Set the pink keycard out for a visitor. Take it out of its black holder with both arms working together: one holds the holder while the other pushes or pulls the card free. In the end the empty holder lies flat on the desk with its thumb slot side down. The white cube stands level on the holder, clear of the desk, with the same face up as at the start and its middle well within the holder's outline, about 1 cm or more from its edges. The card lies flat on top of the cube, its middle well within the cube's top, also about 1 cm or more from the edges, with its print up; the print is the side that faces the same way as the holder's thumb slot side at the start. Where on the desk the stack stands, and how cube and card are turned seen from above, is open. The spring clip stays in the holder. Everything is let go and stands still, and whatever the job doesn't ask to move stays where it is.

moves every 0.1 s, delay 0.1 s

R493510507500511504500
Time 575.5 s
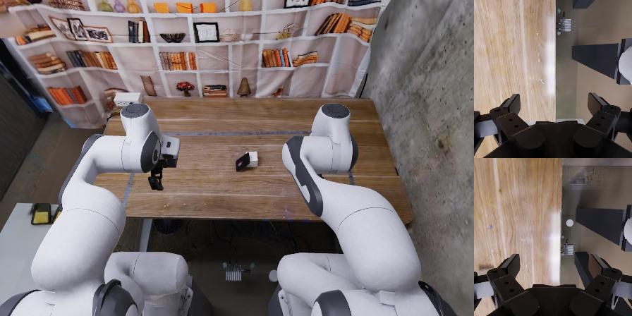C556 R557717375501600499498499400085e552630258 L428716376498600498498498400085e428630259

R487520515499521508500
R479535526496533513500
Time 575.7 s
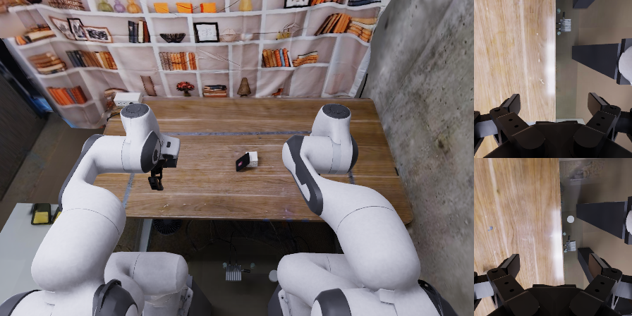C556 R555721377495600499482498402085e552628263 L428716376498600498498498400085e428630259

R475541532494542516500
R472540535491543517500
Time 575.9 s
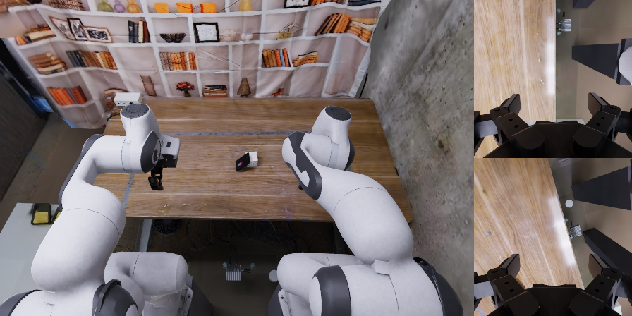C556 R549729383482598497453489412085e552625273 L428716376498600498498498400085e428630259

R473536534489542517500
R473532535485542517500
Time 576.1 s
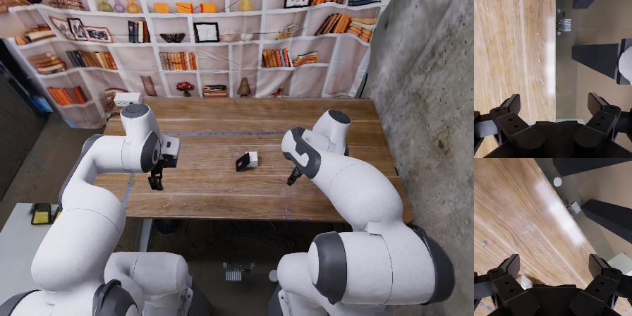C556 R544737390469595497430475433085e553623286 L428716376498600498498498400085e428630259

R474531535483541517500
R474530535479539516500
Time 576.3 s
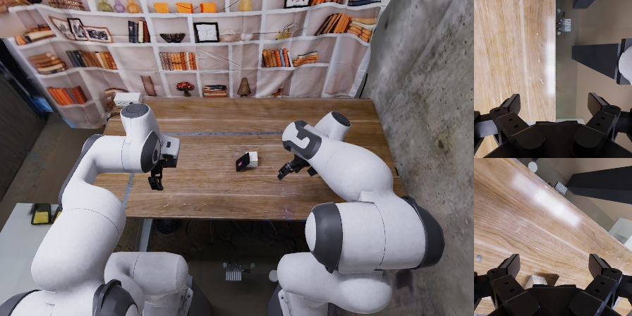C556 R538744396456590496418458462085e554623299 L428716376498600498498498400085e428630259

R475528536477538516500
R477525536474536517500
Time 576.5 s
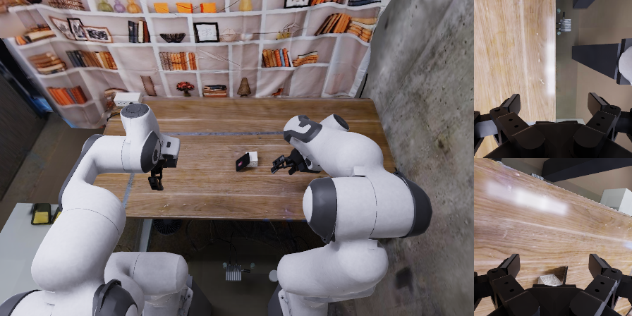C556 R533750403445584495417445495085e554625313 L428716376498600498498498400085e428630259

R479523535473535517500
R482522535470533516500
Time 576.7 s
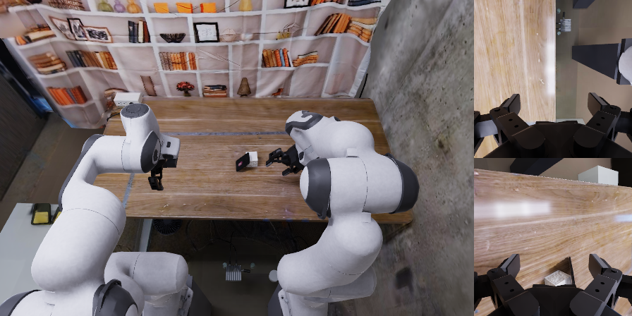C556 R529756410434575495427438528085e555629325 L428716376498600498498498400085e428630259

R482520535468531516500
R483518536466528516500
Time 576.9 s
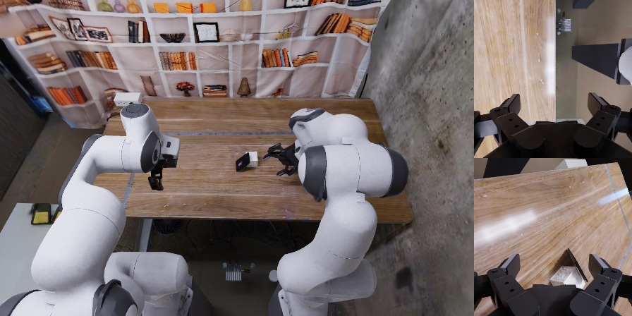C556 R524760417425566495445441559085e557635336 L428716376498600498498498400085e428630259

R486518536464527516500
R489516535462524516500
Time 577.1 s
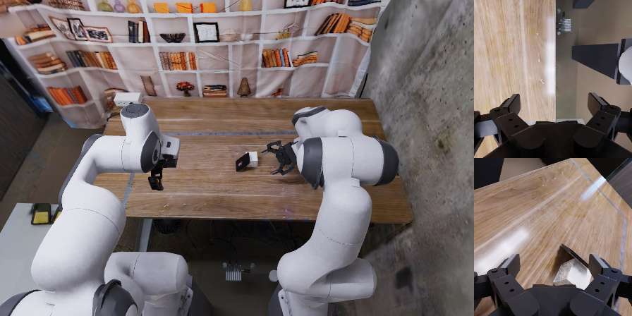C556 R521764424417555495465456583085e559642346 L428716376498600498498498400085e428630259

R490515535461521517500
R493512530468515514500
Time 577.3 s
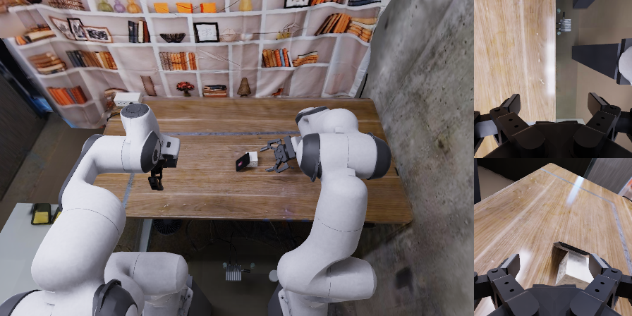C556 R519767430410543495485480597085e561650354 L428716376498600498498498400085e428630259

R496509524475511510500
R497502512487505504500
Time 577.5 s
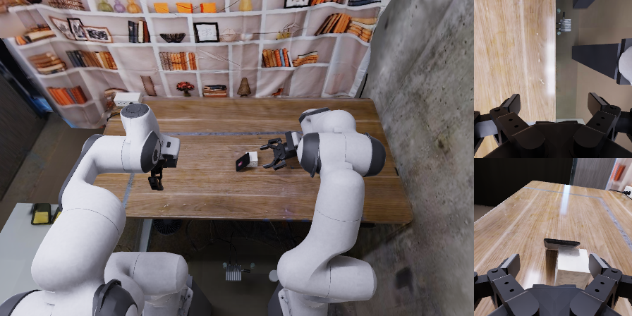C556 R519770435406535495494498600085e559657360 L428716376498600498498498400085e428630259

R497499505497501501500
R498500501
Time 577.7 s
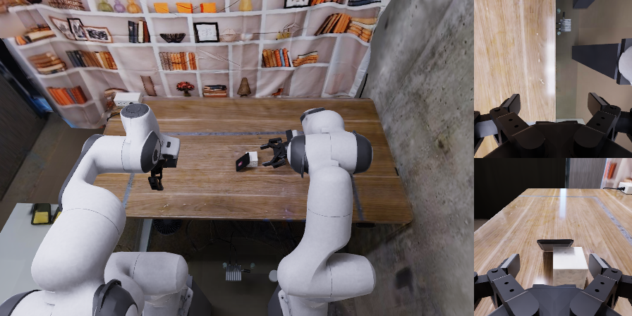C556 R516769436406534494494500600085e556659362 L428716376498600498498498400085e428630259

R505501500
R503500500
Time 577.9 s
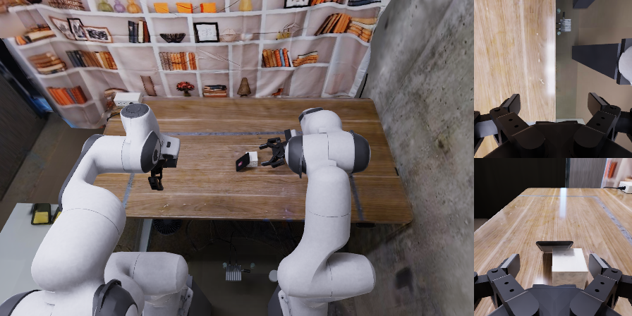C556 R518769436406534495495500600085e555659362 L428716376498600498498498400085e428630259

hold
hold
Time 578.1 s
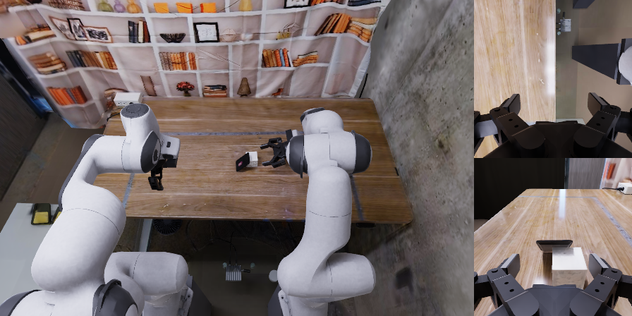C556 R518769436406534495495500600085e556659362 L428716376498600498498498400085e428630259

hold
hold
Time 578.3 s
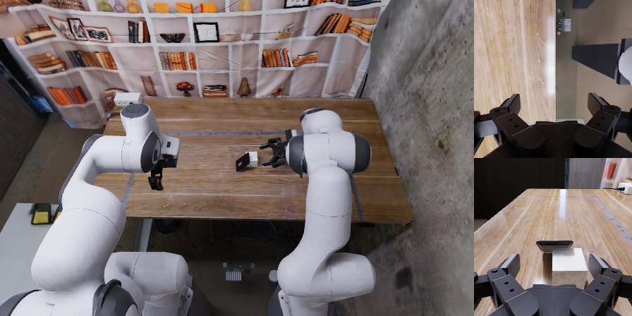C556 R518769436406534495495500600085e555659362 L428716376498600498498498400085e428630259

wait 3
R492502500
R484504500
R472506500500500500495
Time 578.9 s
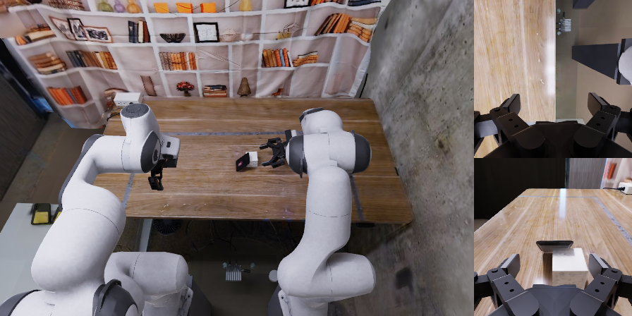C556 R515770436406534495494500600085e555659362 L428716376498600498498498400085e428630259

R466508499500500500495
R468508499500500500495
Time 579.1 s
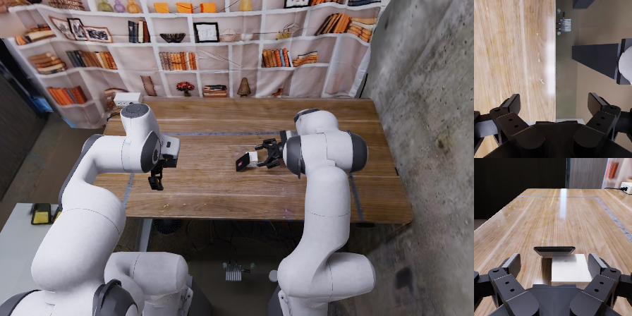C556 R508771436406534494494500600080e552660362 L428716376498600498498498400085e428630259

R473508499
R484506500500501500495e488504502
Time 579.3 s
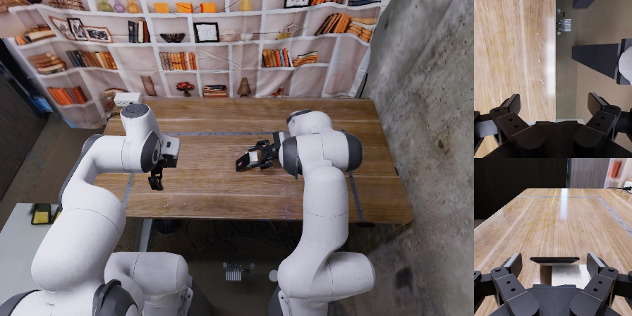C556 R502773435406534494494501600078e550660362 L428716376498600498498498400085e428630259

R490506500e489504502
R496503500501500500460
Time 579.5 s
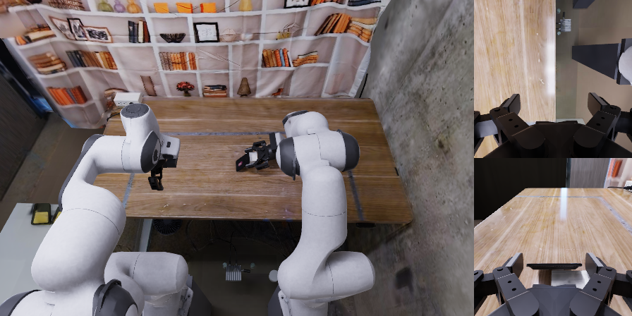C556 R500774435406534495495501600075e548661363 L428716376498600498498498400085e428630259

R498501500500500501460
R501499501500500501460
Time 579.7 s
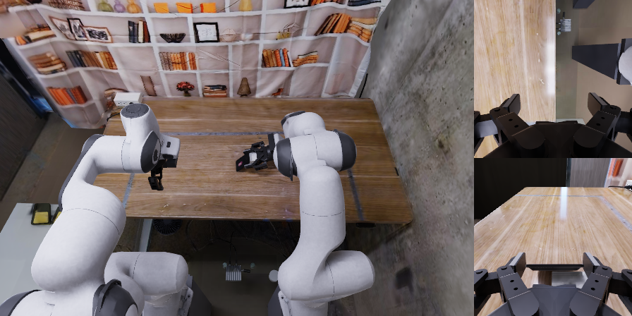C556 R500775435406534494494500600062e547661363 L428716376498600498498498400085e428630259

R501499501500500500460
R500499500500500500460
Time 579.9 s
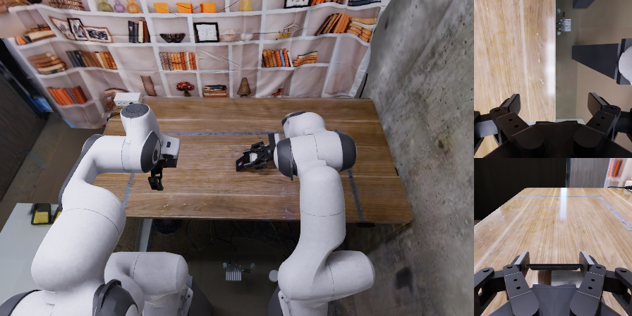C556 R500775435406534494494500600061e547661363 L428716376498600498498498400085e428630259

R500499500500500500460
R499499499
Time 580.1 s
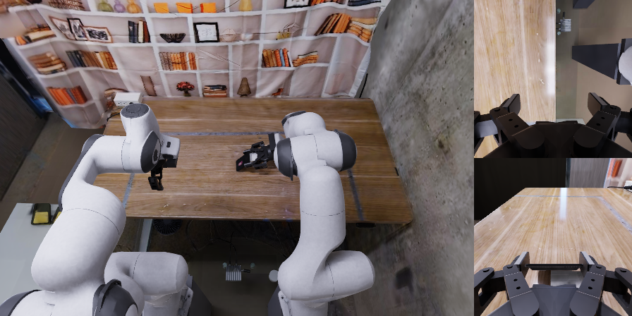C556 R500775435406534495494500600061e547661363 L428716376498600498498498400085e428630259

R499485499504499501490
R499471499507498503490
R497462497517495506490 L507506511503501492500
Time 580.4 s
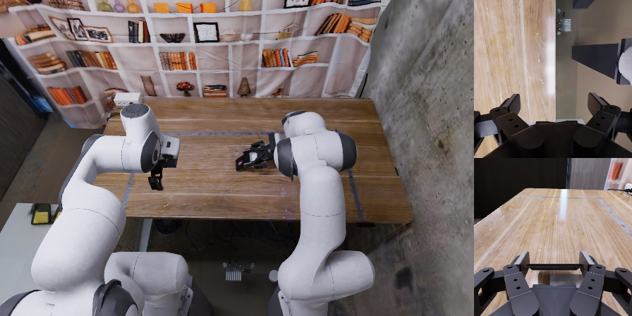C556 R499769436405532495493495600061e548659361 L428716376498600498498498400085e428630259

R496467495526492509490 L514511522507501485500
R493480493529492510490 L522521537511502475500
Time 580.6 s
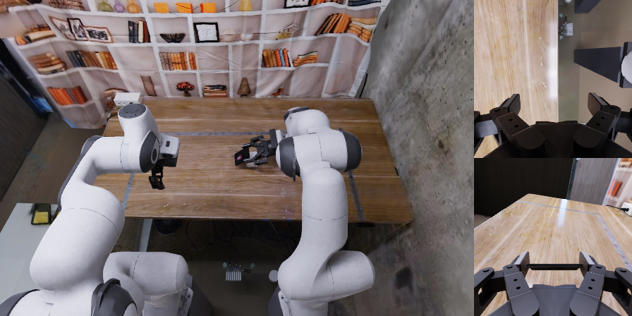C556 R499762435404528494487476596061e549656359 L431717380508600503497503400085e426630261

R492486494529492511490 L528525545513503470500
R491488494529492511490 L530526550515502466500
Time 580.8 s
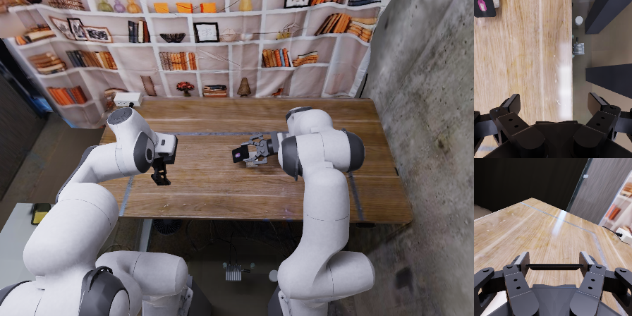C556 R497759434402521494485454587061e550655359 L436722389529595512497514401085e421627267

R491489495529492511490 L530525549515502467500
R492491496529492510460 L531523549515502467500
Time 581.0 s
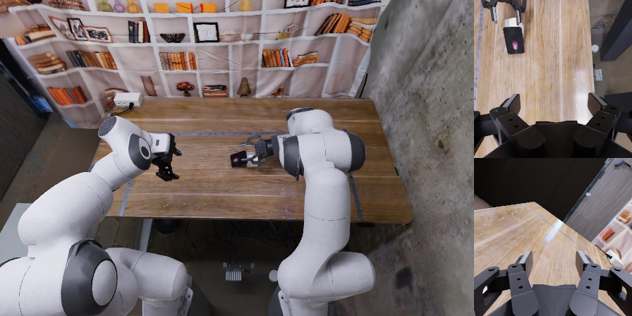C556 R495756432401515492484435574044e551656360 L442727399551583522501525403085e415625278

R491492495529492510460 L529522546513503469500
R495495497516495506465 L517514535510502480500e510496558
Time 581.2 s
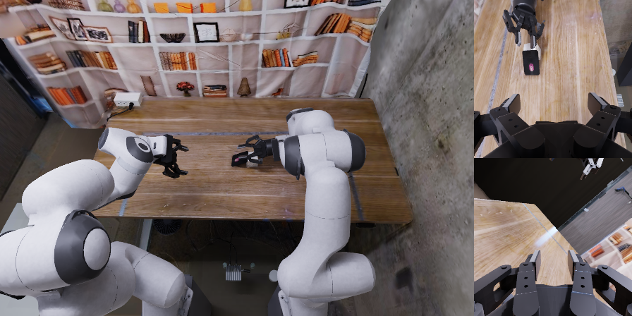C556 R493754431401510489485419557028e551658361 L448732407568569527505532405085e414624291

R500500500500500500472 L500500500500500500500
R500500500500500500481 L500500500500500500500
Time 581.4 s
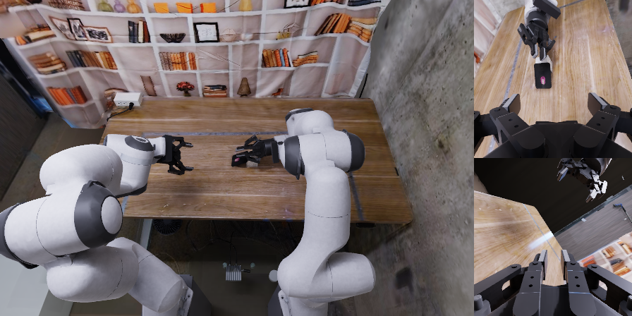C556 R493755431401509488486419556009e552658361 L449735410570566527505533406085e414623296

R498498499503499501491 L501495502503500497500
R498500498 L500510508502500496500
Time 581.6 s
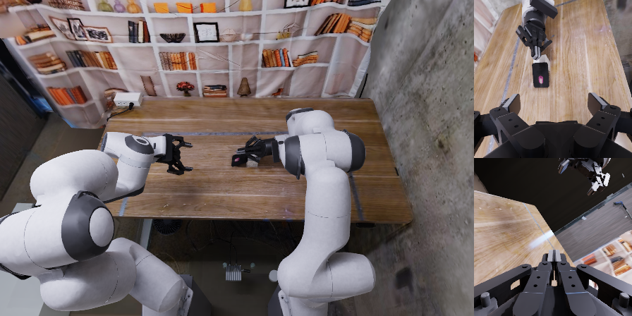C556 R492754431401508488486417554001e552658361 L449732410572562530508536407085e414623296

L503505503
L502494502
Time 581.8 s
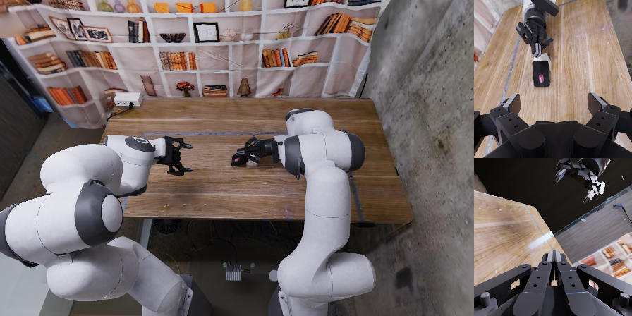C556 R493755431401508488486417554001e552659361 L450734410572563529506535407085e415623299

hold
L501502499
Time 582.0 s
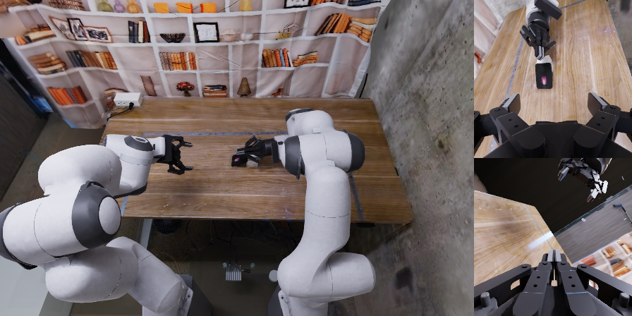C556 R493755431401508488486417554001e552659361 L449734410572563529507535407085e414623298

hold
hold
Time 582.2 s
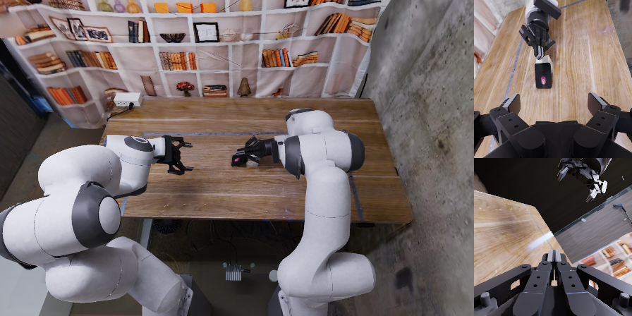C556 R493755431401508487486417554001e552659361 L449734410572563529507535407085e414623298

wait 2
R504498499494502500514 L508509507498501502500
R509497499489504500514 L515518513496502503500
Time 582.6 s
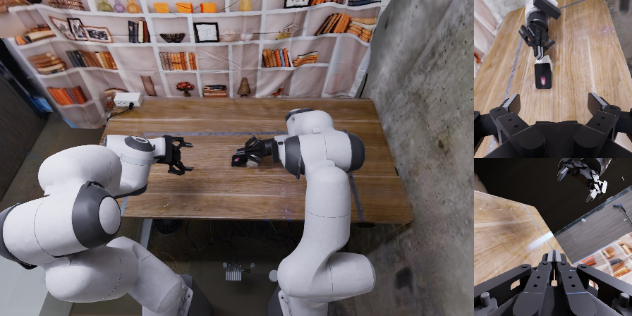C556 R493755431401508488486419557004e552658361 L450735411572564528506535406085e416623301

R516495499483507500538 L526531524494503504500
R519493498479508500529 L531536529493503504500
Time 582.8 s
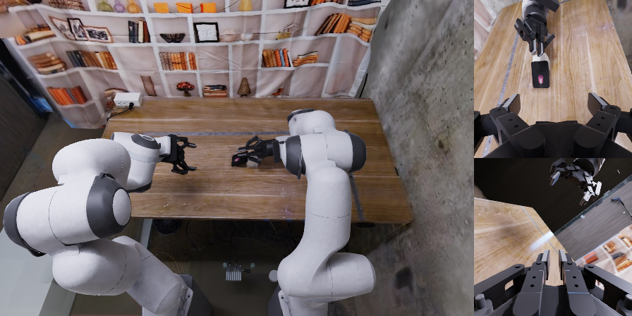C556 R496754431401507491489427567015e553657360 L455741414570567524503530405085e423624310

R519493498478509500540 L533539531493503504500
R518493498478509500540 L533537531493503504500
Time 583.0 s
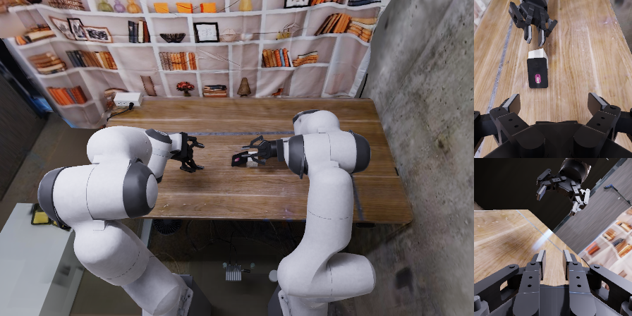C556 R500753431400506496493439579032e555655359 L462749421568571518499525403085e434627321

R515495498482507500540 L531536531493502504500
R511496499487505500540 L531536531493503504500
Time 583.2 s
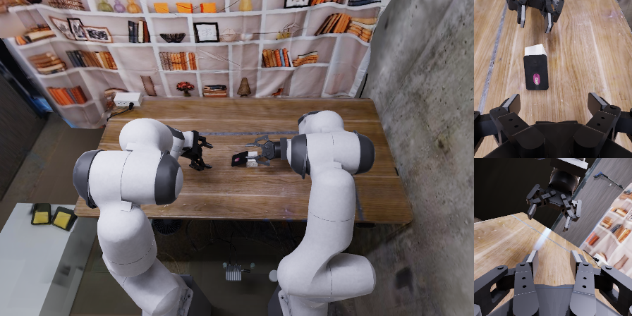C556 R504752430400506500497450587050e556654358 L469757427566574513497520402085e443633331

R505498500493503500535 L532537530493503504500
R500499500498501500526 L532537530493503504500
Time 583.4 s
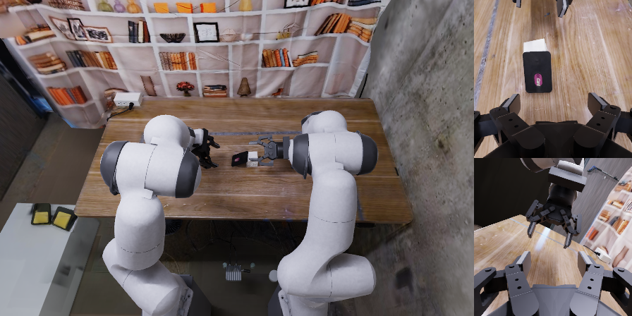C556 R506751430400506502499456590068e556653357 L476766432564577507494515401085e451640339

R499499500500500500517 L525529526494502503500
R499500500500500500508 L519522521495501502500
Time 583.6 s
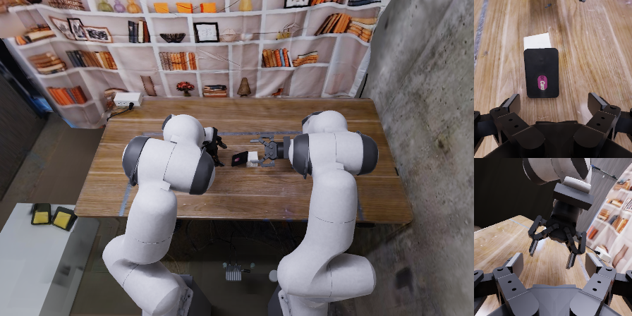C556 R505751430400506502499456590085e556653357 L482773438562579503491510401085e457647345

L507508510
L501501503
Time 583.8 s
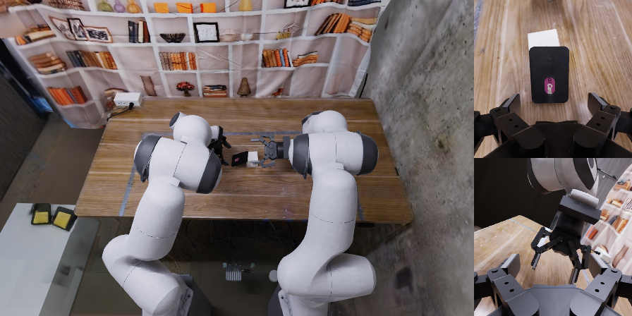C556 R505751430400506502499455590085e556653357 L484776441561579501491508401085e459650348

L498497499
L498498499
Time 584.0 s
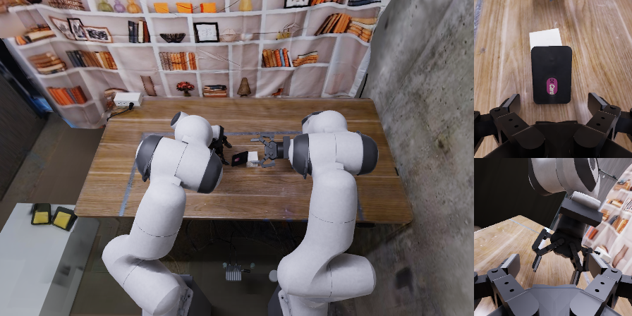C556 R505751430400506502499455590085e556653357 L484776441561579501491508401085e459651349

L499498499
L499498499
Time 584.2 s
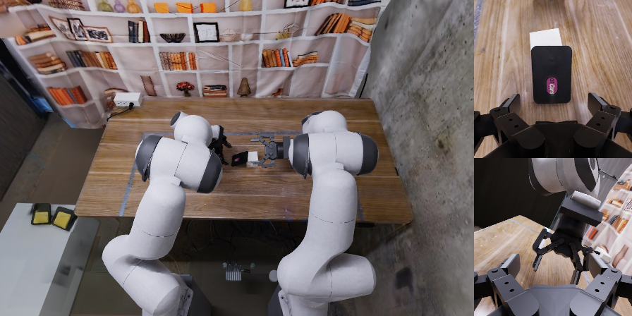C556 R505751430400506502499456590085e556653357 L484776441561579501491508401085e459651348

L499498499
L499498499
L499498499
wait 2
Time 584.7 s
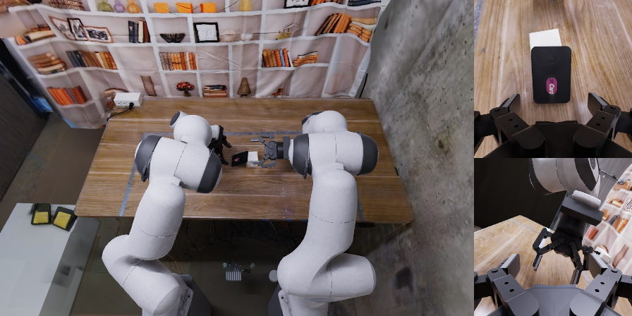C556 R505751430400506502499456590085e556653357 L484775440561579501491508401085e459650348

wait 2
L506507500
L511514501
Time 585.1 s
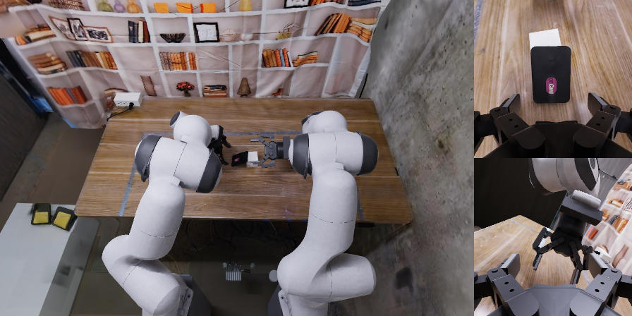C556 R505751430400506502499456590085e556653357 L484775440561579501491508401085e459651349

L519524503501500500495
L522529506502500500495
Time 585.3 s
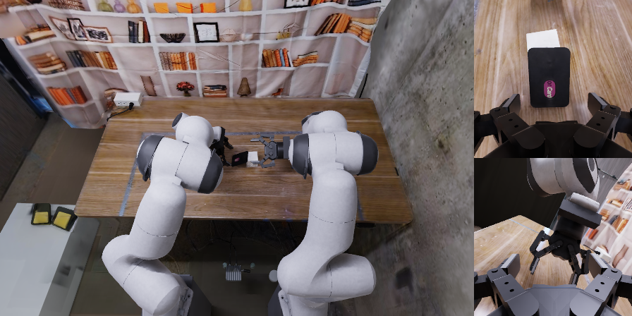C556 R505751430400506502499456590085e556653357 L487780440561579500491508401083e461653350

L517522505501500500493
L509513504
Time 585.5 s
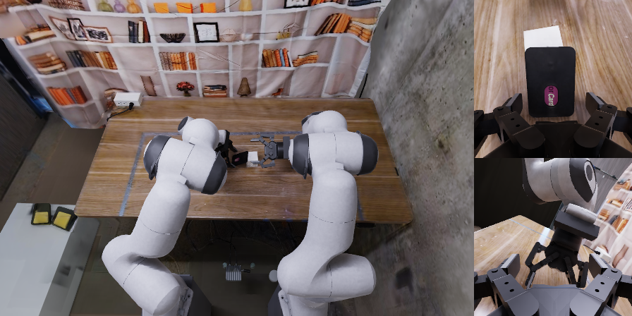C556 R505751430400506502499456590085e556653357 L492786440561579501490508401080e463656351

L502503503501499500460
L501501502501499500460
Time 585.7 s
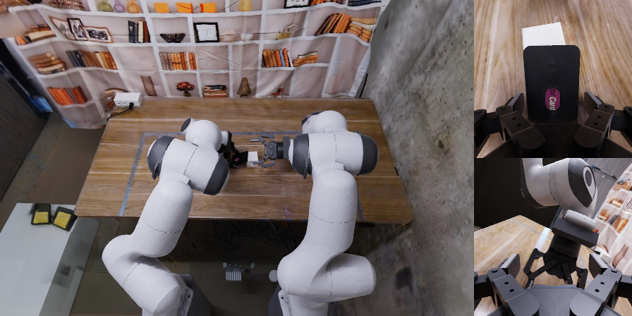C556 R505751430400506502499456590085e556653357 L492786441561579501491508401073e463658352

L501501501500500500460
L501501500500500500460
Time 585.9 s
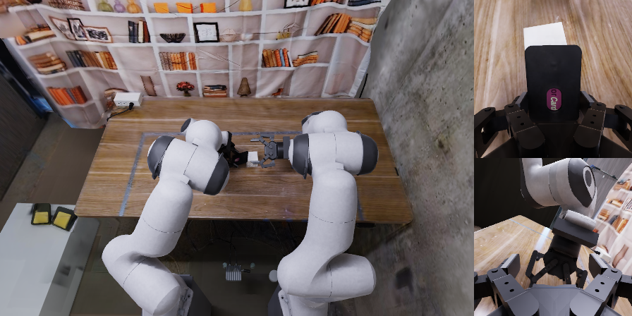C556 R505751430400506502499456590085e556653357 L492786441561579501491508401061e463658352

L501501500500500500460
L500501501500500500460
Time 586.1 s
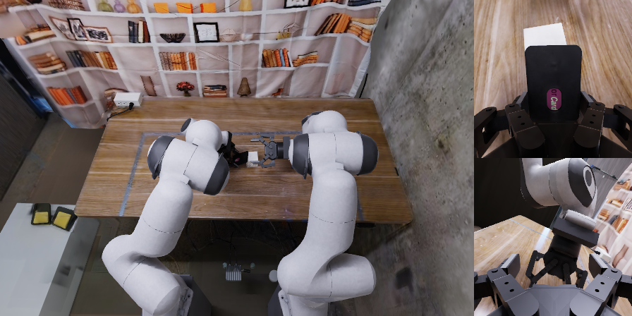C556 R505751430400506502499456590085e556653357 L492786441561579501491508401061e463658352

L500501501500500500460
L498491501
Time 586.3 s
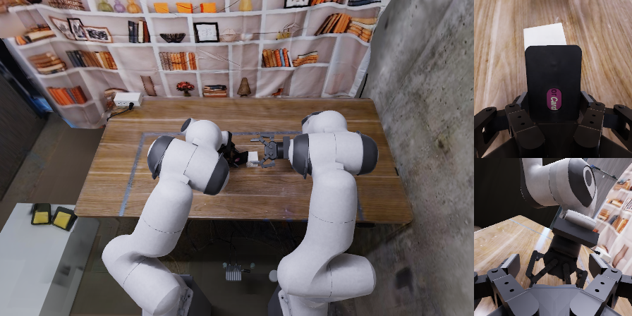C556 R505751430400506502499456590085e556653357 L492786441561579501491508401061e463658352

L497481501
L493465497505498500490
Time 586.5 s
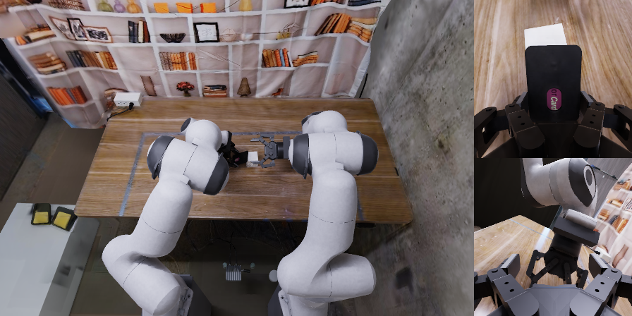C556 R505751430400506502499456590085e556653357 L492783442561579501491508401061e462655351

L490458493509497501490
L486459485518494503490
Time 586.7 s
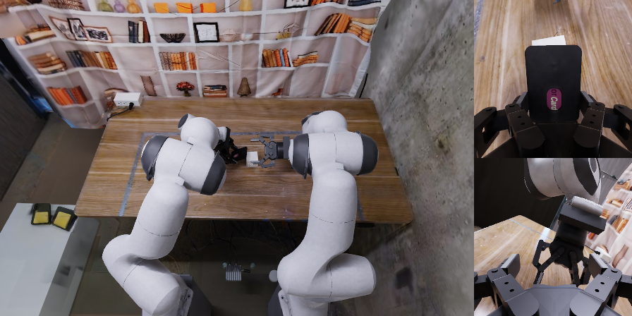C556 R505751430400506502499456590085e556653357 L490774441561579507493515401061e460649345

L485461482524493504490
L487471481522493503490
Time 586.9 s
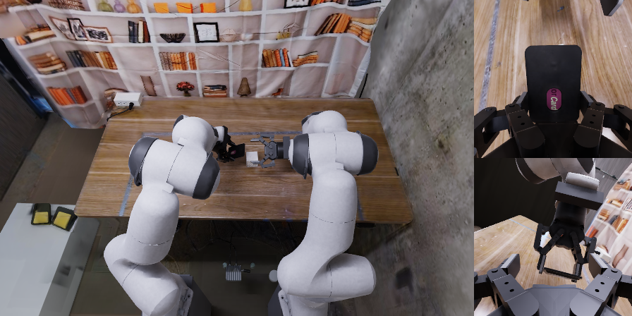C556 R505751430400506502499456590085e556653357 L486765438557578524497531405061e456640337

L491478485517495502490
L495490498509497501490
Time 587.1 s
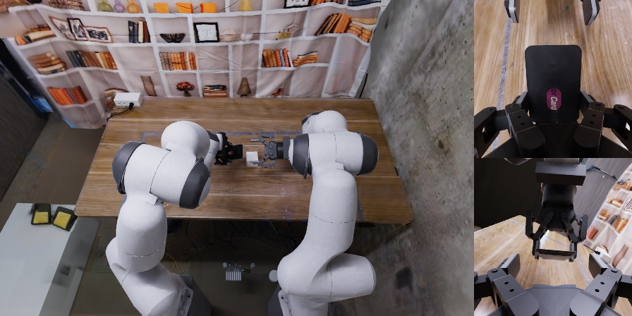C556 R505751430400506502499456590085e556653357 L485760435555575535499543410061e453635331

L498499500503498500490
L501502501
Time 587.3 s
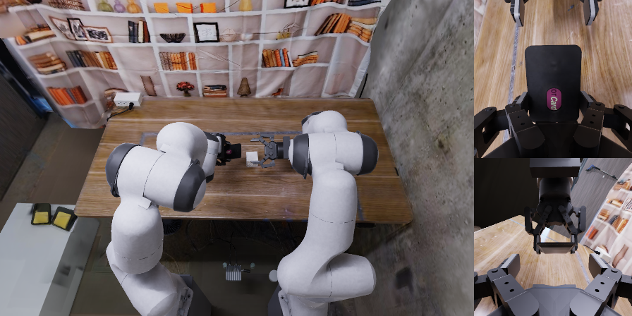C556 R505751430400506502499456590085e556653357 L484759434555575538500545411061e452634329

L499500502
hold
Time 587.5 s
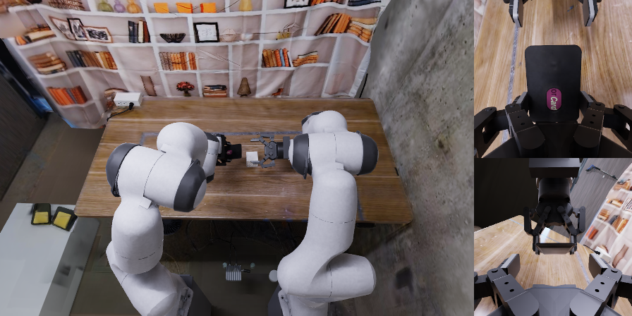C556 R505751430400506502499456590085e556653357 L484759434555575538501545411061e452634329

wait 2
R491500501
R482500501
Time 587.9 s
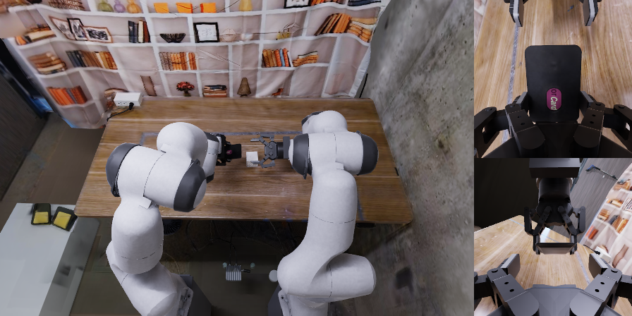C556 R505751430400506502499456590085e556653357 L484759434555574538501545411061e452634329

R469501501500501499495
R464501502500501499495
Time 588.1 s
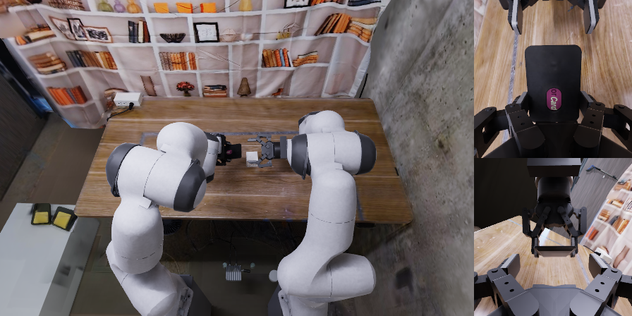C556 R498751430400506502499455590083e554652357 L484759434555574538501545411061e452634329

R472500502500500499493
R483501502
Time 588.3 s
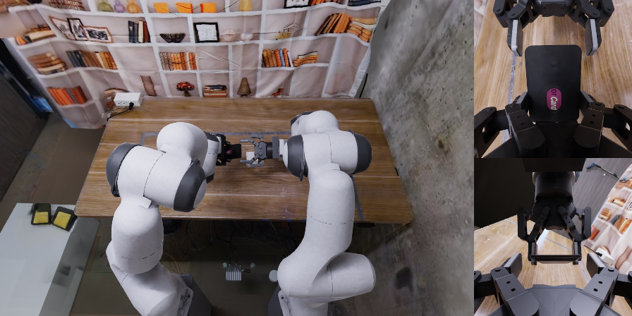C556 R491751430400507502499455589080e551652356 L484759434555574538501545411061e452634329

R497500502500501500460
R501500501500501500460
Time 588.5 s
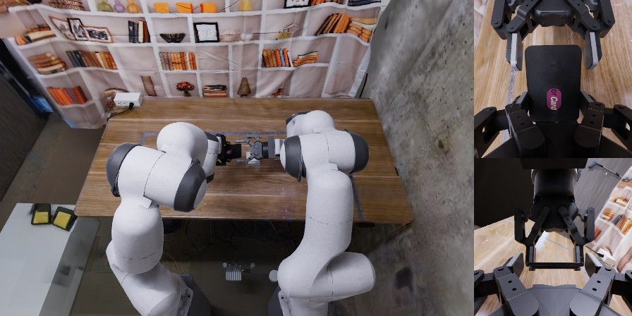C556 R490751431400507503499455589074e550652356 L484759434555574538501545411061e452634329

R501500500500500500460
R501499500500500500460
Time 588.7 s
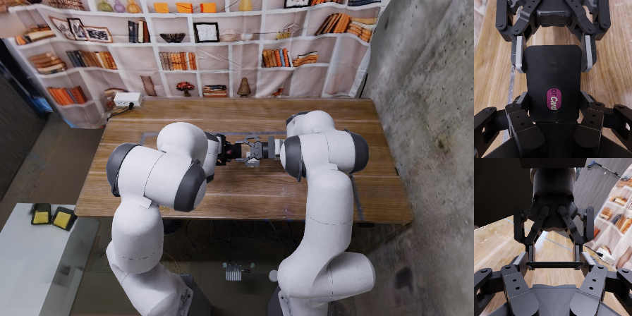C556 R490752431400508503499455589062e550652356 L484759434555574538501545411061e452634329

R500500500500499501460
R500500500500499501460
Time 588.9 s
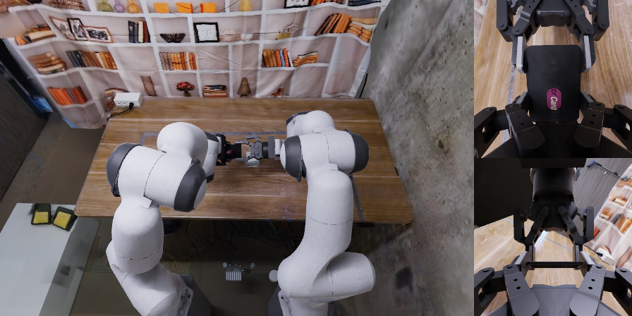C556 R490752431400508503499455589061e550652356 L484759434555574538501545411061e452634329

R500499500500499501460 L501500500500500500524
L501500500500500500524
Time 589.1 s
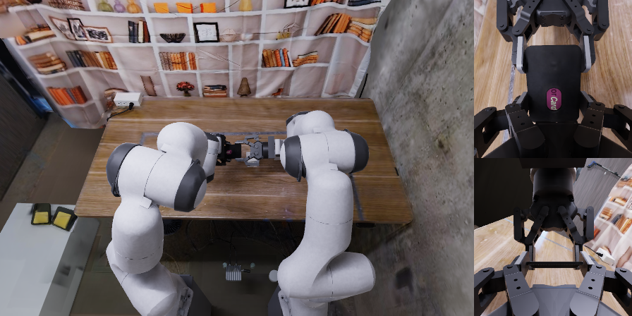C556 R490752431400507503499455589061e550652356 L484759434555574538501545411061e452634329

L492492496500500500524
L483485492500500500516
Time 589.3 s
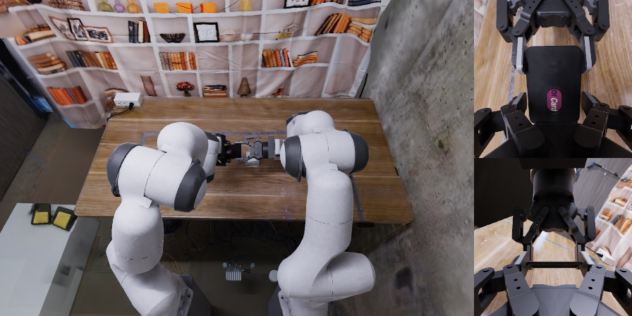C556 R490751431400507503499455589061e550652356 L484759434555574538501545411078e451633329

R501500499506498501490 L465476487502502489507
R500500499513496502490 L455473485505505479500
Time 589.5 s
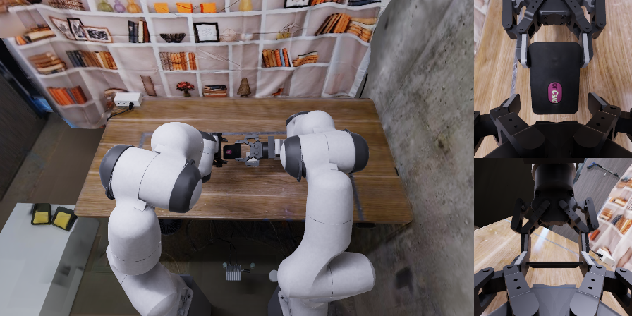C556 R490751431400507502499452588061e550652356 L479754432558572539503546411085e445631326

R499500499521494504490 L449478488508507469500
R498500499527492505490 L457484492508506468500
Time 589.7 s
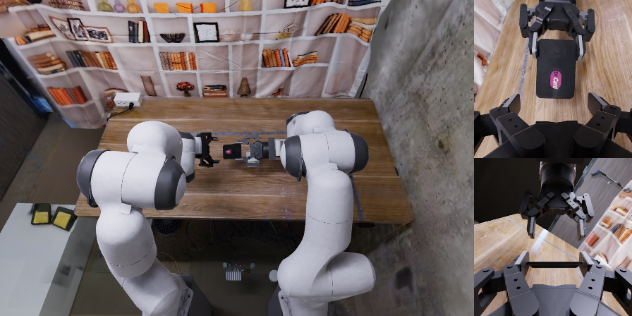C556 R490751430400504499497439579061e551654358 L467748430574555540510550414085e438629327

R499500499516495503490 L481493497505504480500
R500500499516495503490 L495499508505504480500
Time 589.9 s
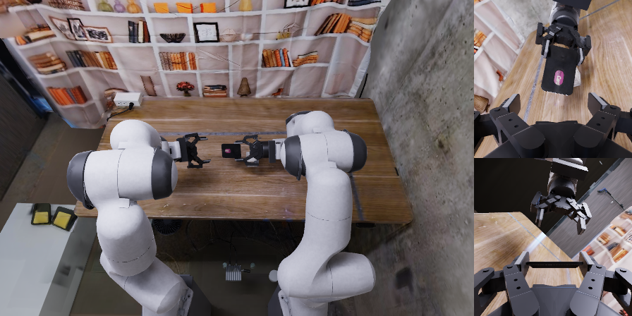C556 R489751430400502495495429570061e551656359 L460747429583538540516551416085e436631331

R499498498524493504490 L508492517507506472500
R499499499528491505490 L505498520507506470500
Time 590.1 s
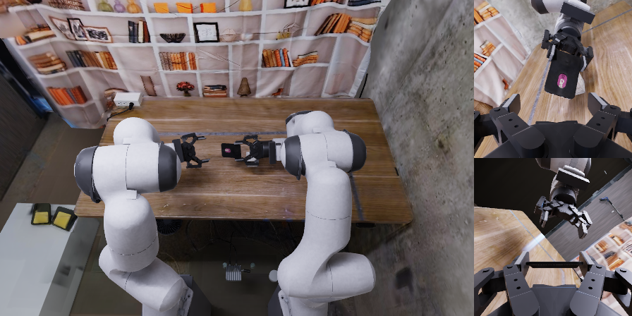C556 R489750429400500490494417556061e551658361 L464743432591520538523552417085e437638341

R499501500528492505490 L504506519505504478500
R499499498528492505490 L513497512503502490500
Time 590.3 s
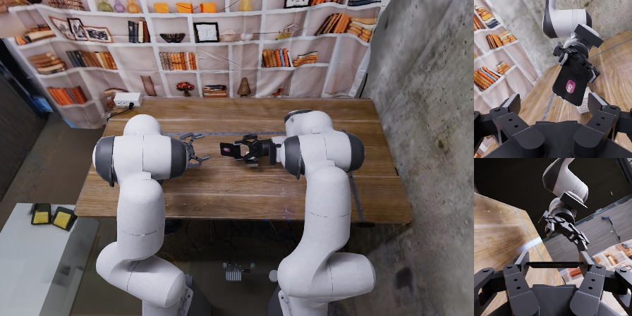C556 R489750430401499484495407536061e552660362 L463746435594503535529550419085e438646351

R499499498528492505490 L507495505
R499500498523493504490 L496499498
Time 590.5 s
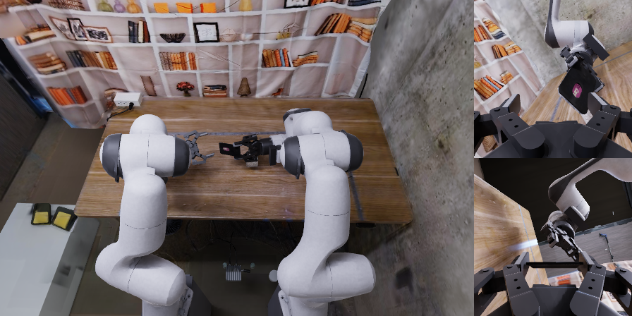C556 R488750429402499479497401516061e552662363 L465745437594501535530551419085e438648353

R500501499517494503490 L498499497
R500500499509497502490 L501500498
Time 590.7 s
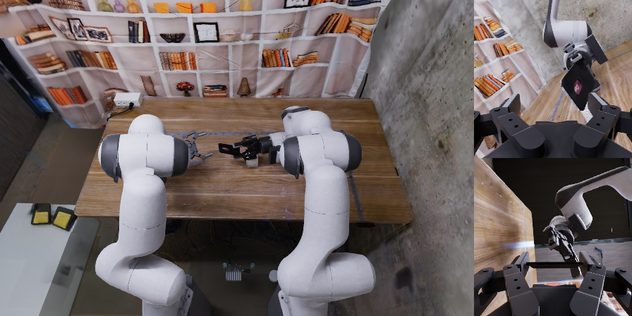C556 R488750429403500475499400502061e552663364 L465745437594500535530550419085e438648353

hold
hold
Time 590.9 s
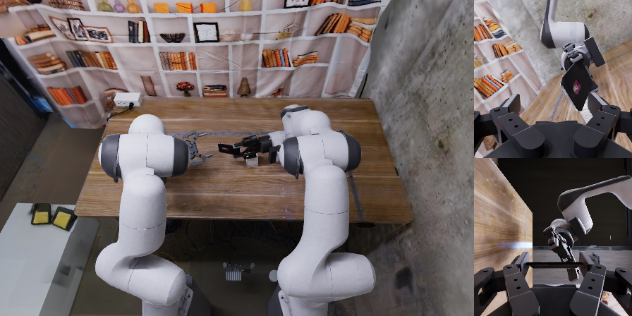C556 R488750429404500474500400500061e552663364 L465745437594500535530550419085e438648353

hold
hold
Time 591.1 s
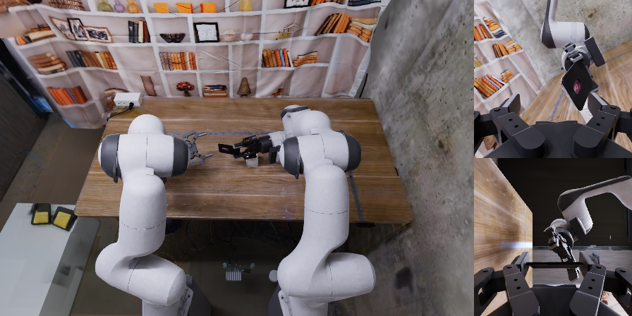C556 R488750429404500474500400500061e552663364 L465745437594500535530550419085e437647353

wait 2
L510499500
L520498500
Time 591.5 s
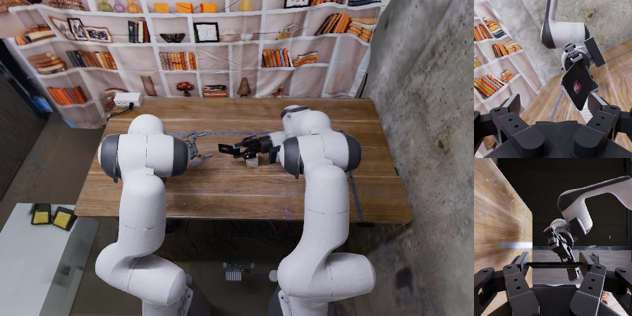C556 R488750429404500474500400500061e552663364 L465745436594500535530550419085e438647352

L535497501
L542496502
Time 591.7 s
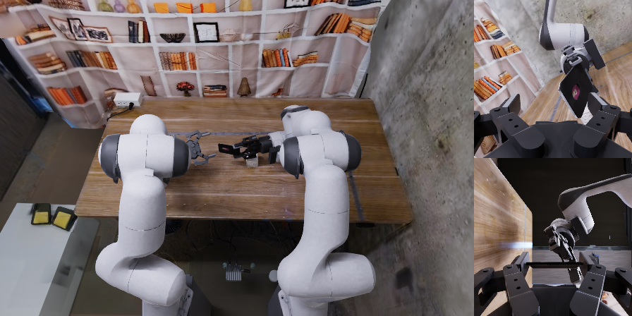C556 R488750429404500474500400500061e552663364 L472744436594500534529550419085e440646351

L531497507
L516499512
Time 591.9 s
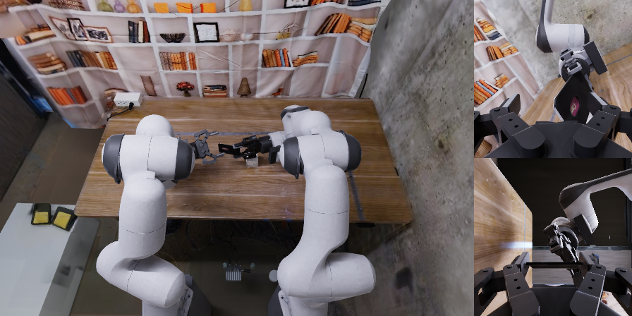C556 R488750429404500474500400500061e552663364 L481743437594501534529550419085e442645350

L502500513
L501501509
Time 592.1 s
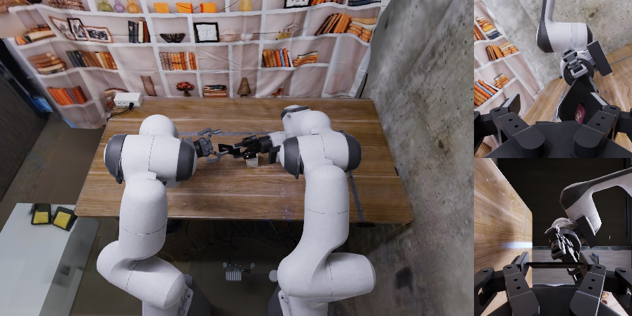C556 R488750429404500474500400500061e552663364 L481743440594501535530550419085e443645350

L496502506
L489502506
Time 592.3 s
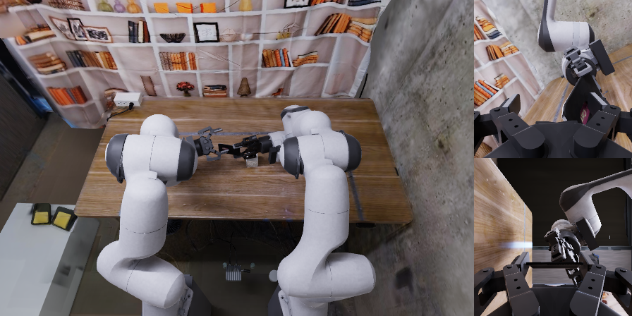C556 R488750429403500474500400500061e552663364 L481743440594501535530550419085e442646351

L484501507
L484500507
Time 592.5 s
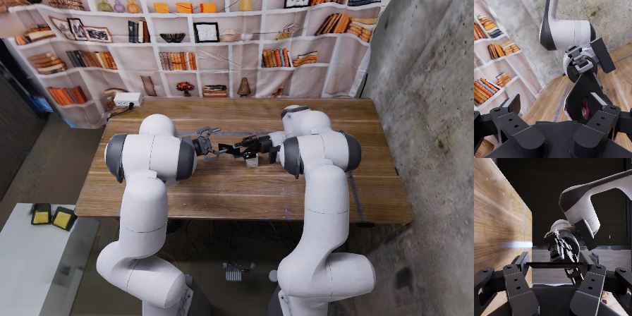C556 R488750429403500474500400500061e552663364 L478743441594501535530550419085e442647351

L491500497
L496500488
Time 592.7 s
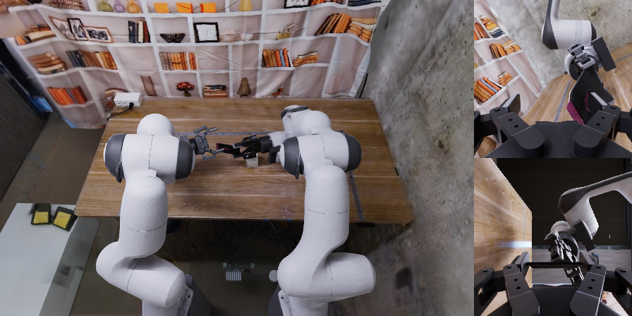C556 R488750429403500474500400500061e552663364 L476743441594501535530550419085e441647352

L509500488
L522499492
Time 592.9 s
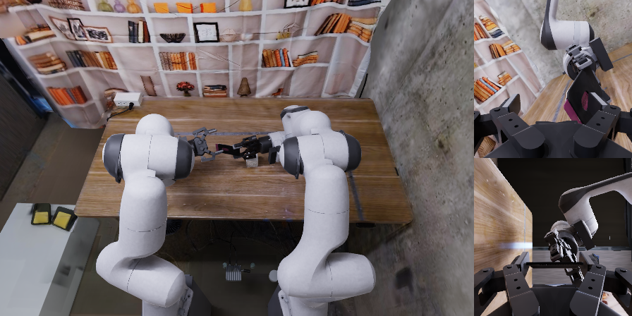C556 R488750428404500474500400500061e552663364 L476743438594500535530550419085e441646351

L520500503
L508502509
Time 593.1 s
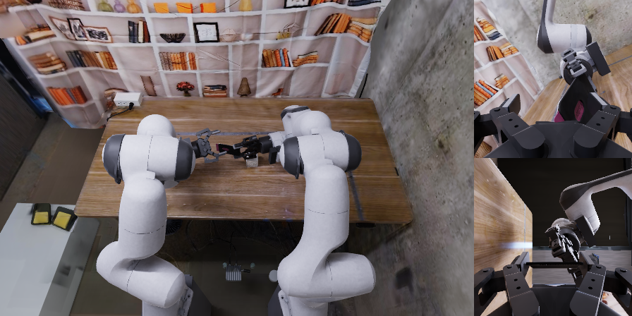C556 R488750429404500474500400500061e552663364 L482743438594501534529550419085e442645350

L497500509
L499501507
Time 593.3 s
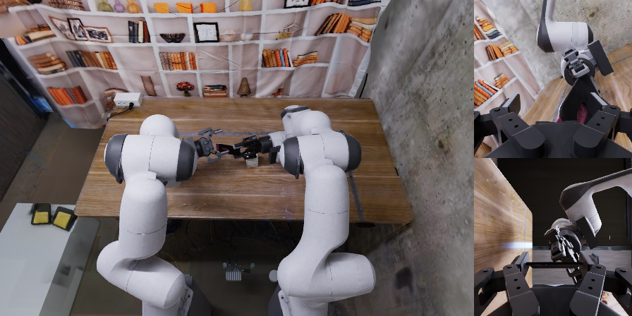C556 R488750429404500474500400500061e552663364 L481743440594501535530550419085e442646350

L497501504
L489501506
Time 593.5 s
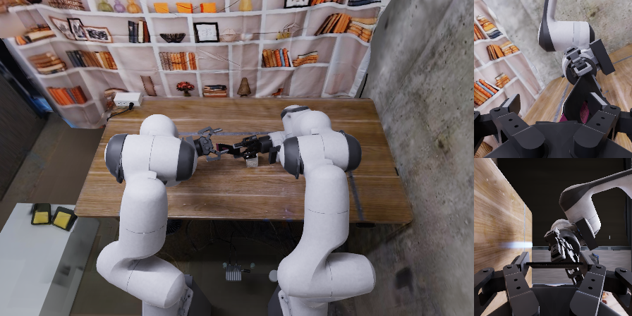C556 R488750429403500474500400500061e552663364 L481743440594501535530550419085e442646350

L484501507
L484501507
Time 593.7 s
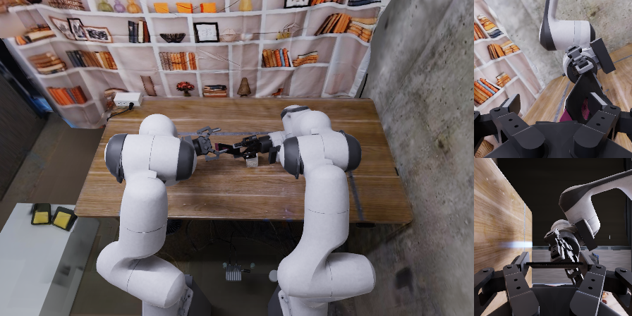C556 R488750429403500474500400500061e552663364 L478743441594501535530550419085e441647351

L488502498497503499500e491504506
L490503490494507499500e491503505
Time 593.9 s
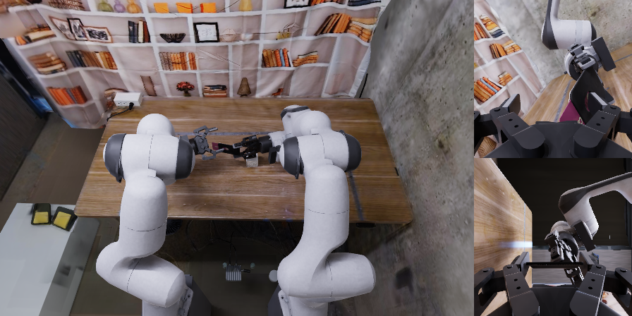C556 R488750429404500474500400500061e552663364 L476744441594501534529549418085e440647352

L488507489486517499481
L489510493478527499481
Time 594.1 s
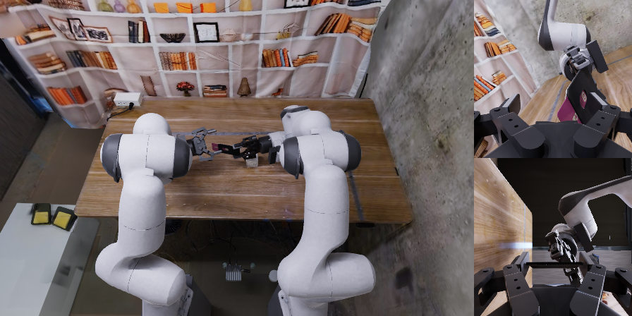C556 R488750428404500473500400500061e552663364 L473744437597502524521540411081e438650355

L489514500475531499460
L488514500475531498469
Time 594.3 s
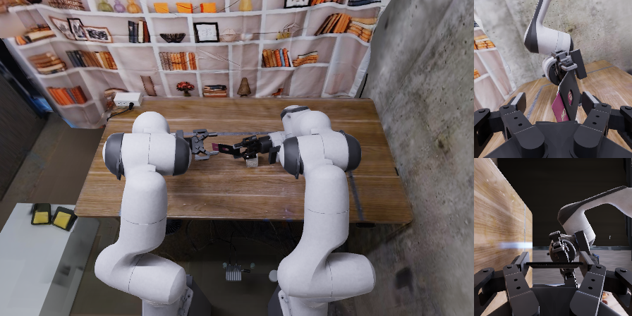C556 R488750429404500474500400500061e552663364 L471747437600504501500522403062e436657361

L491511498480524498464
L493508500484519499474
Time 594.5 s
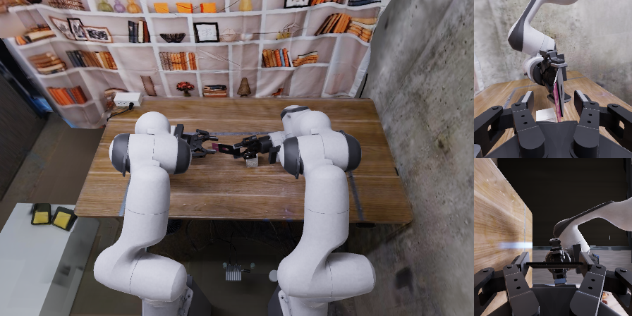C556 R488750429404500474500400500061e552663364 L469750436598501482482507402042e434667367

L497503500492510500484
L499501500498504500494
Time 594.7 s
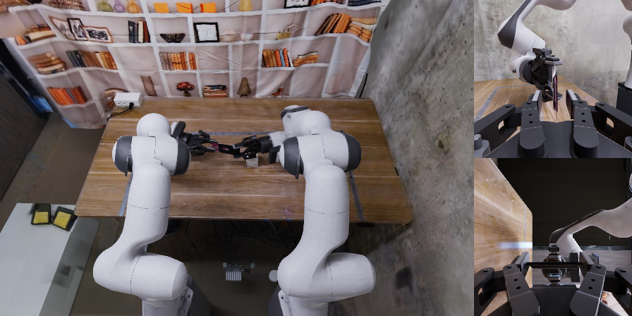C556 R488750429404500474500400500061e552663364 L468750436596500473473500404026e432672370

hold
hold
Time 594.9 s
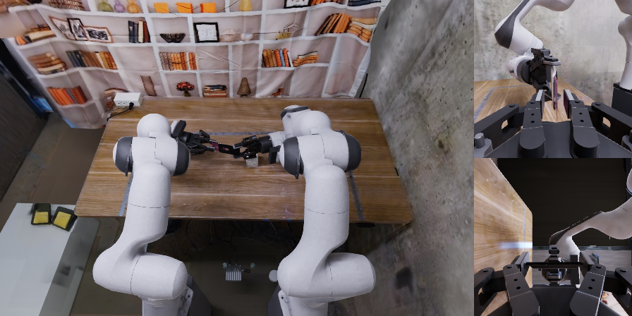C556 R488750429404500474500400500061e552663364 L468750436596500474474500404026e432673370

hold
hold
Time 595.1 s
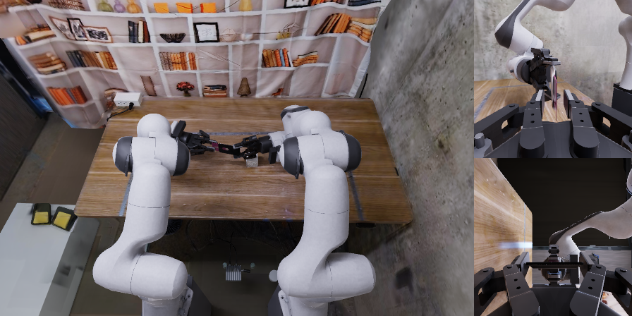C556 R488750429404500474500400500061e552663364 L468750436596500474474500404026e432673370

L497500499500498500480
L493500499500496500480
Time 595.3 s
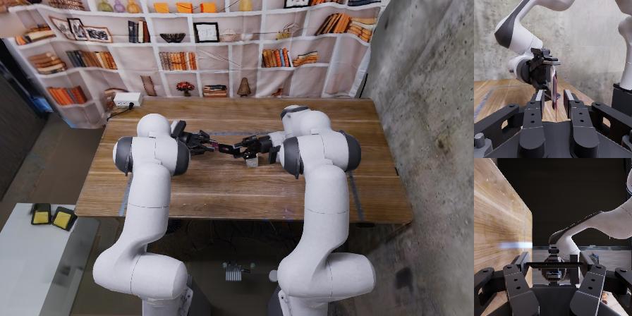C556 R488750429404500474500400500061e552663364 L468751436597500474474500403022e432673370

L494499499500497500478
L499499500500499500488
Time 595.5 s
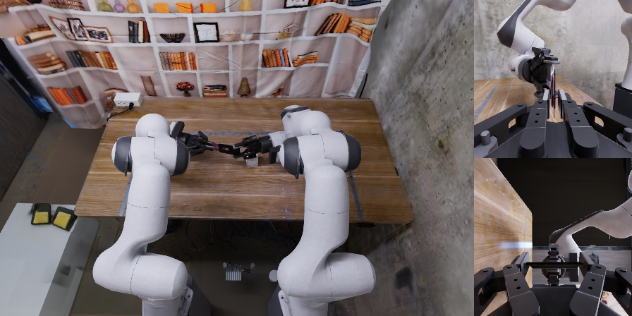C556 R488750428404500473500400500061e552663364 L466750436597500477477500403004e432672370

L502500500
hold
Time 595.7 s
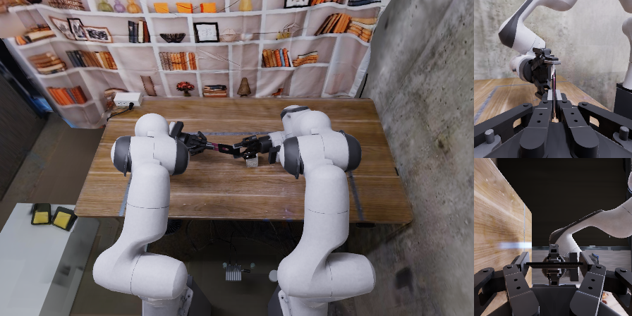C556 R488750429404500474500400500061e552663364 L466750436597500477477500403002e432672369

L496500501
L492500502
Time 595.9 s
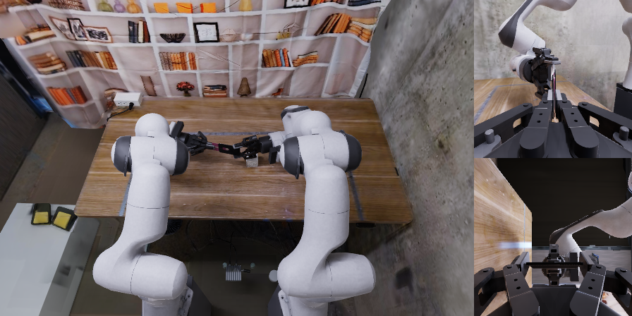C556 R488750429404500474500400500061e552663364 L466750436597500477477500403002e431672369

L482500504
L475500506
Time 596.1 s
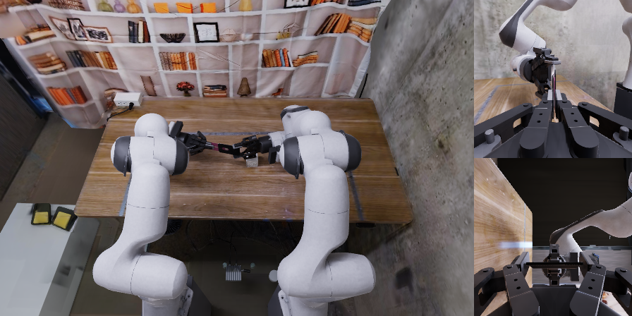C556 R488750429403500474500400500061e552663364 L464750437597501477477500403002e430673370

L473500507
L476500507
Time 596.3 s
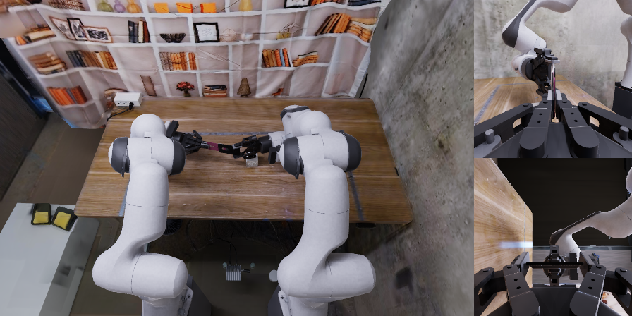C556 R488750429403500474500400500062e552663364 L458750438597500477477500403002e427674371

L477500506
L476500506
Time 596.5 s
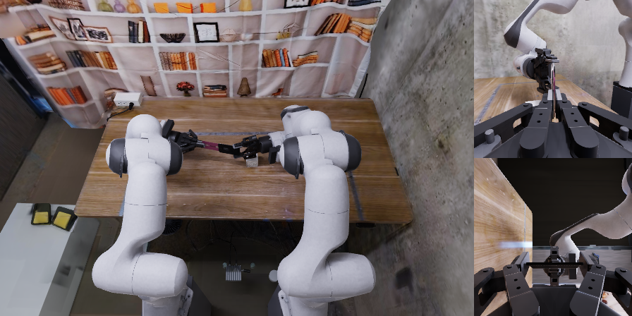C556 R488750429403500474500400500061e552663364 L453750439597500477477500403002e425676371

L485500503
L496501501
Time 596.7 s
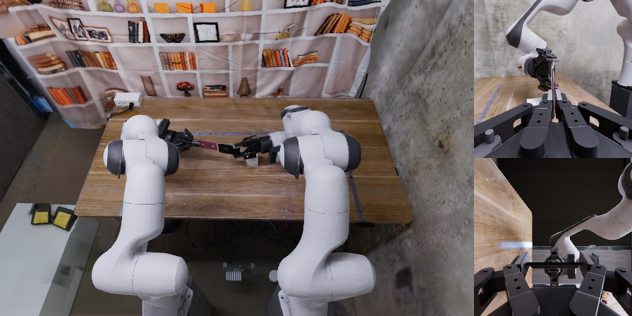C556 R488750429403500474500400500061e552663364 L449750440597500477477500403002e423678372

L504501500
L502501500
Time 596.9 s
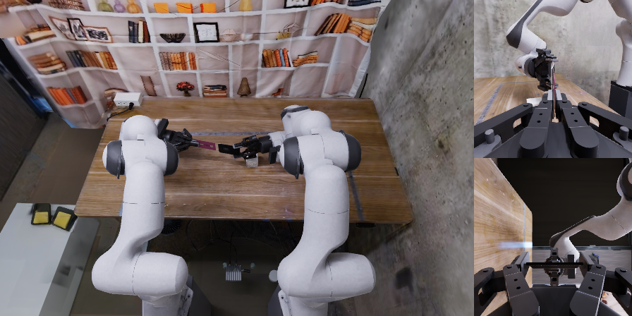C556 R488750429404500474500400500061e552663364 L450750440597500477477500403002e422678372

hold
hold
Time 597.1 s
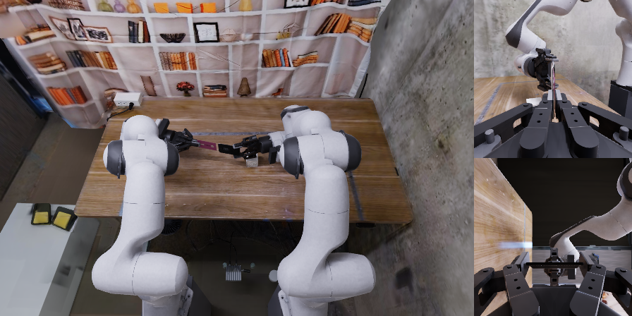C556 R488750429404500474500400500061e552663364 L450750440597500477477500403002e423678372

hold
hold
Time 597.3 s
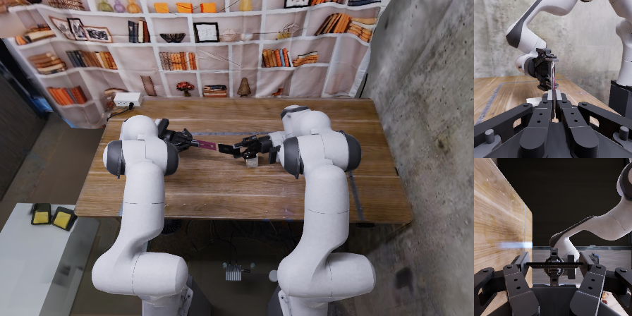C556 R488750429404500474500400500061e552663364 L450750440597500477477500403002e422678372

R501505497507498498490 L501503495492499501498
R501510494515496496490 L501505491484497503498
R502516490525494492490 L501509483475495505498
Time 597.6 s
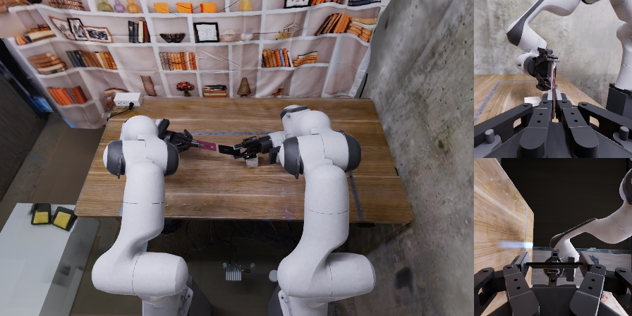C556 R489752427404505471498401489061e551662364 L450752438598499478478488403002e423678372

R503519487532493491490 L502509480469494506498
R504521484534492491490 L503510478467493506498
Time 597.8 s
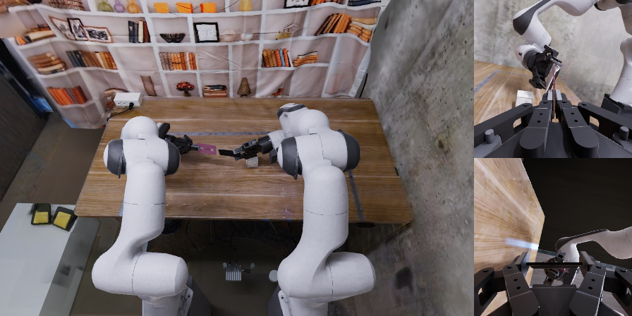C556 R489756425407518469493406466061e549659362 L450754434598499482483464408002e425675371

R504521484533492491490 L503511479467493506498
R504522486533493491490 L502510480467493507498e503480492
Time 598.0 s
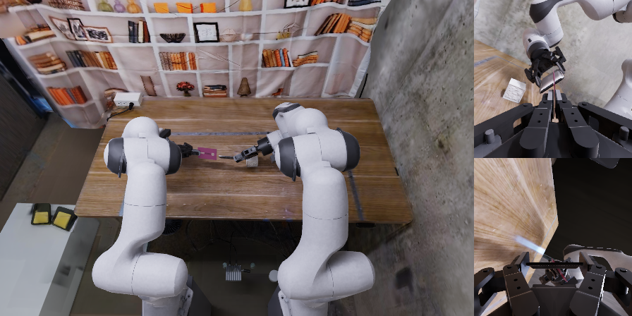C556 R490761422410531469491418443061e547655358 L450757429599499487489441420002e426672370

R503521486533493491490 L502509480467494507498e502480491
R504521485533493491490 L502509479467494507498
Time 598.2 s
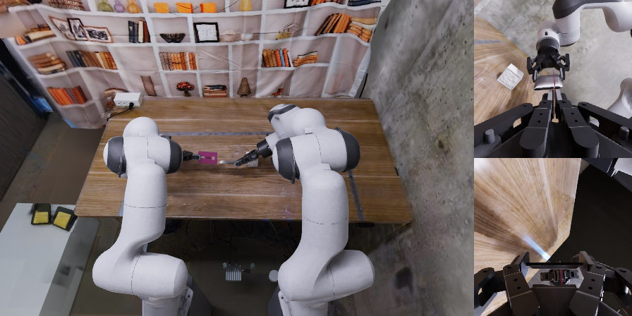C556 R491765420414544473490435424061e544650354 L451759425600501491495423437002e427669368

R505522486533493491490 L502510478467494506498
R504521486533493492490 L503512478467494507498
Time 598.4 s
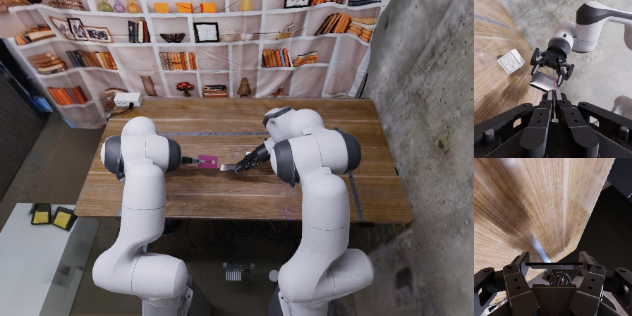C556 R492769417419555481492456410061e543646349 L451761421600504495501409458002e428666367

R503521486533493492490 L503511479467494507498
R502525489528495493490 L502507483474495506498
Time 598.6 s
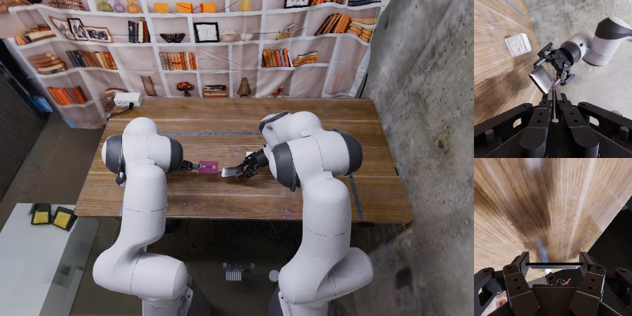C556 R493774414423563490496480402061e541642346 L451764416600508497507402482002e430663365

R502527491522496494490 L501505487480496504498
R501528497512498497490 L500503494490498502498e498494496
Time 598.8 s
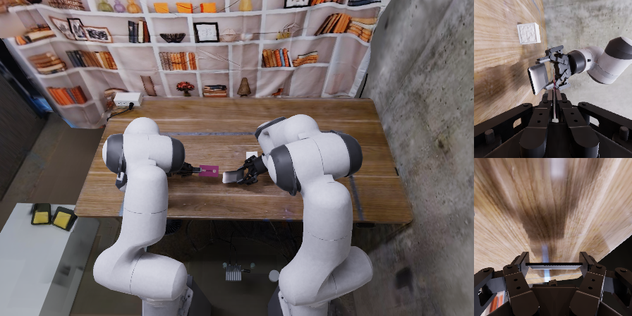C556 R493779412426567498499496400061e540642345 L451765413599510499510401498002e431662364

R501528501504500499490 Le496496498
R500519503
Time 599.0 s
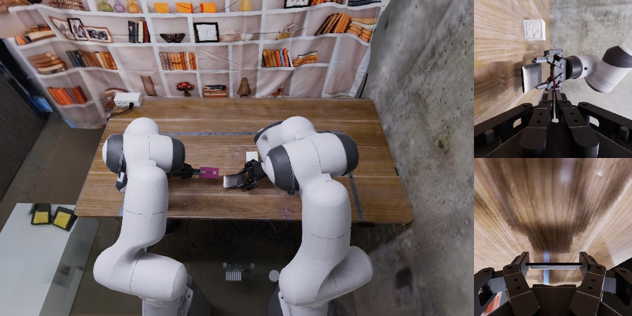C556 R494785411427568500499499400061e539644347 L452766413599510499510401500002e431661364

R500510504
R499500502
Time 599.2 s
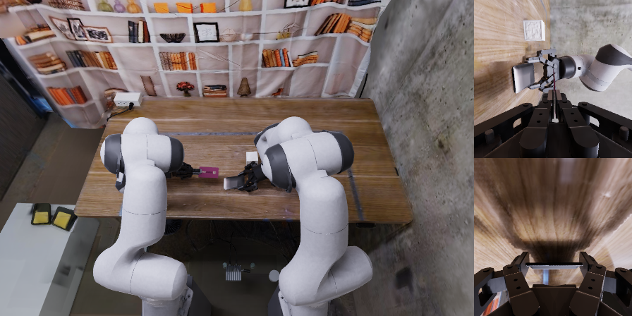C556 R494787412427568500499500400062e538646349 L451765413599510499510401500002e430661364

R499500501e505500502
R500500501500501500523e505500502
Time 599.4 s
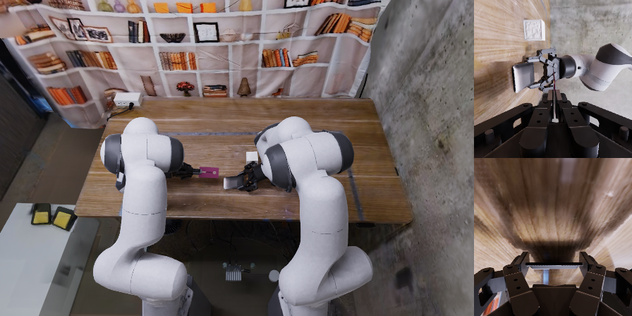C556 R493787412427568500499500400062e539646349 L451765413599511499511401500002e430661364

R501500501500501500523
R501500500500500500523
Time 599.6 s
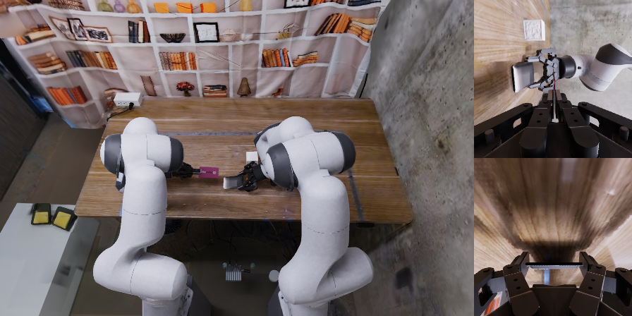C556 R494787412426568501499500400069e539646349 L451765413599511499511401500002e430661364

R500500500500500500516
R500500500500500500507
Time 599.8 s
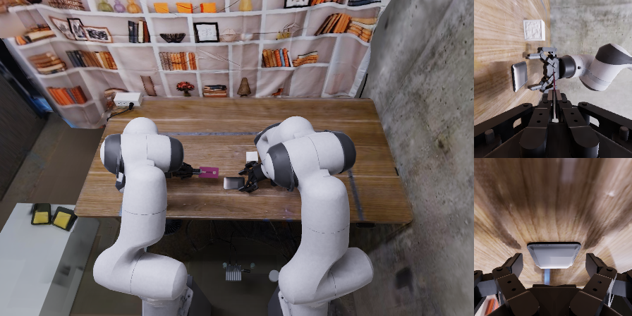C556 R493787412426568501499500400085e540646349 L451765413599511499511401500002e430661364

hold
hold
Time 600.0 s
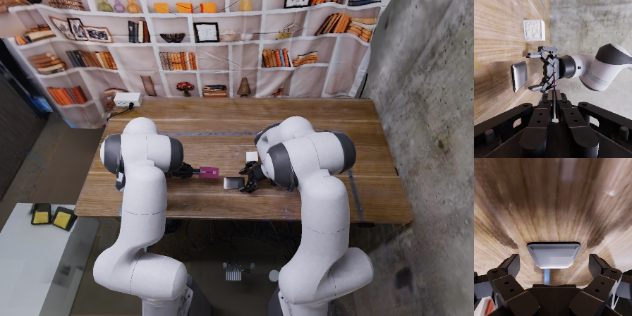C556 R493787412426568501499500400085e540645349 L451765413599511499511401500002e430661364

R502486500500499498500
R503471500500499497500
R508451506500499494500
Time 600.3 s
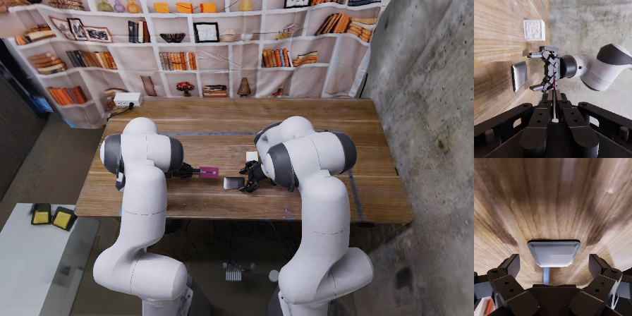C556 R494782413428569500500500400085e540642345 L451765413599511499511401500002e430661364

R513445510500499491500
R527465528499498489500
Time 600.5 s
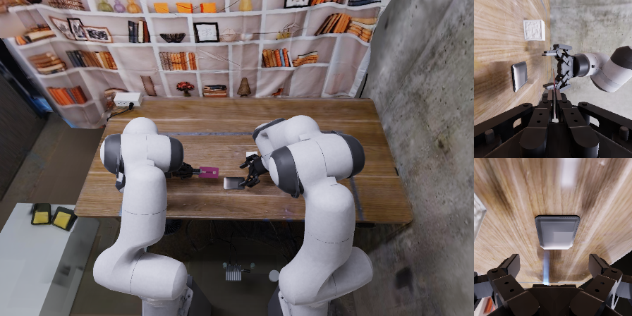C556 R496771415432573500500500400085e542637339 L451765413599511499511401500002e430661364

R535487541499498490500
R541506552499497491500
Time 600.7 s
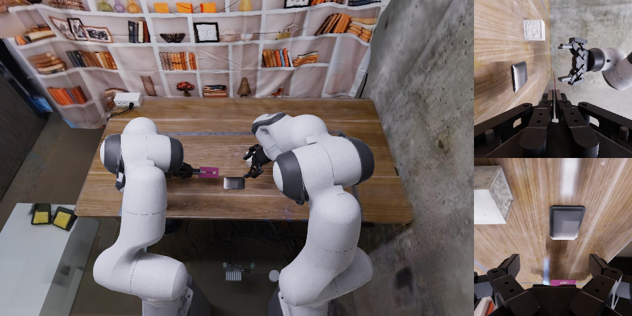C556 R503766423438578499501500400085e543637338 L451765413599511499511401500002e430661364

R539506553499497491500
R529500542499498492500
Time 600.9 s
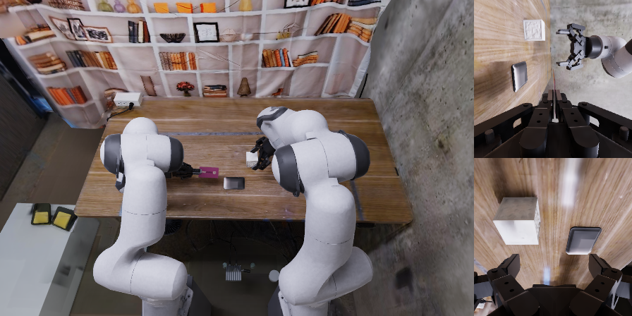C556 R512768434443582498504500400085e543641344 L451765413599511499511401500002e430661364

R522499532500499494500
R510502514
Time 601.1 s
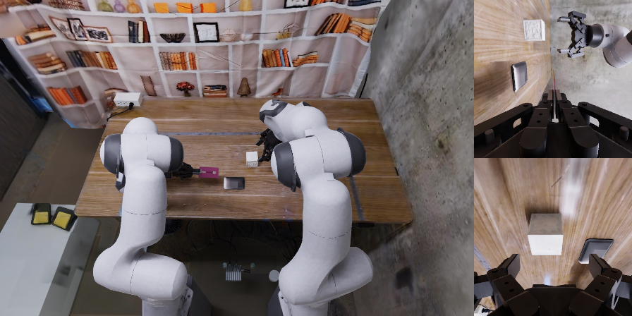C556 R517768441447585498505500400085e543643347 L451765413599511499511401500002e430661364

R504502505
R498500498
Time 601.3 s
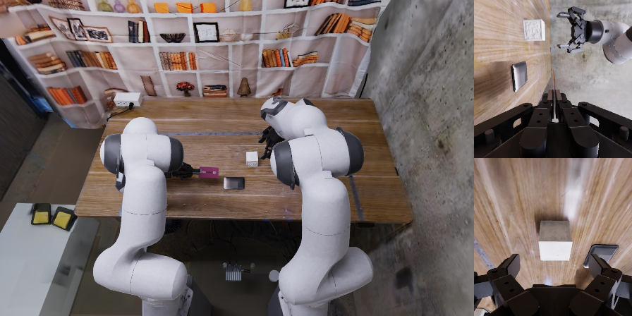C556 R518768442447585497505500400085e543644348 L451765413599511499511401500002e430661364

hold
hold
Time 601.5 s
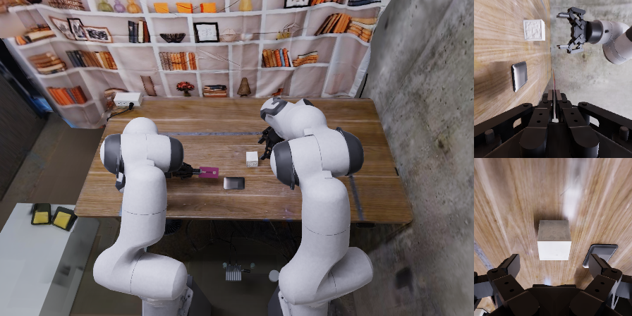C556 R517768442447585497505500400085e543644348 L451765413599511499511401500002e430661364

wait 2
R495509500
R490518500500501500500
R484528501500501500494
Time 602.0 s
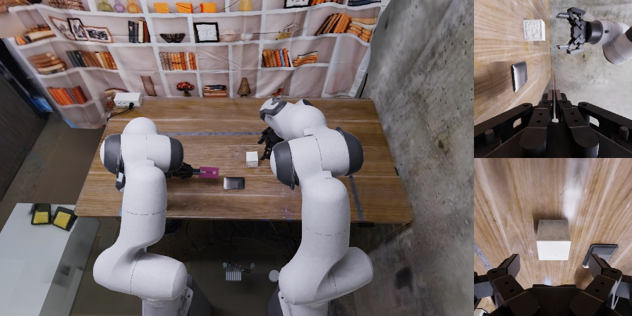C556 R516771441447585497504499400085e542645349 L451765413599511499511401500002e430661364

R481531501500501500494
R484524502500500501489
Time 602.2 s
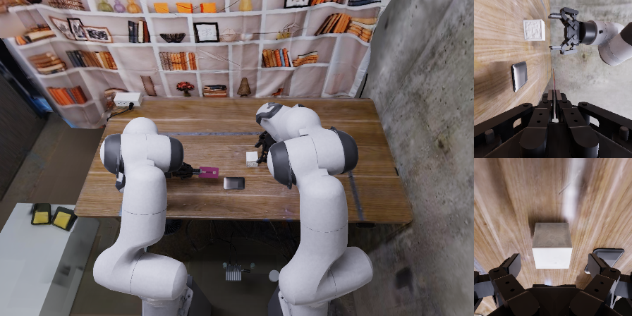C556 R512777441448585497503499400079e540648352 L451765413599511499511401500002e430661364

R489518502501500501493
R496508503501500501460
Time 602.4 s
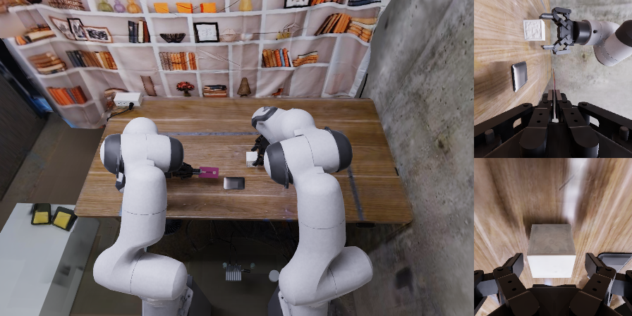C556 R509782441447585497504499400072e539650353 L451765413599511499511401500002e430661364

R499502502500500500460
R500500502500500500460
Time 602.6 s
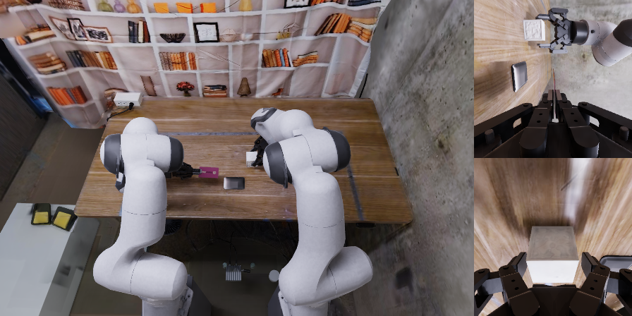C556 R509782441447585498503500400058e539651354 L451765413599511499511401500002e430661364

R501500501500500500460
R501501500500500500460
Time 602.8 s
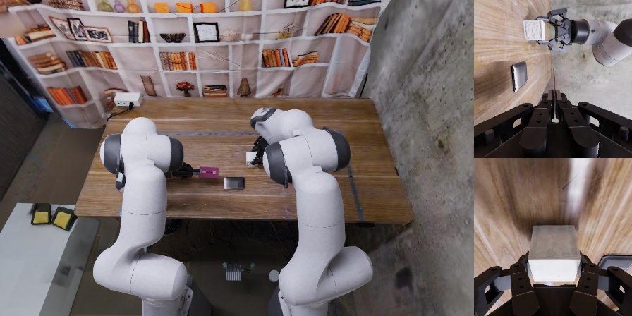C556 R509782442447585498503500400050e539651354 L451765413599511499511401500002e430661364

R501501500500500500460
R499485498500500500460
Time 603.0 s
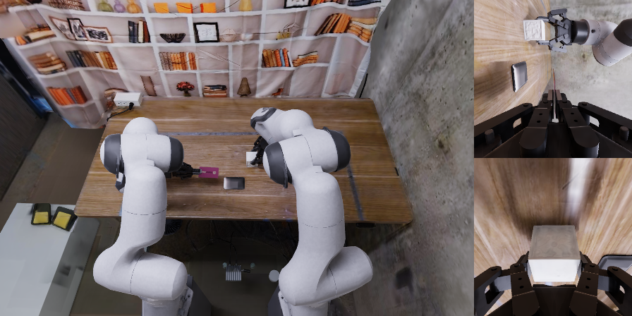C556 R509782442447585498503500400050e539651354 L451765413599511499511401500002e430661364

R497470496
R481471473
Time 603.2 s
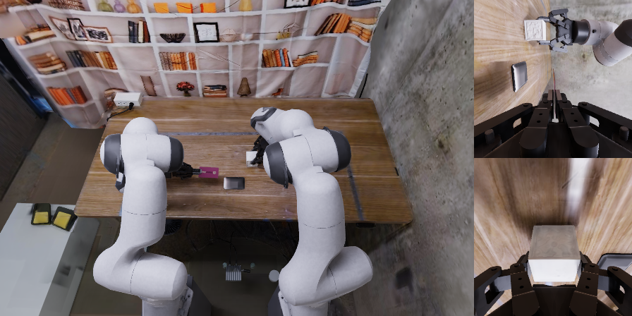C556 R508777441447585498503500400050e539648351 L451765413599511499511401500002e430661364

R466485451500502500490
R457503437500503499490
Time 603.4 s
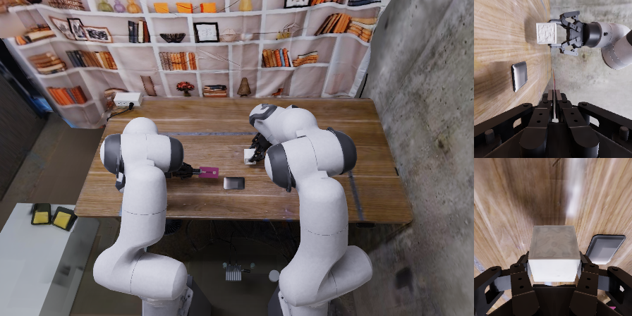C556 R502773432447584498503499400050e538642345 L451765413599511499511401500002e430661364

R457502442501503499490
R471504461
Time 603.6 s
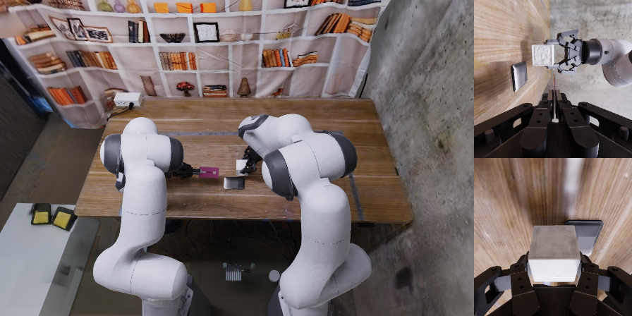C556 R492774419448585499501499400050e536638338 L451765413599511499511401500002e430661364

R483512475
R495511492
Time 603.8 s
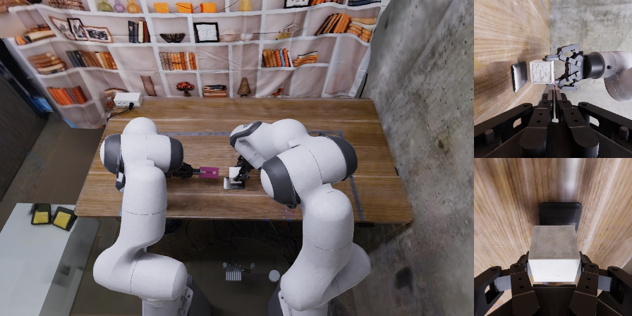C556 R489776413448585499500499400050e534637336 L451765413599511499511401500002e430661364

R498504500
R499497503
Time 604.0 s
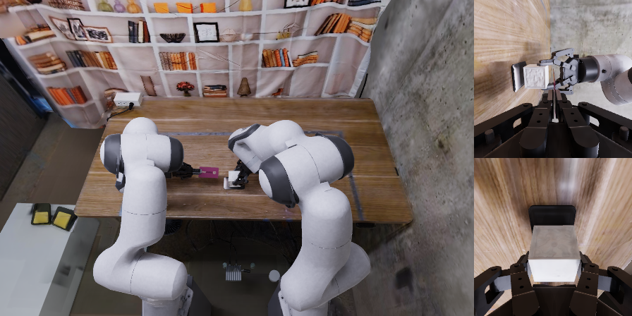C556 R488777412448585500500500400050e534637337 L451765413599511499511401500002e430661364

R499498501
hold
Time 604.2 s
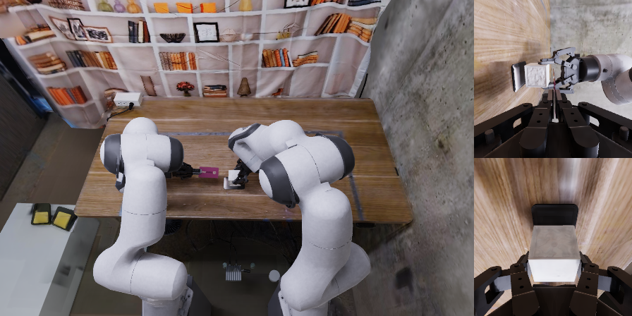C556 R488777412448585500500500400050e534637337 L451765413599511499511401500002e430661364

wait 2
R499504501
R499509500500501501490
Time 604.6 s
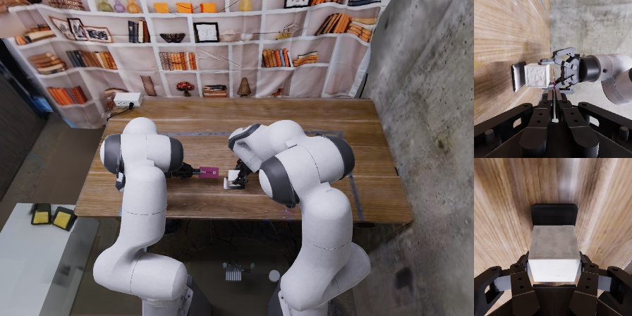C556 R488777412447585500500500400050e534637337 L451765413599511499511401500002e430661364

R499511500
R500509501
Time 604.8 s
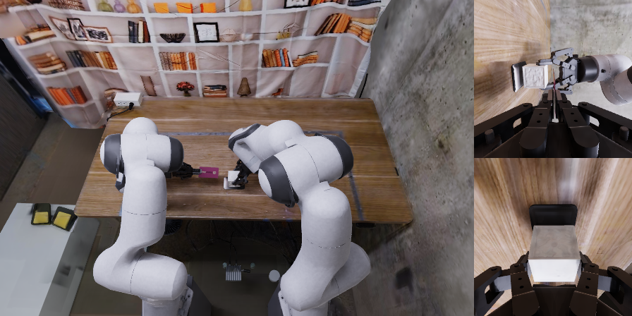C556 R488779412447585500499499400050e534638338 L451765413599511499511401500002e430661364

R500503503
R500501502
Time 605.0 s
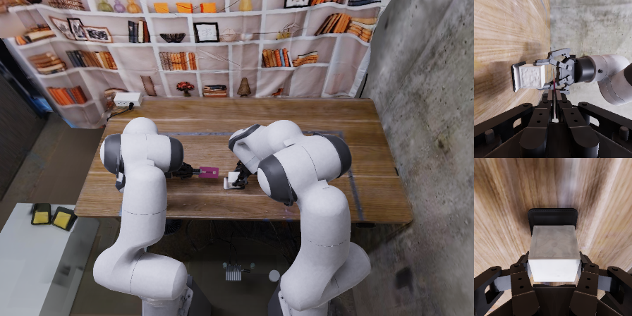C556 R488780412447585500499500400050e533639339 L451765413599511499511401500002e430661364

R501502501500500499534
R500502500500500499534
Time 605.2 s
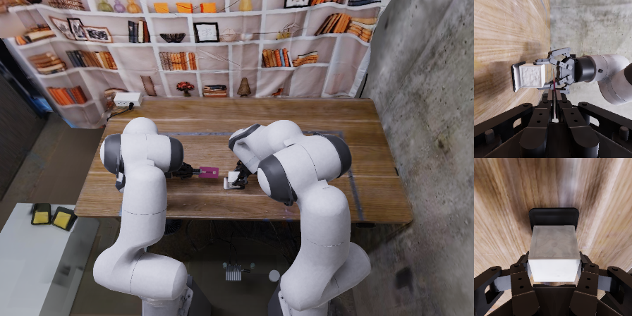C556 R488780412447585500499500400050e533639339 L451765413599511499511401500002e430661364

R500501500500500500534
R500501500500500500527
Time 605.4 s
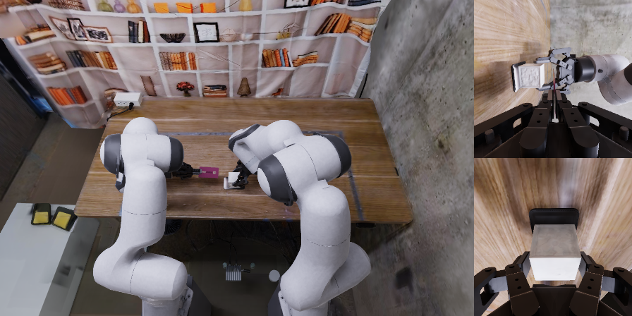C556 R488780412447585500499500400067e533639339 L451765413599511499511401500002e430661364

R501501501500500500518
R501501501500500500509
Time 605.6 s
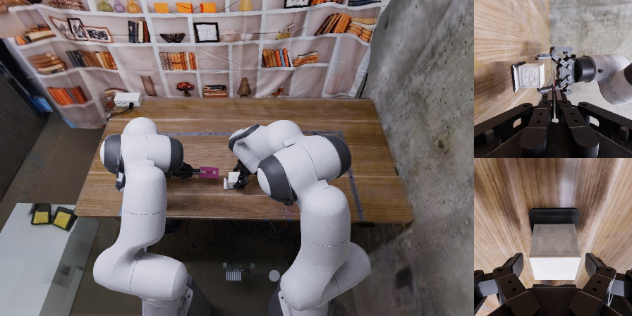C556 R488780412447585500499500400085e533639339 L451765413599511499511401500002e430661364

hold
hold
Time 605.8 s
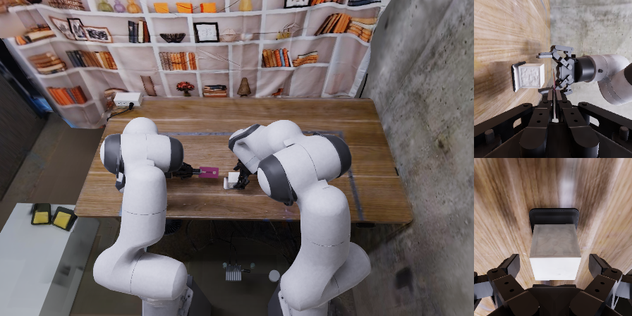C556 R488780412447585500499500400085e533639339 L451765413599511499511401500002e430661364

hold
R506492500
R511483500
R520468499 L508501500
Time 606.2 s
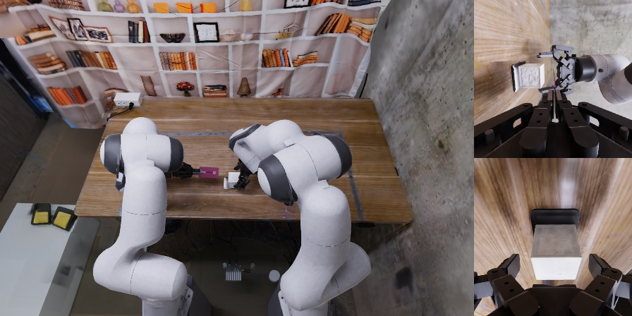C556 R490777413447585501499500400085e535637337 L451765413599511499511401500002e430660364

R524461497 L516502500
R526459497 L528504500
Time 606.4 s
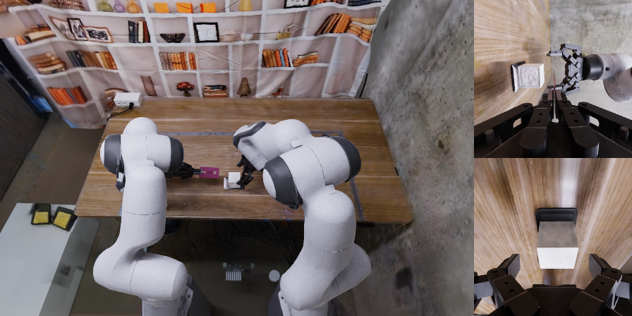C556 R495769413446584501499500400085e538633332 L454766413599510499510401500002e431660363

R526461497 L533506500
R521469497 L534506500
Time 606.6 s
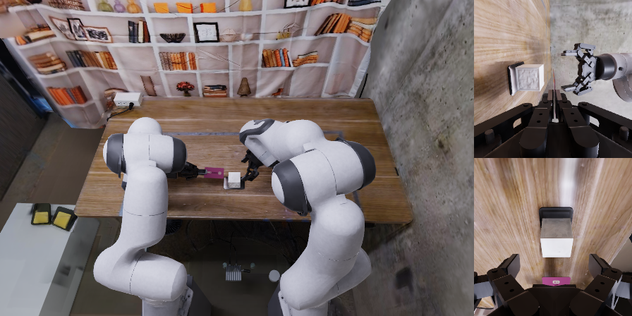C556 R500760413446584501499500400085e542630326 L461767412599510498510401500002e434660363

R516476497 L533506501
R507490498 L526504501
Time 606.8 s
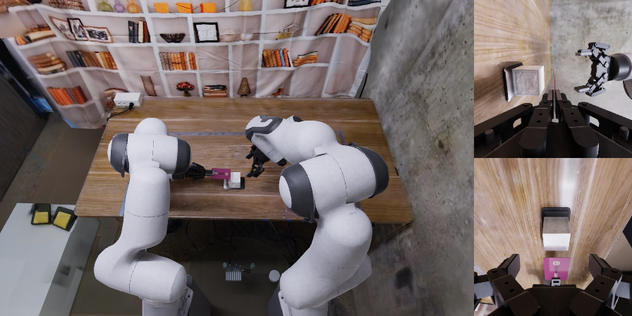C556 R503755413446584501499500400085e545628322 L468768412599510499510401499002e437659362

R502498499 L521503501
R500503499 L509501501
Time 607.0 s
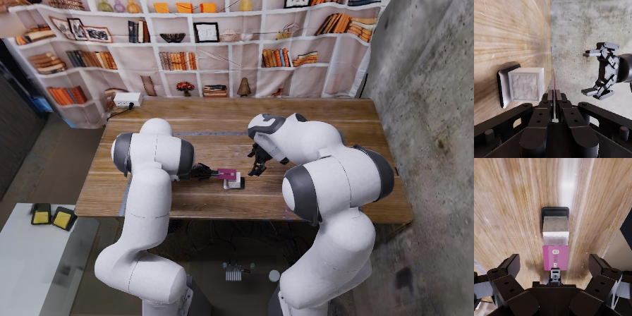C556 R504754413446584500499500400085e545627321 L473769412599511499511401499002e439659362

L502500501e496498499
Le495498499
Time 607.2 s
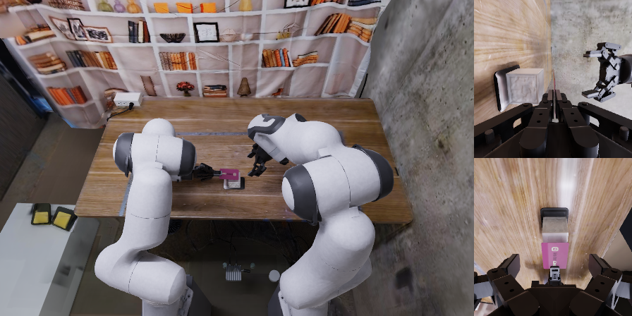C556 R504755413447585500499500400085e545627321 L473769413599511499511401499002e439659362

hold
hold
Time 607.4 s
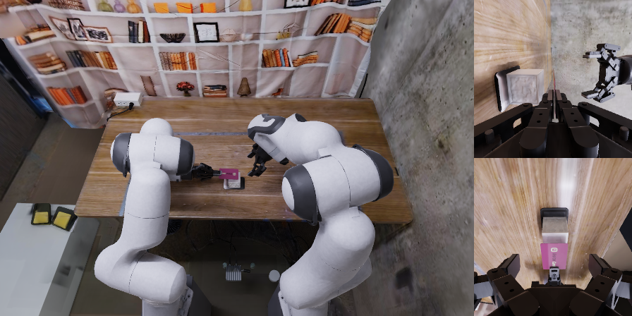C556 R504755413447585500499500400085e545628321 L473769413599511499511401499002e438659362

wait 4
L510506500
L521512499
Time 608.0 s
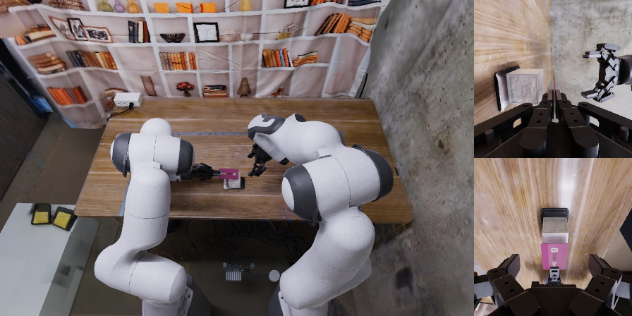C556 R504755413447585500499500400085e545628321 L474769412599511499511401500002e439659362

L519513499
L508511501
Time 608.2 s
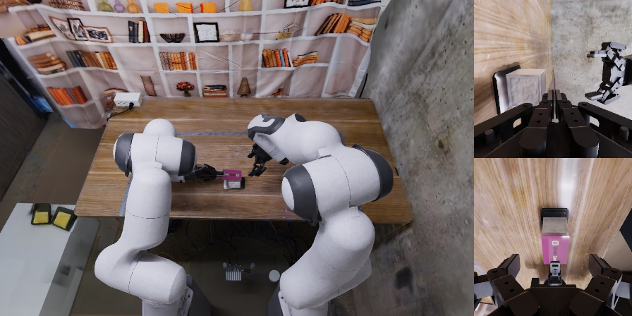C556 R504755413447585500499500400085e545628321 L480772412599511498511401500002e440660362

L497504503
L498502502
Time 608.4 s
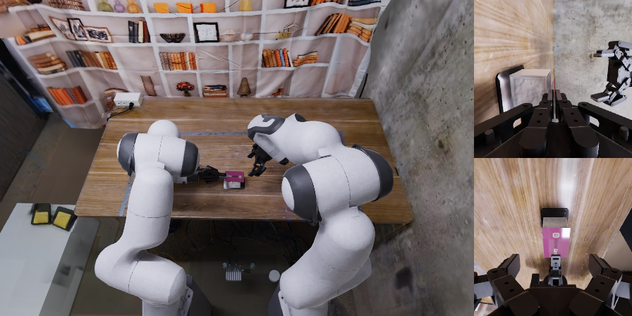C556 R504755413447585500499500400085e545628321 L479773412599511499511401500002e441661363

L502501499500501499532
L501501500500500500532
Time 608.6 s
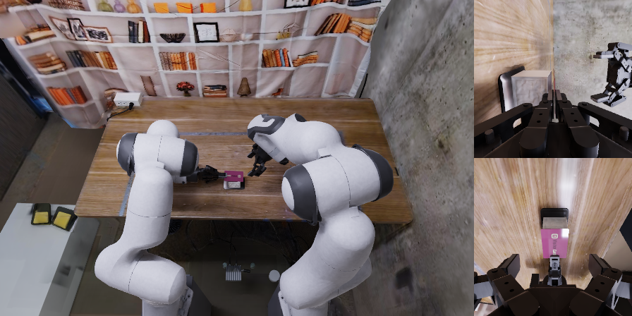C556 R504755413447585500499500400085e545628321 L479773412599511499511401500006e441661363

L499500501500500500528
L499500501500500500519
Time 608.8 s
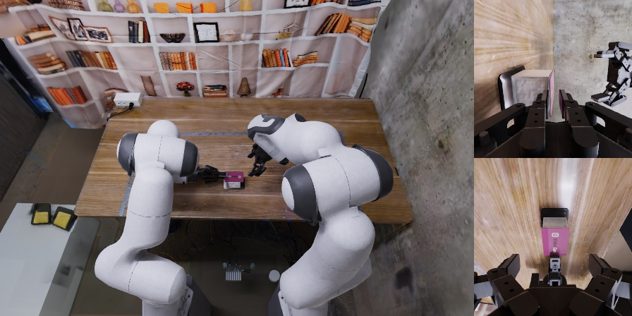C556 R504755413447585500499500400085e545628321 L479774412599511499511401500024e441661363

L500500500500500499510
hold
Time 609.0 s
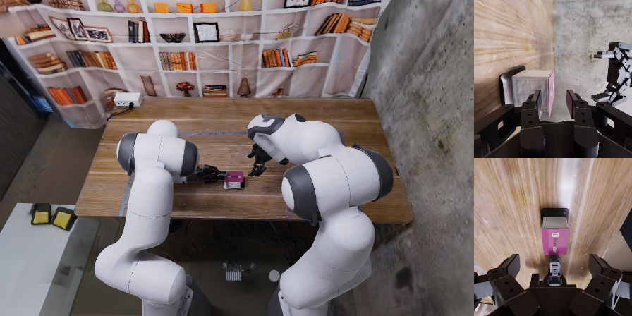C556 R504755413447585500499500400085e545628321 L479774412599511499511401500034e441661363

hold
L492500501
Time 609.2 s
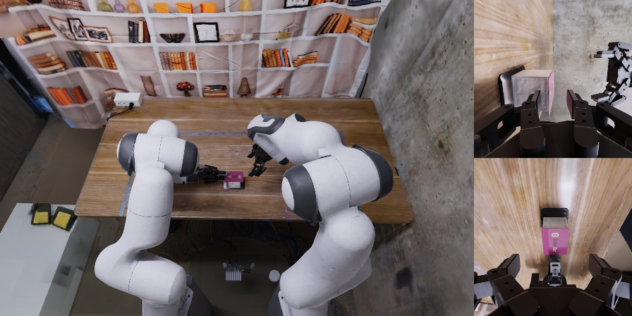C556 R504755413447585500499500400085e545628321 L479774412599511499511401500034e441661363

L485499501
L473498501
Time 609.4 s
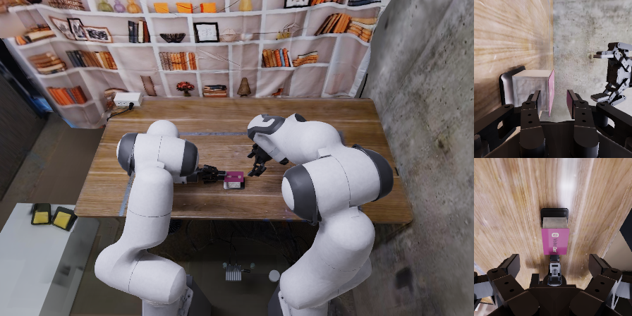C556 R504755413447585500499500400085e545628321 L476773412599511499511401500034e439662364

L468496500
L466481500500501500509
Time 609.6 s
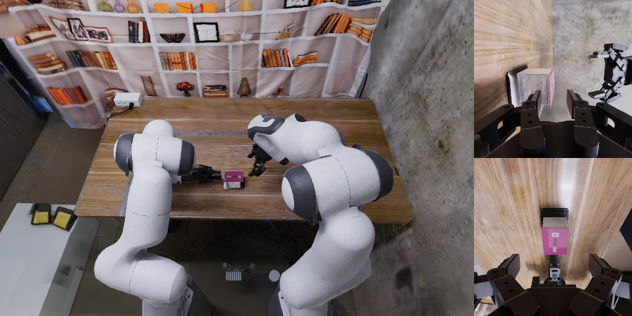C556 R504755413447585500499500400085e545628321 L470773413599511499511401500034e437662364

L467466500500501500509
L474463501500500500513
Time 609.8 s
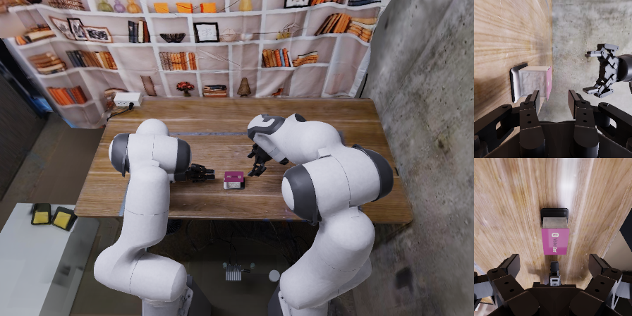C556 R504755413447585500499500400085e545628321 L463767413599510498510401500043e434659362

L480472499500500500507
L492491497
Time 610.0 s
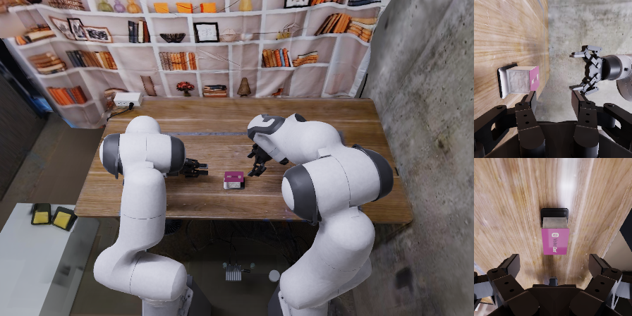C556 R504755413447585500499500400085e545628321 L458760413599511499511401500050e432655360

L499498499e495498498
L502500500e496498499
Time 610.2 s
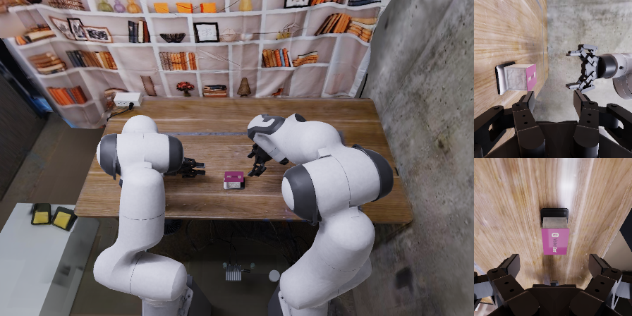C556 R504755413447585500499500400085e545628321 L458760412599510498510401500050e431655360

hold
hold
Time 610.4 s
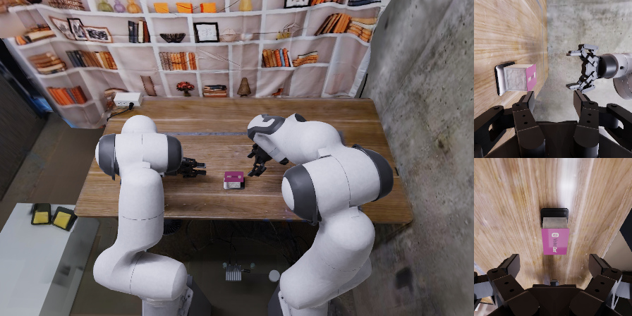C556 R504755413447585500499500400085e545628321 L458760413599510499510401500050e431654360

hold
hold
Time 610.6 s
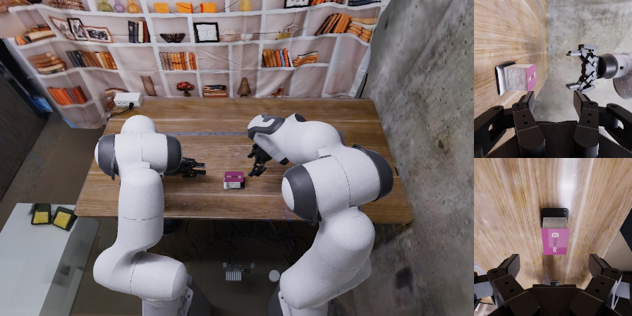C556 R504755413447585500499500400085e545628321 L458760413599510498510401500050e431654359

hold
hold
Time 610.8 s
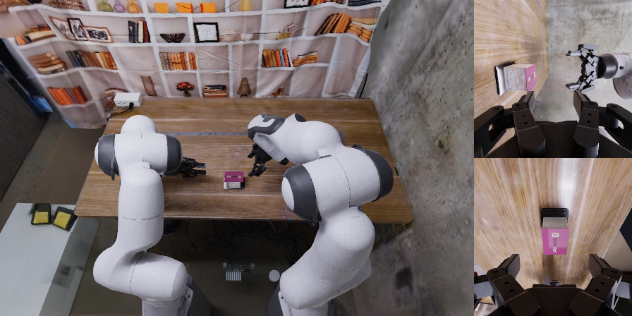C556 R504755413447585500499500400085e545628321 L458760413599510498510401500050e431654359

hold
hold
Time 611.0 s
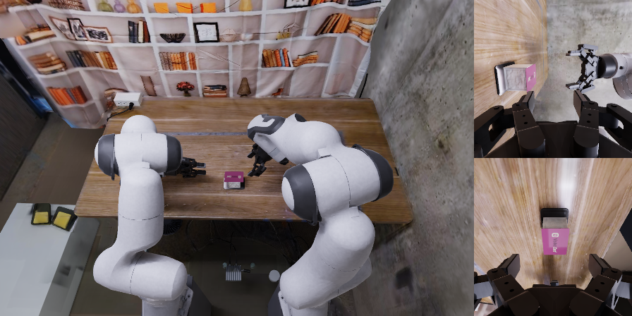C556 R504755413447585500499500400085e545628321 L458760412599510498510401500050e431654359

hold
hold
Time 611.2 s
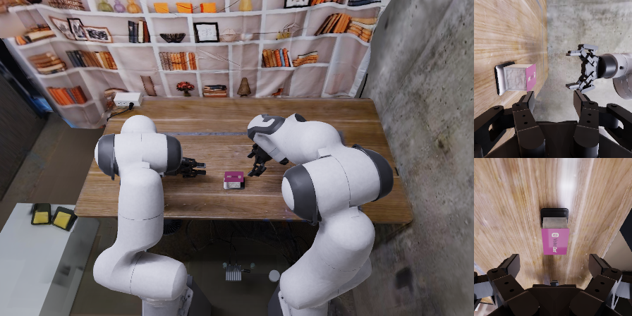C556 R504755413447585500499500400085e545628321 L458760412599510498510401500050e431654359

hold
hold
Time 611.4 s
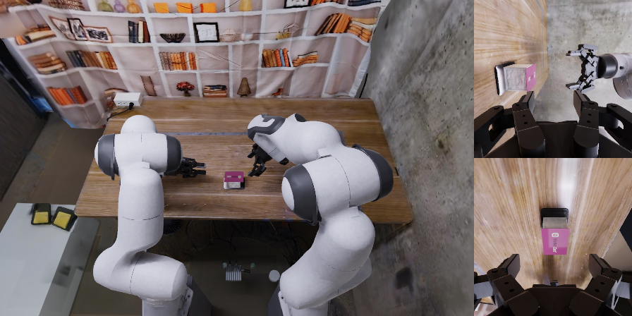C556 R504755413447585500499500400085e545628321 L458760412599510498510401500050e431654359

hold
hold
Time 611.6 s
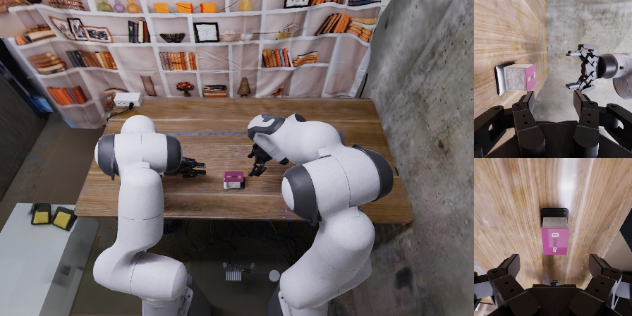C556 R504755413447585500499500400085e545628321 L458760412599510498510401500050e431654359

done
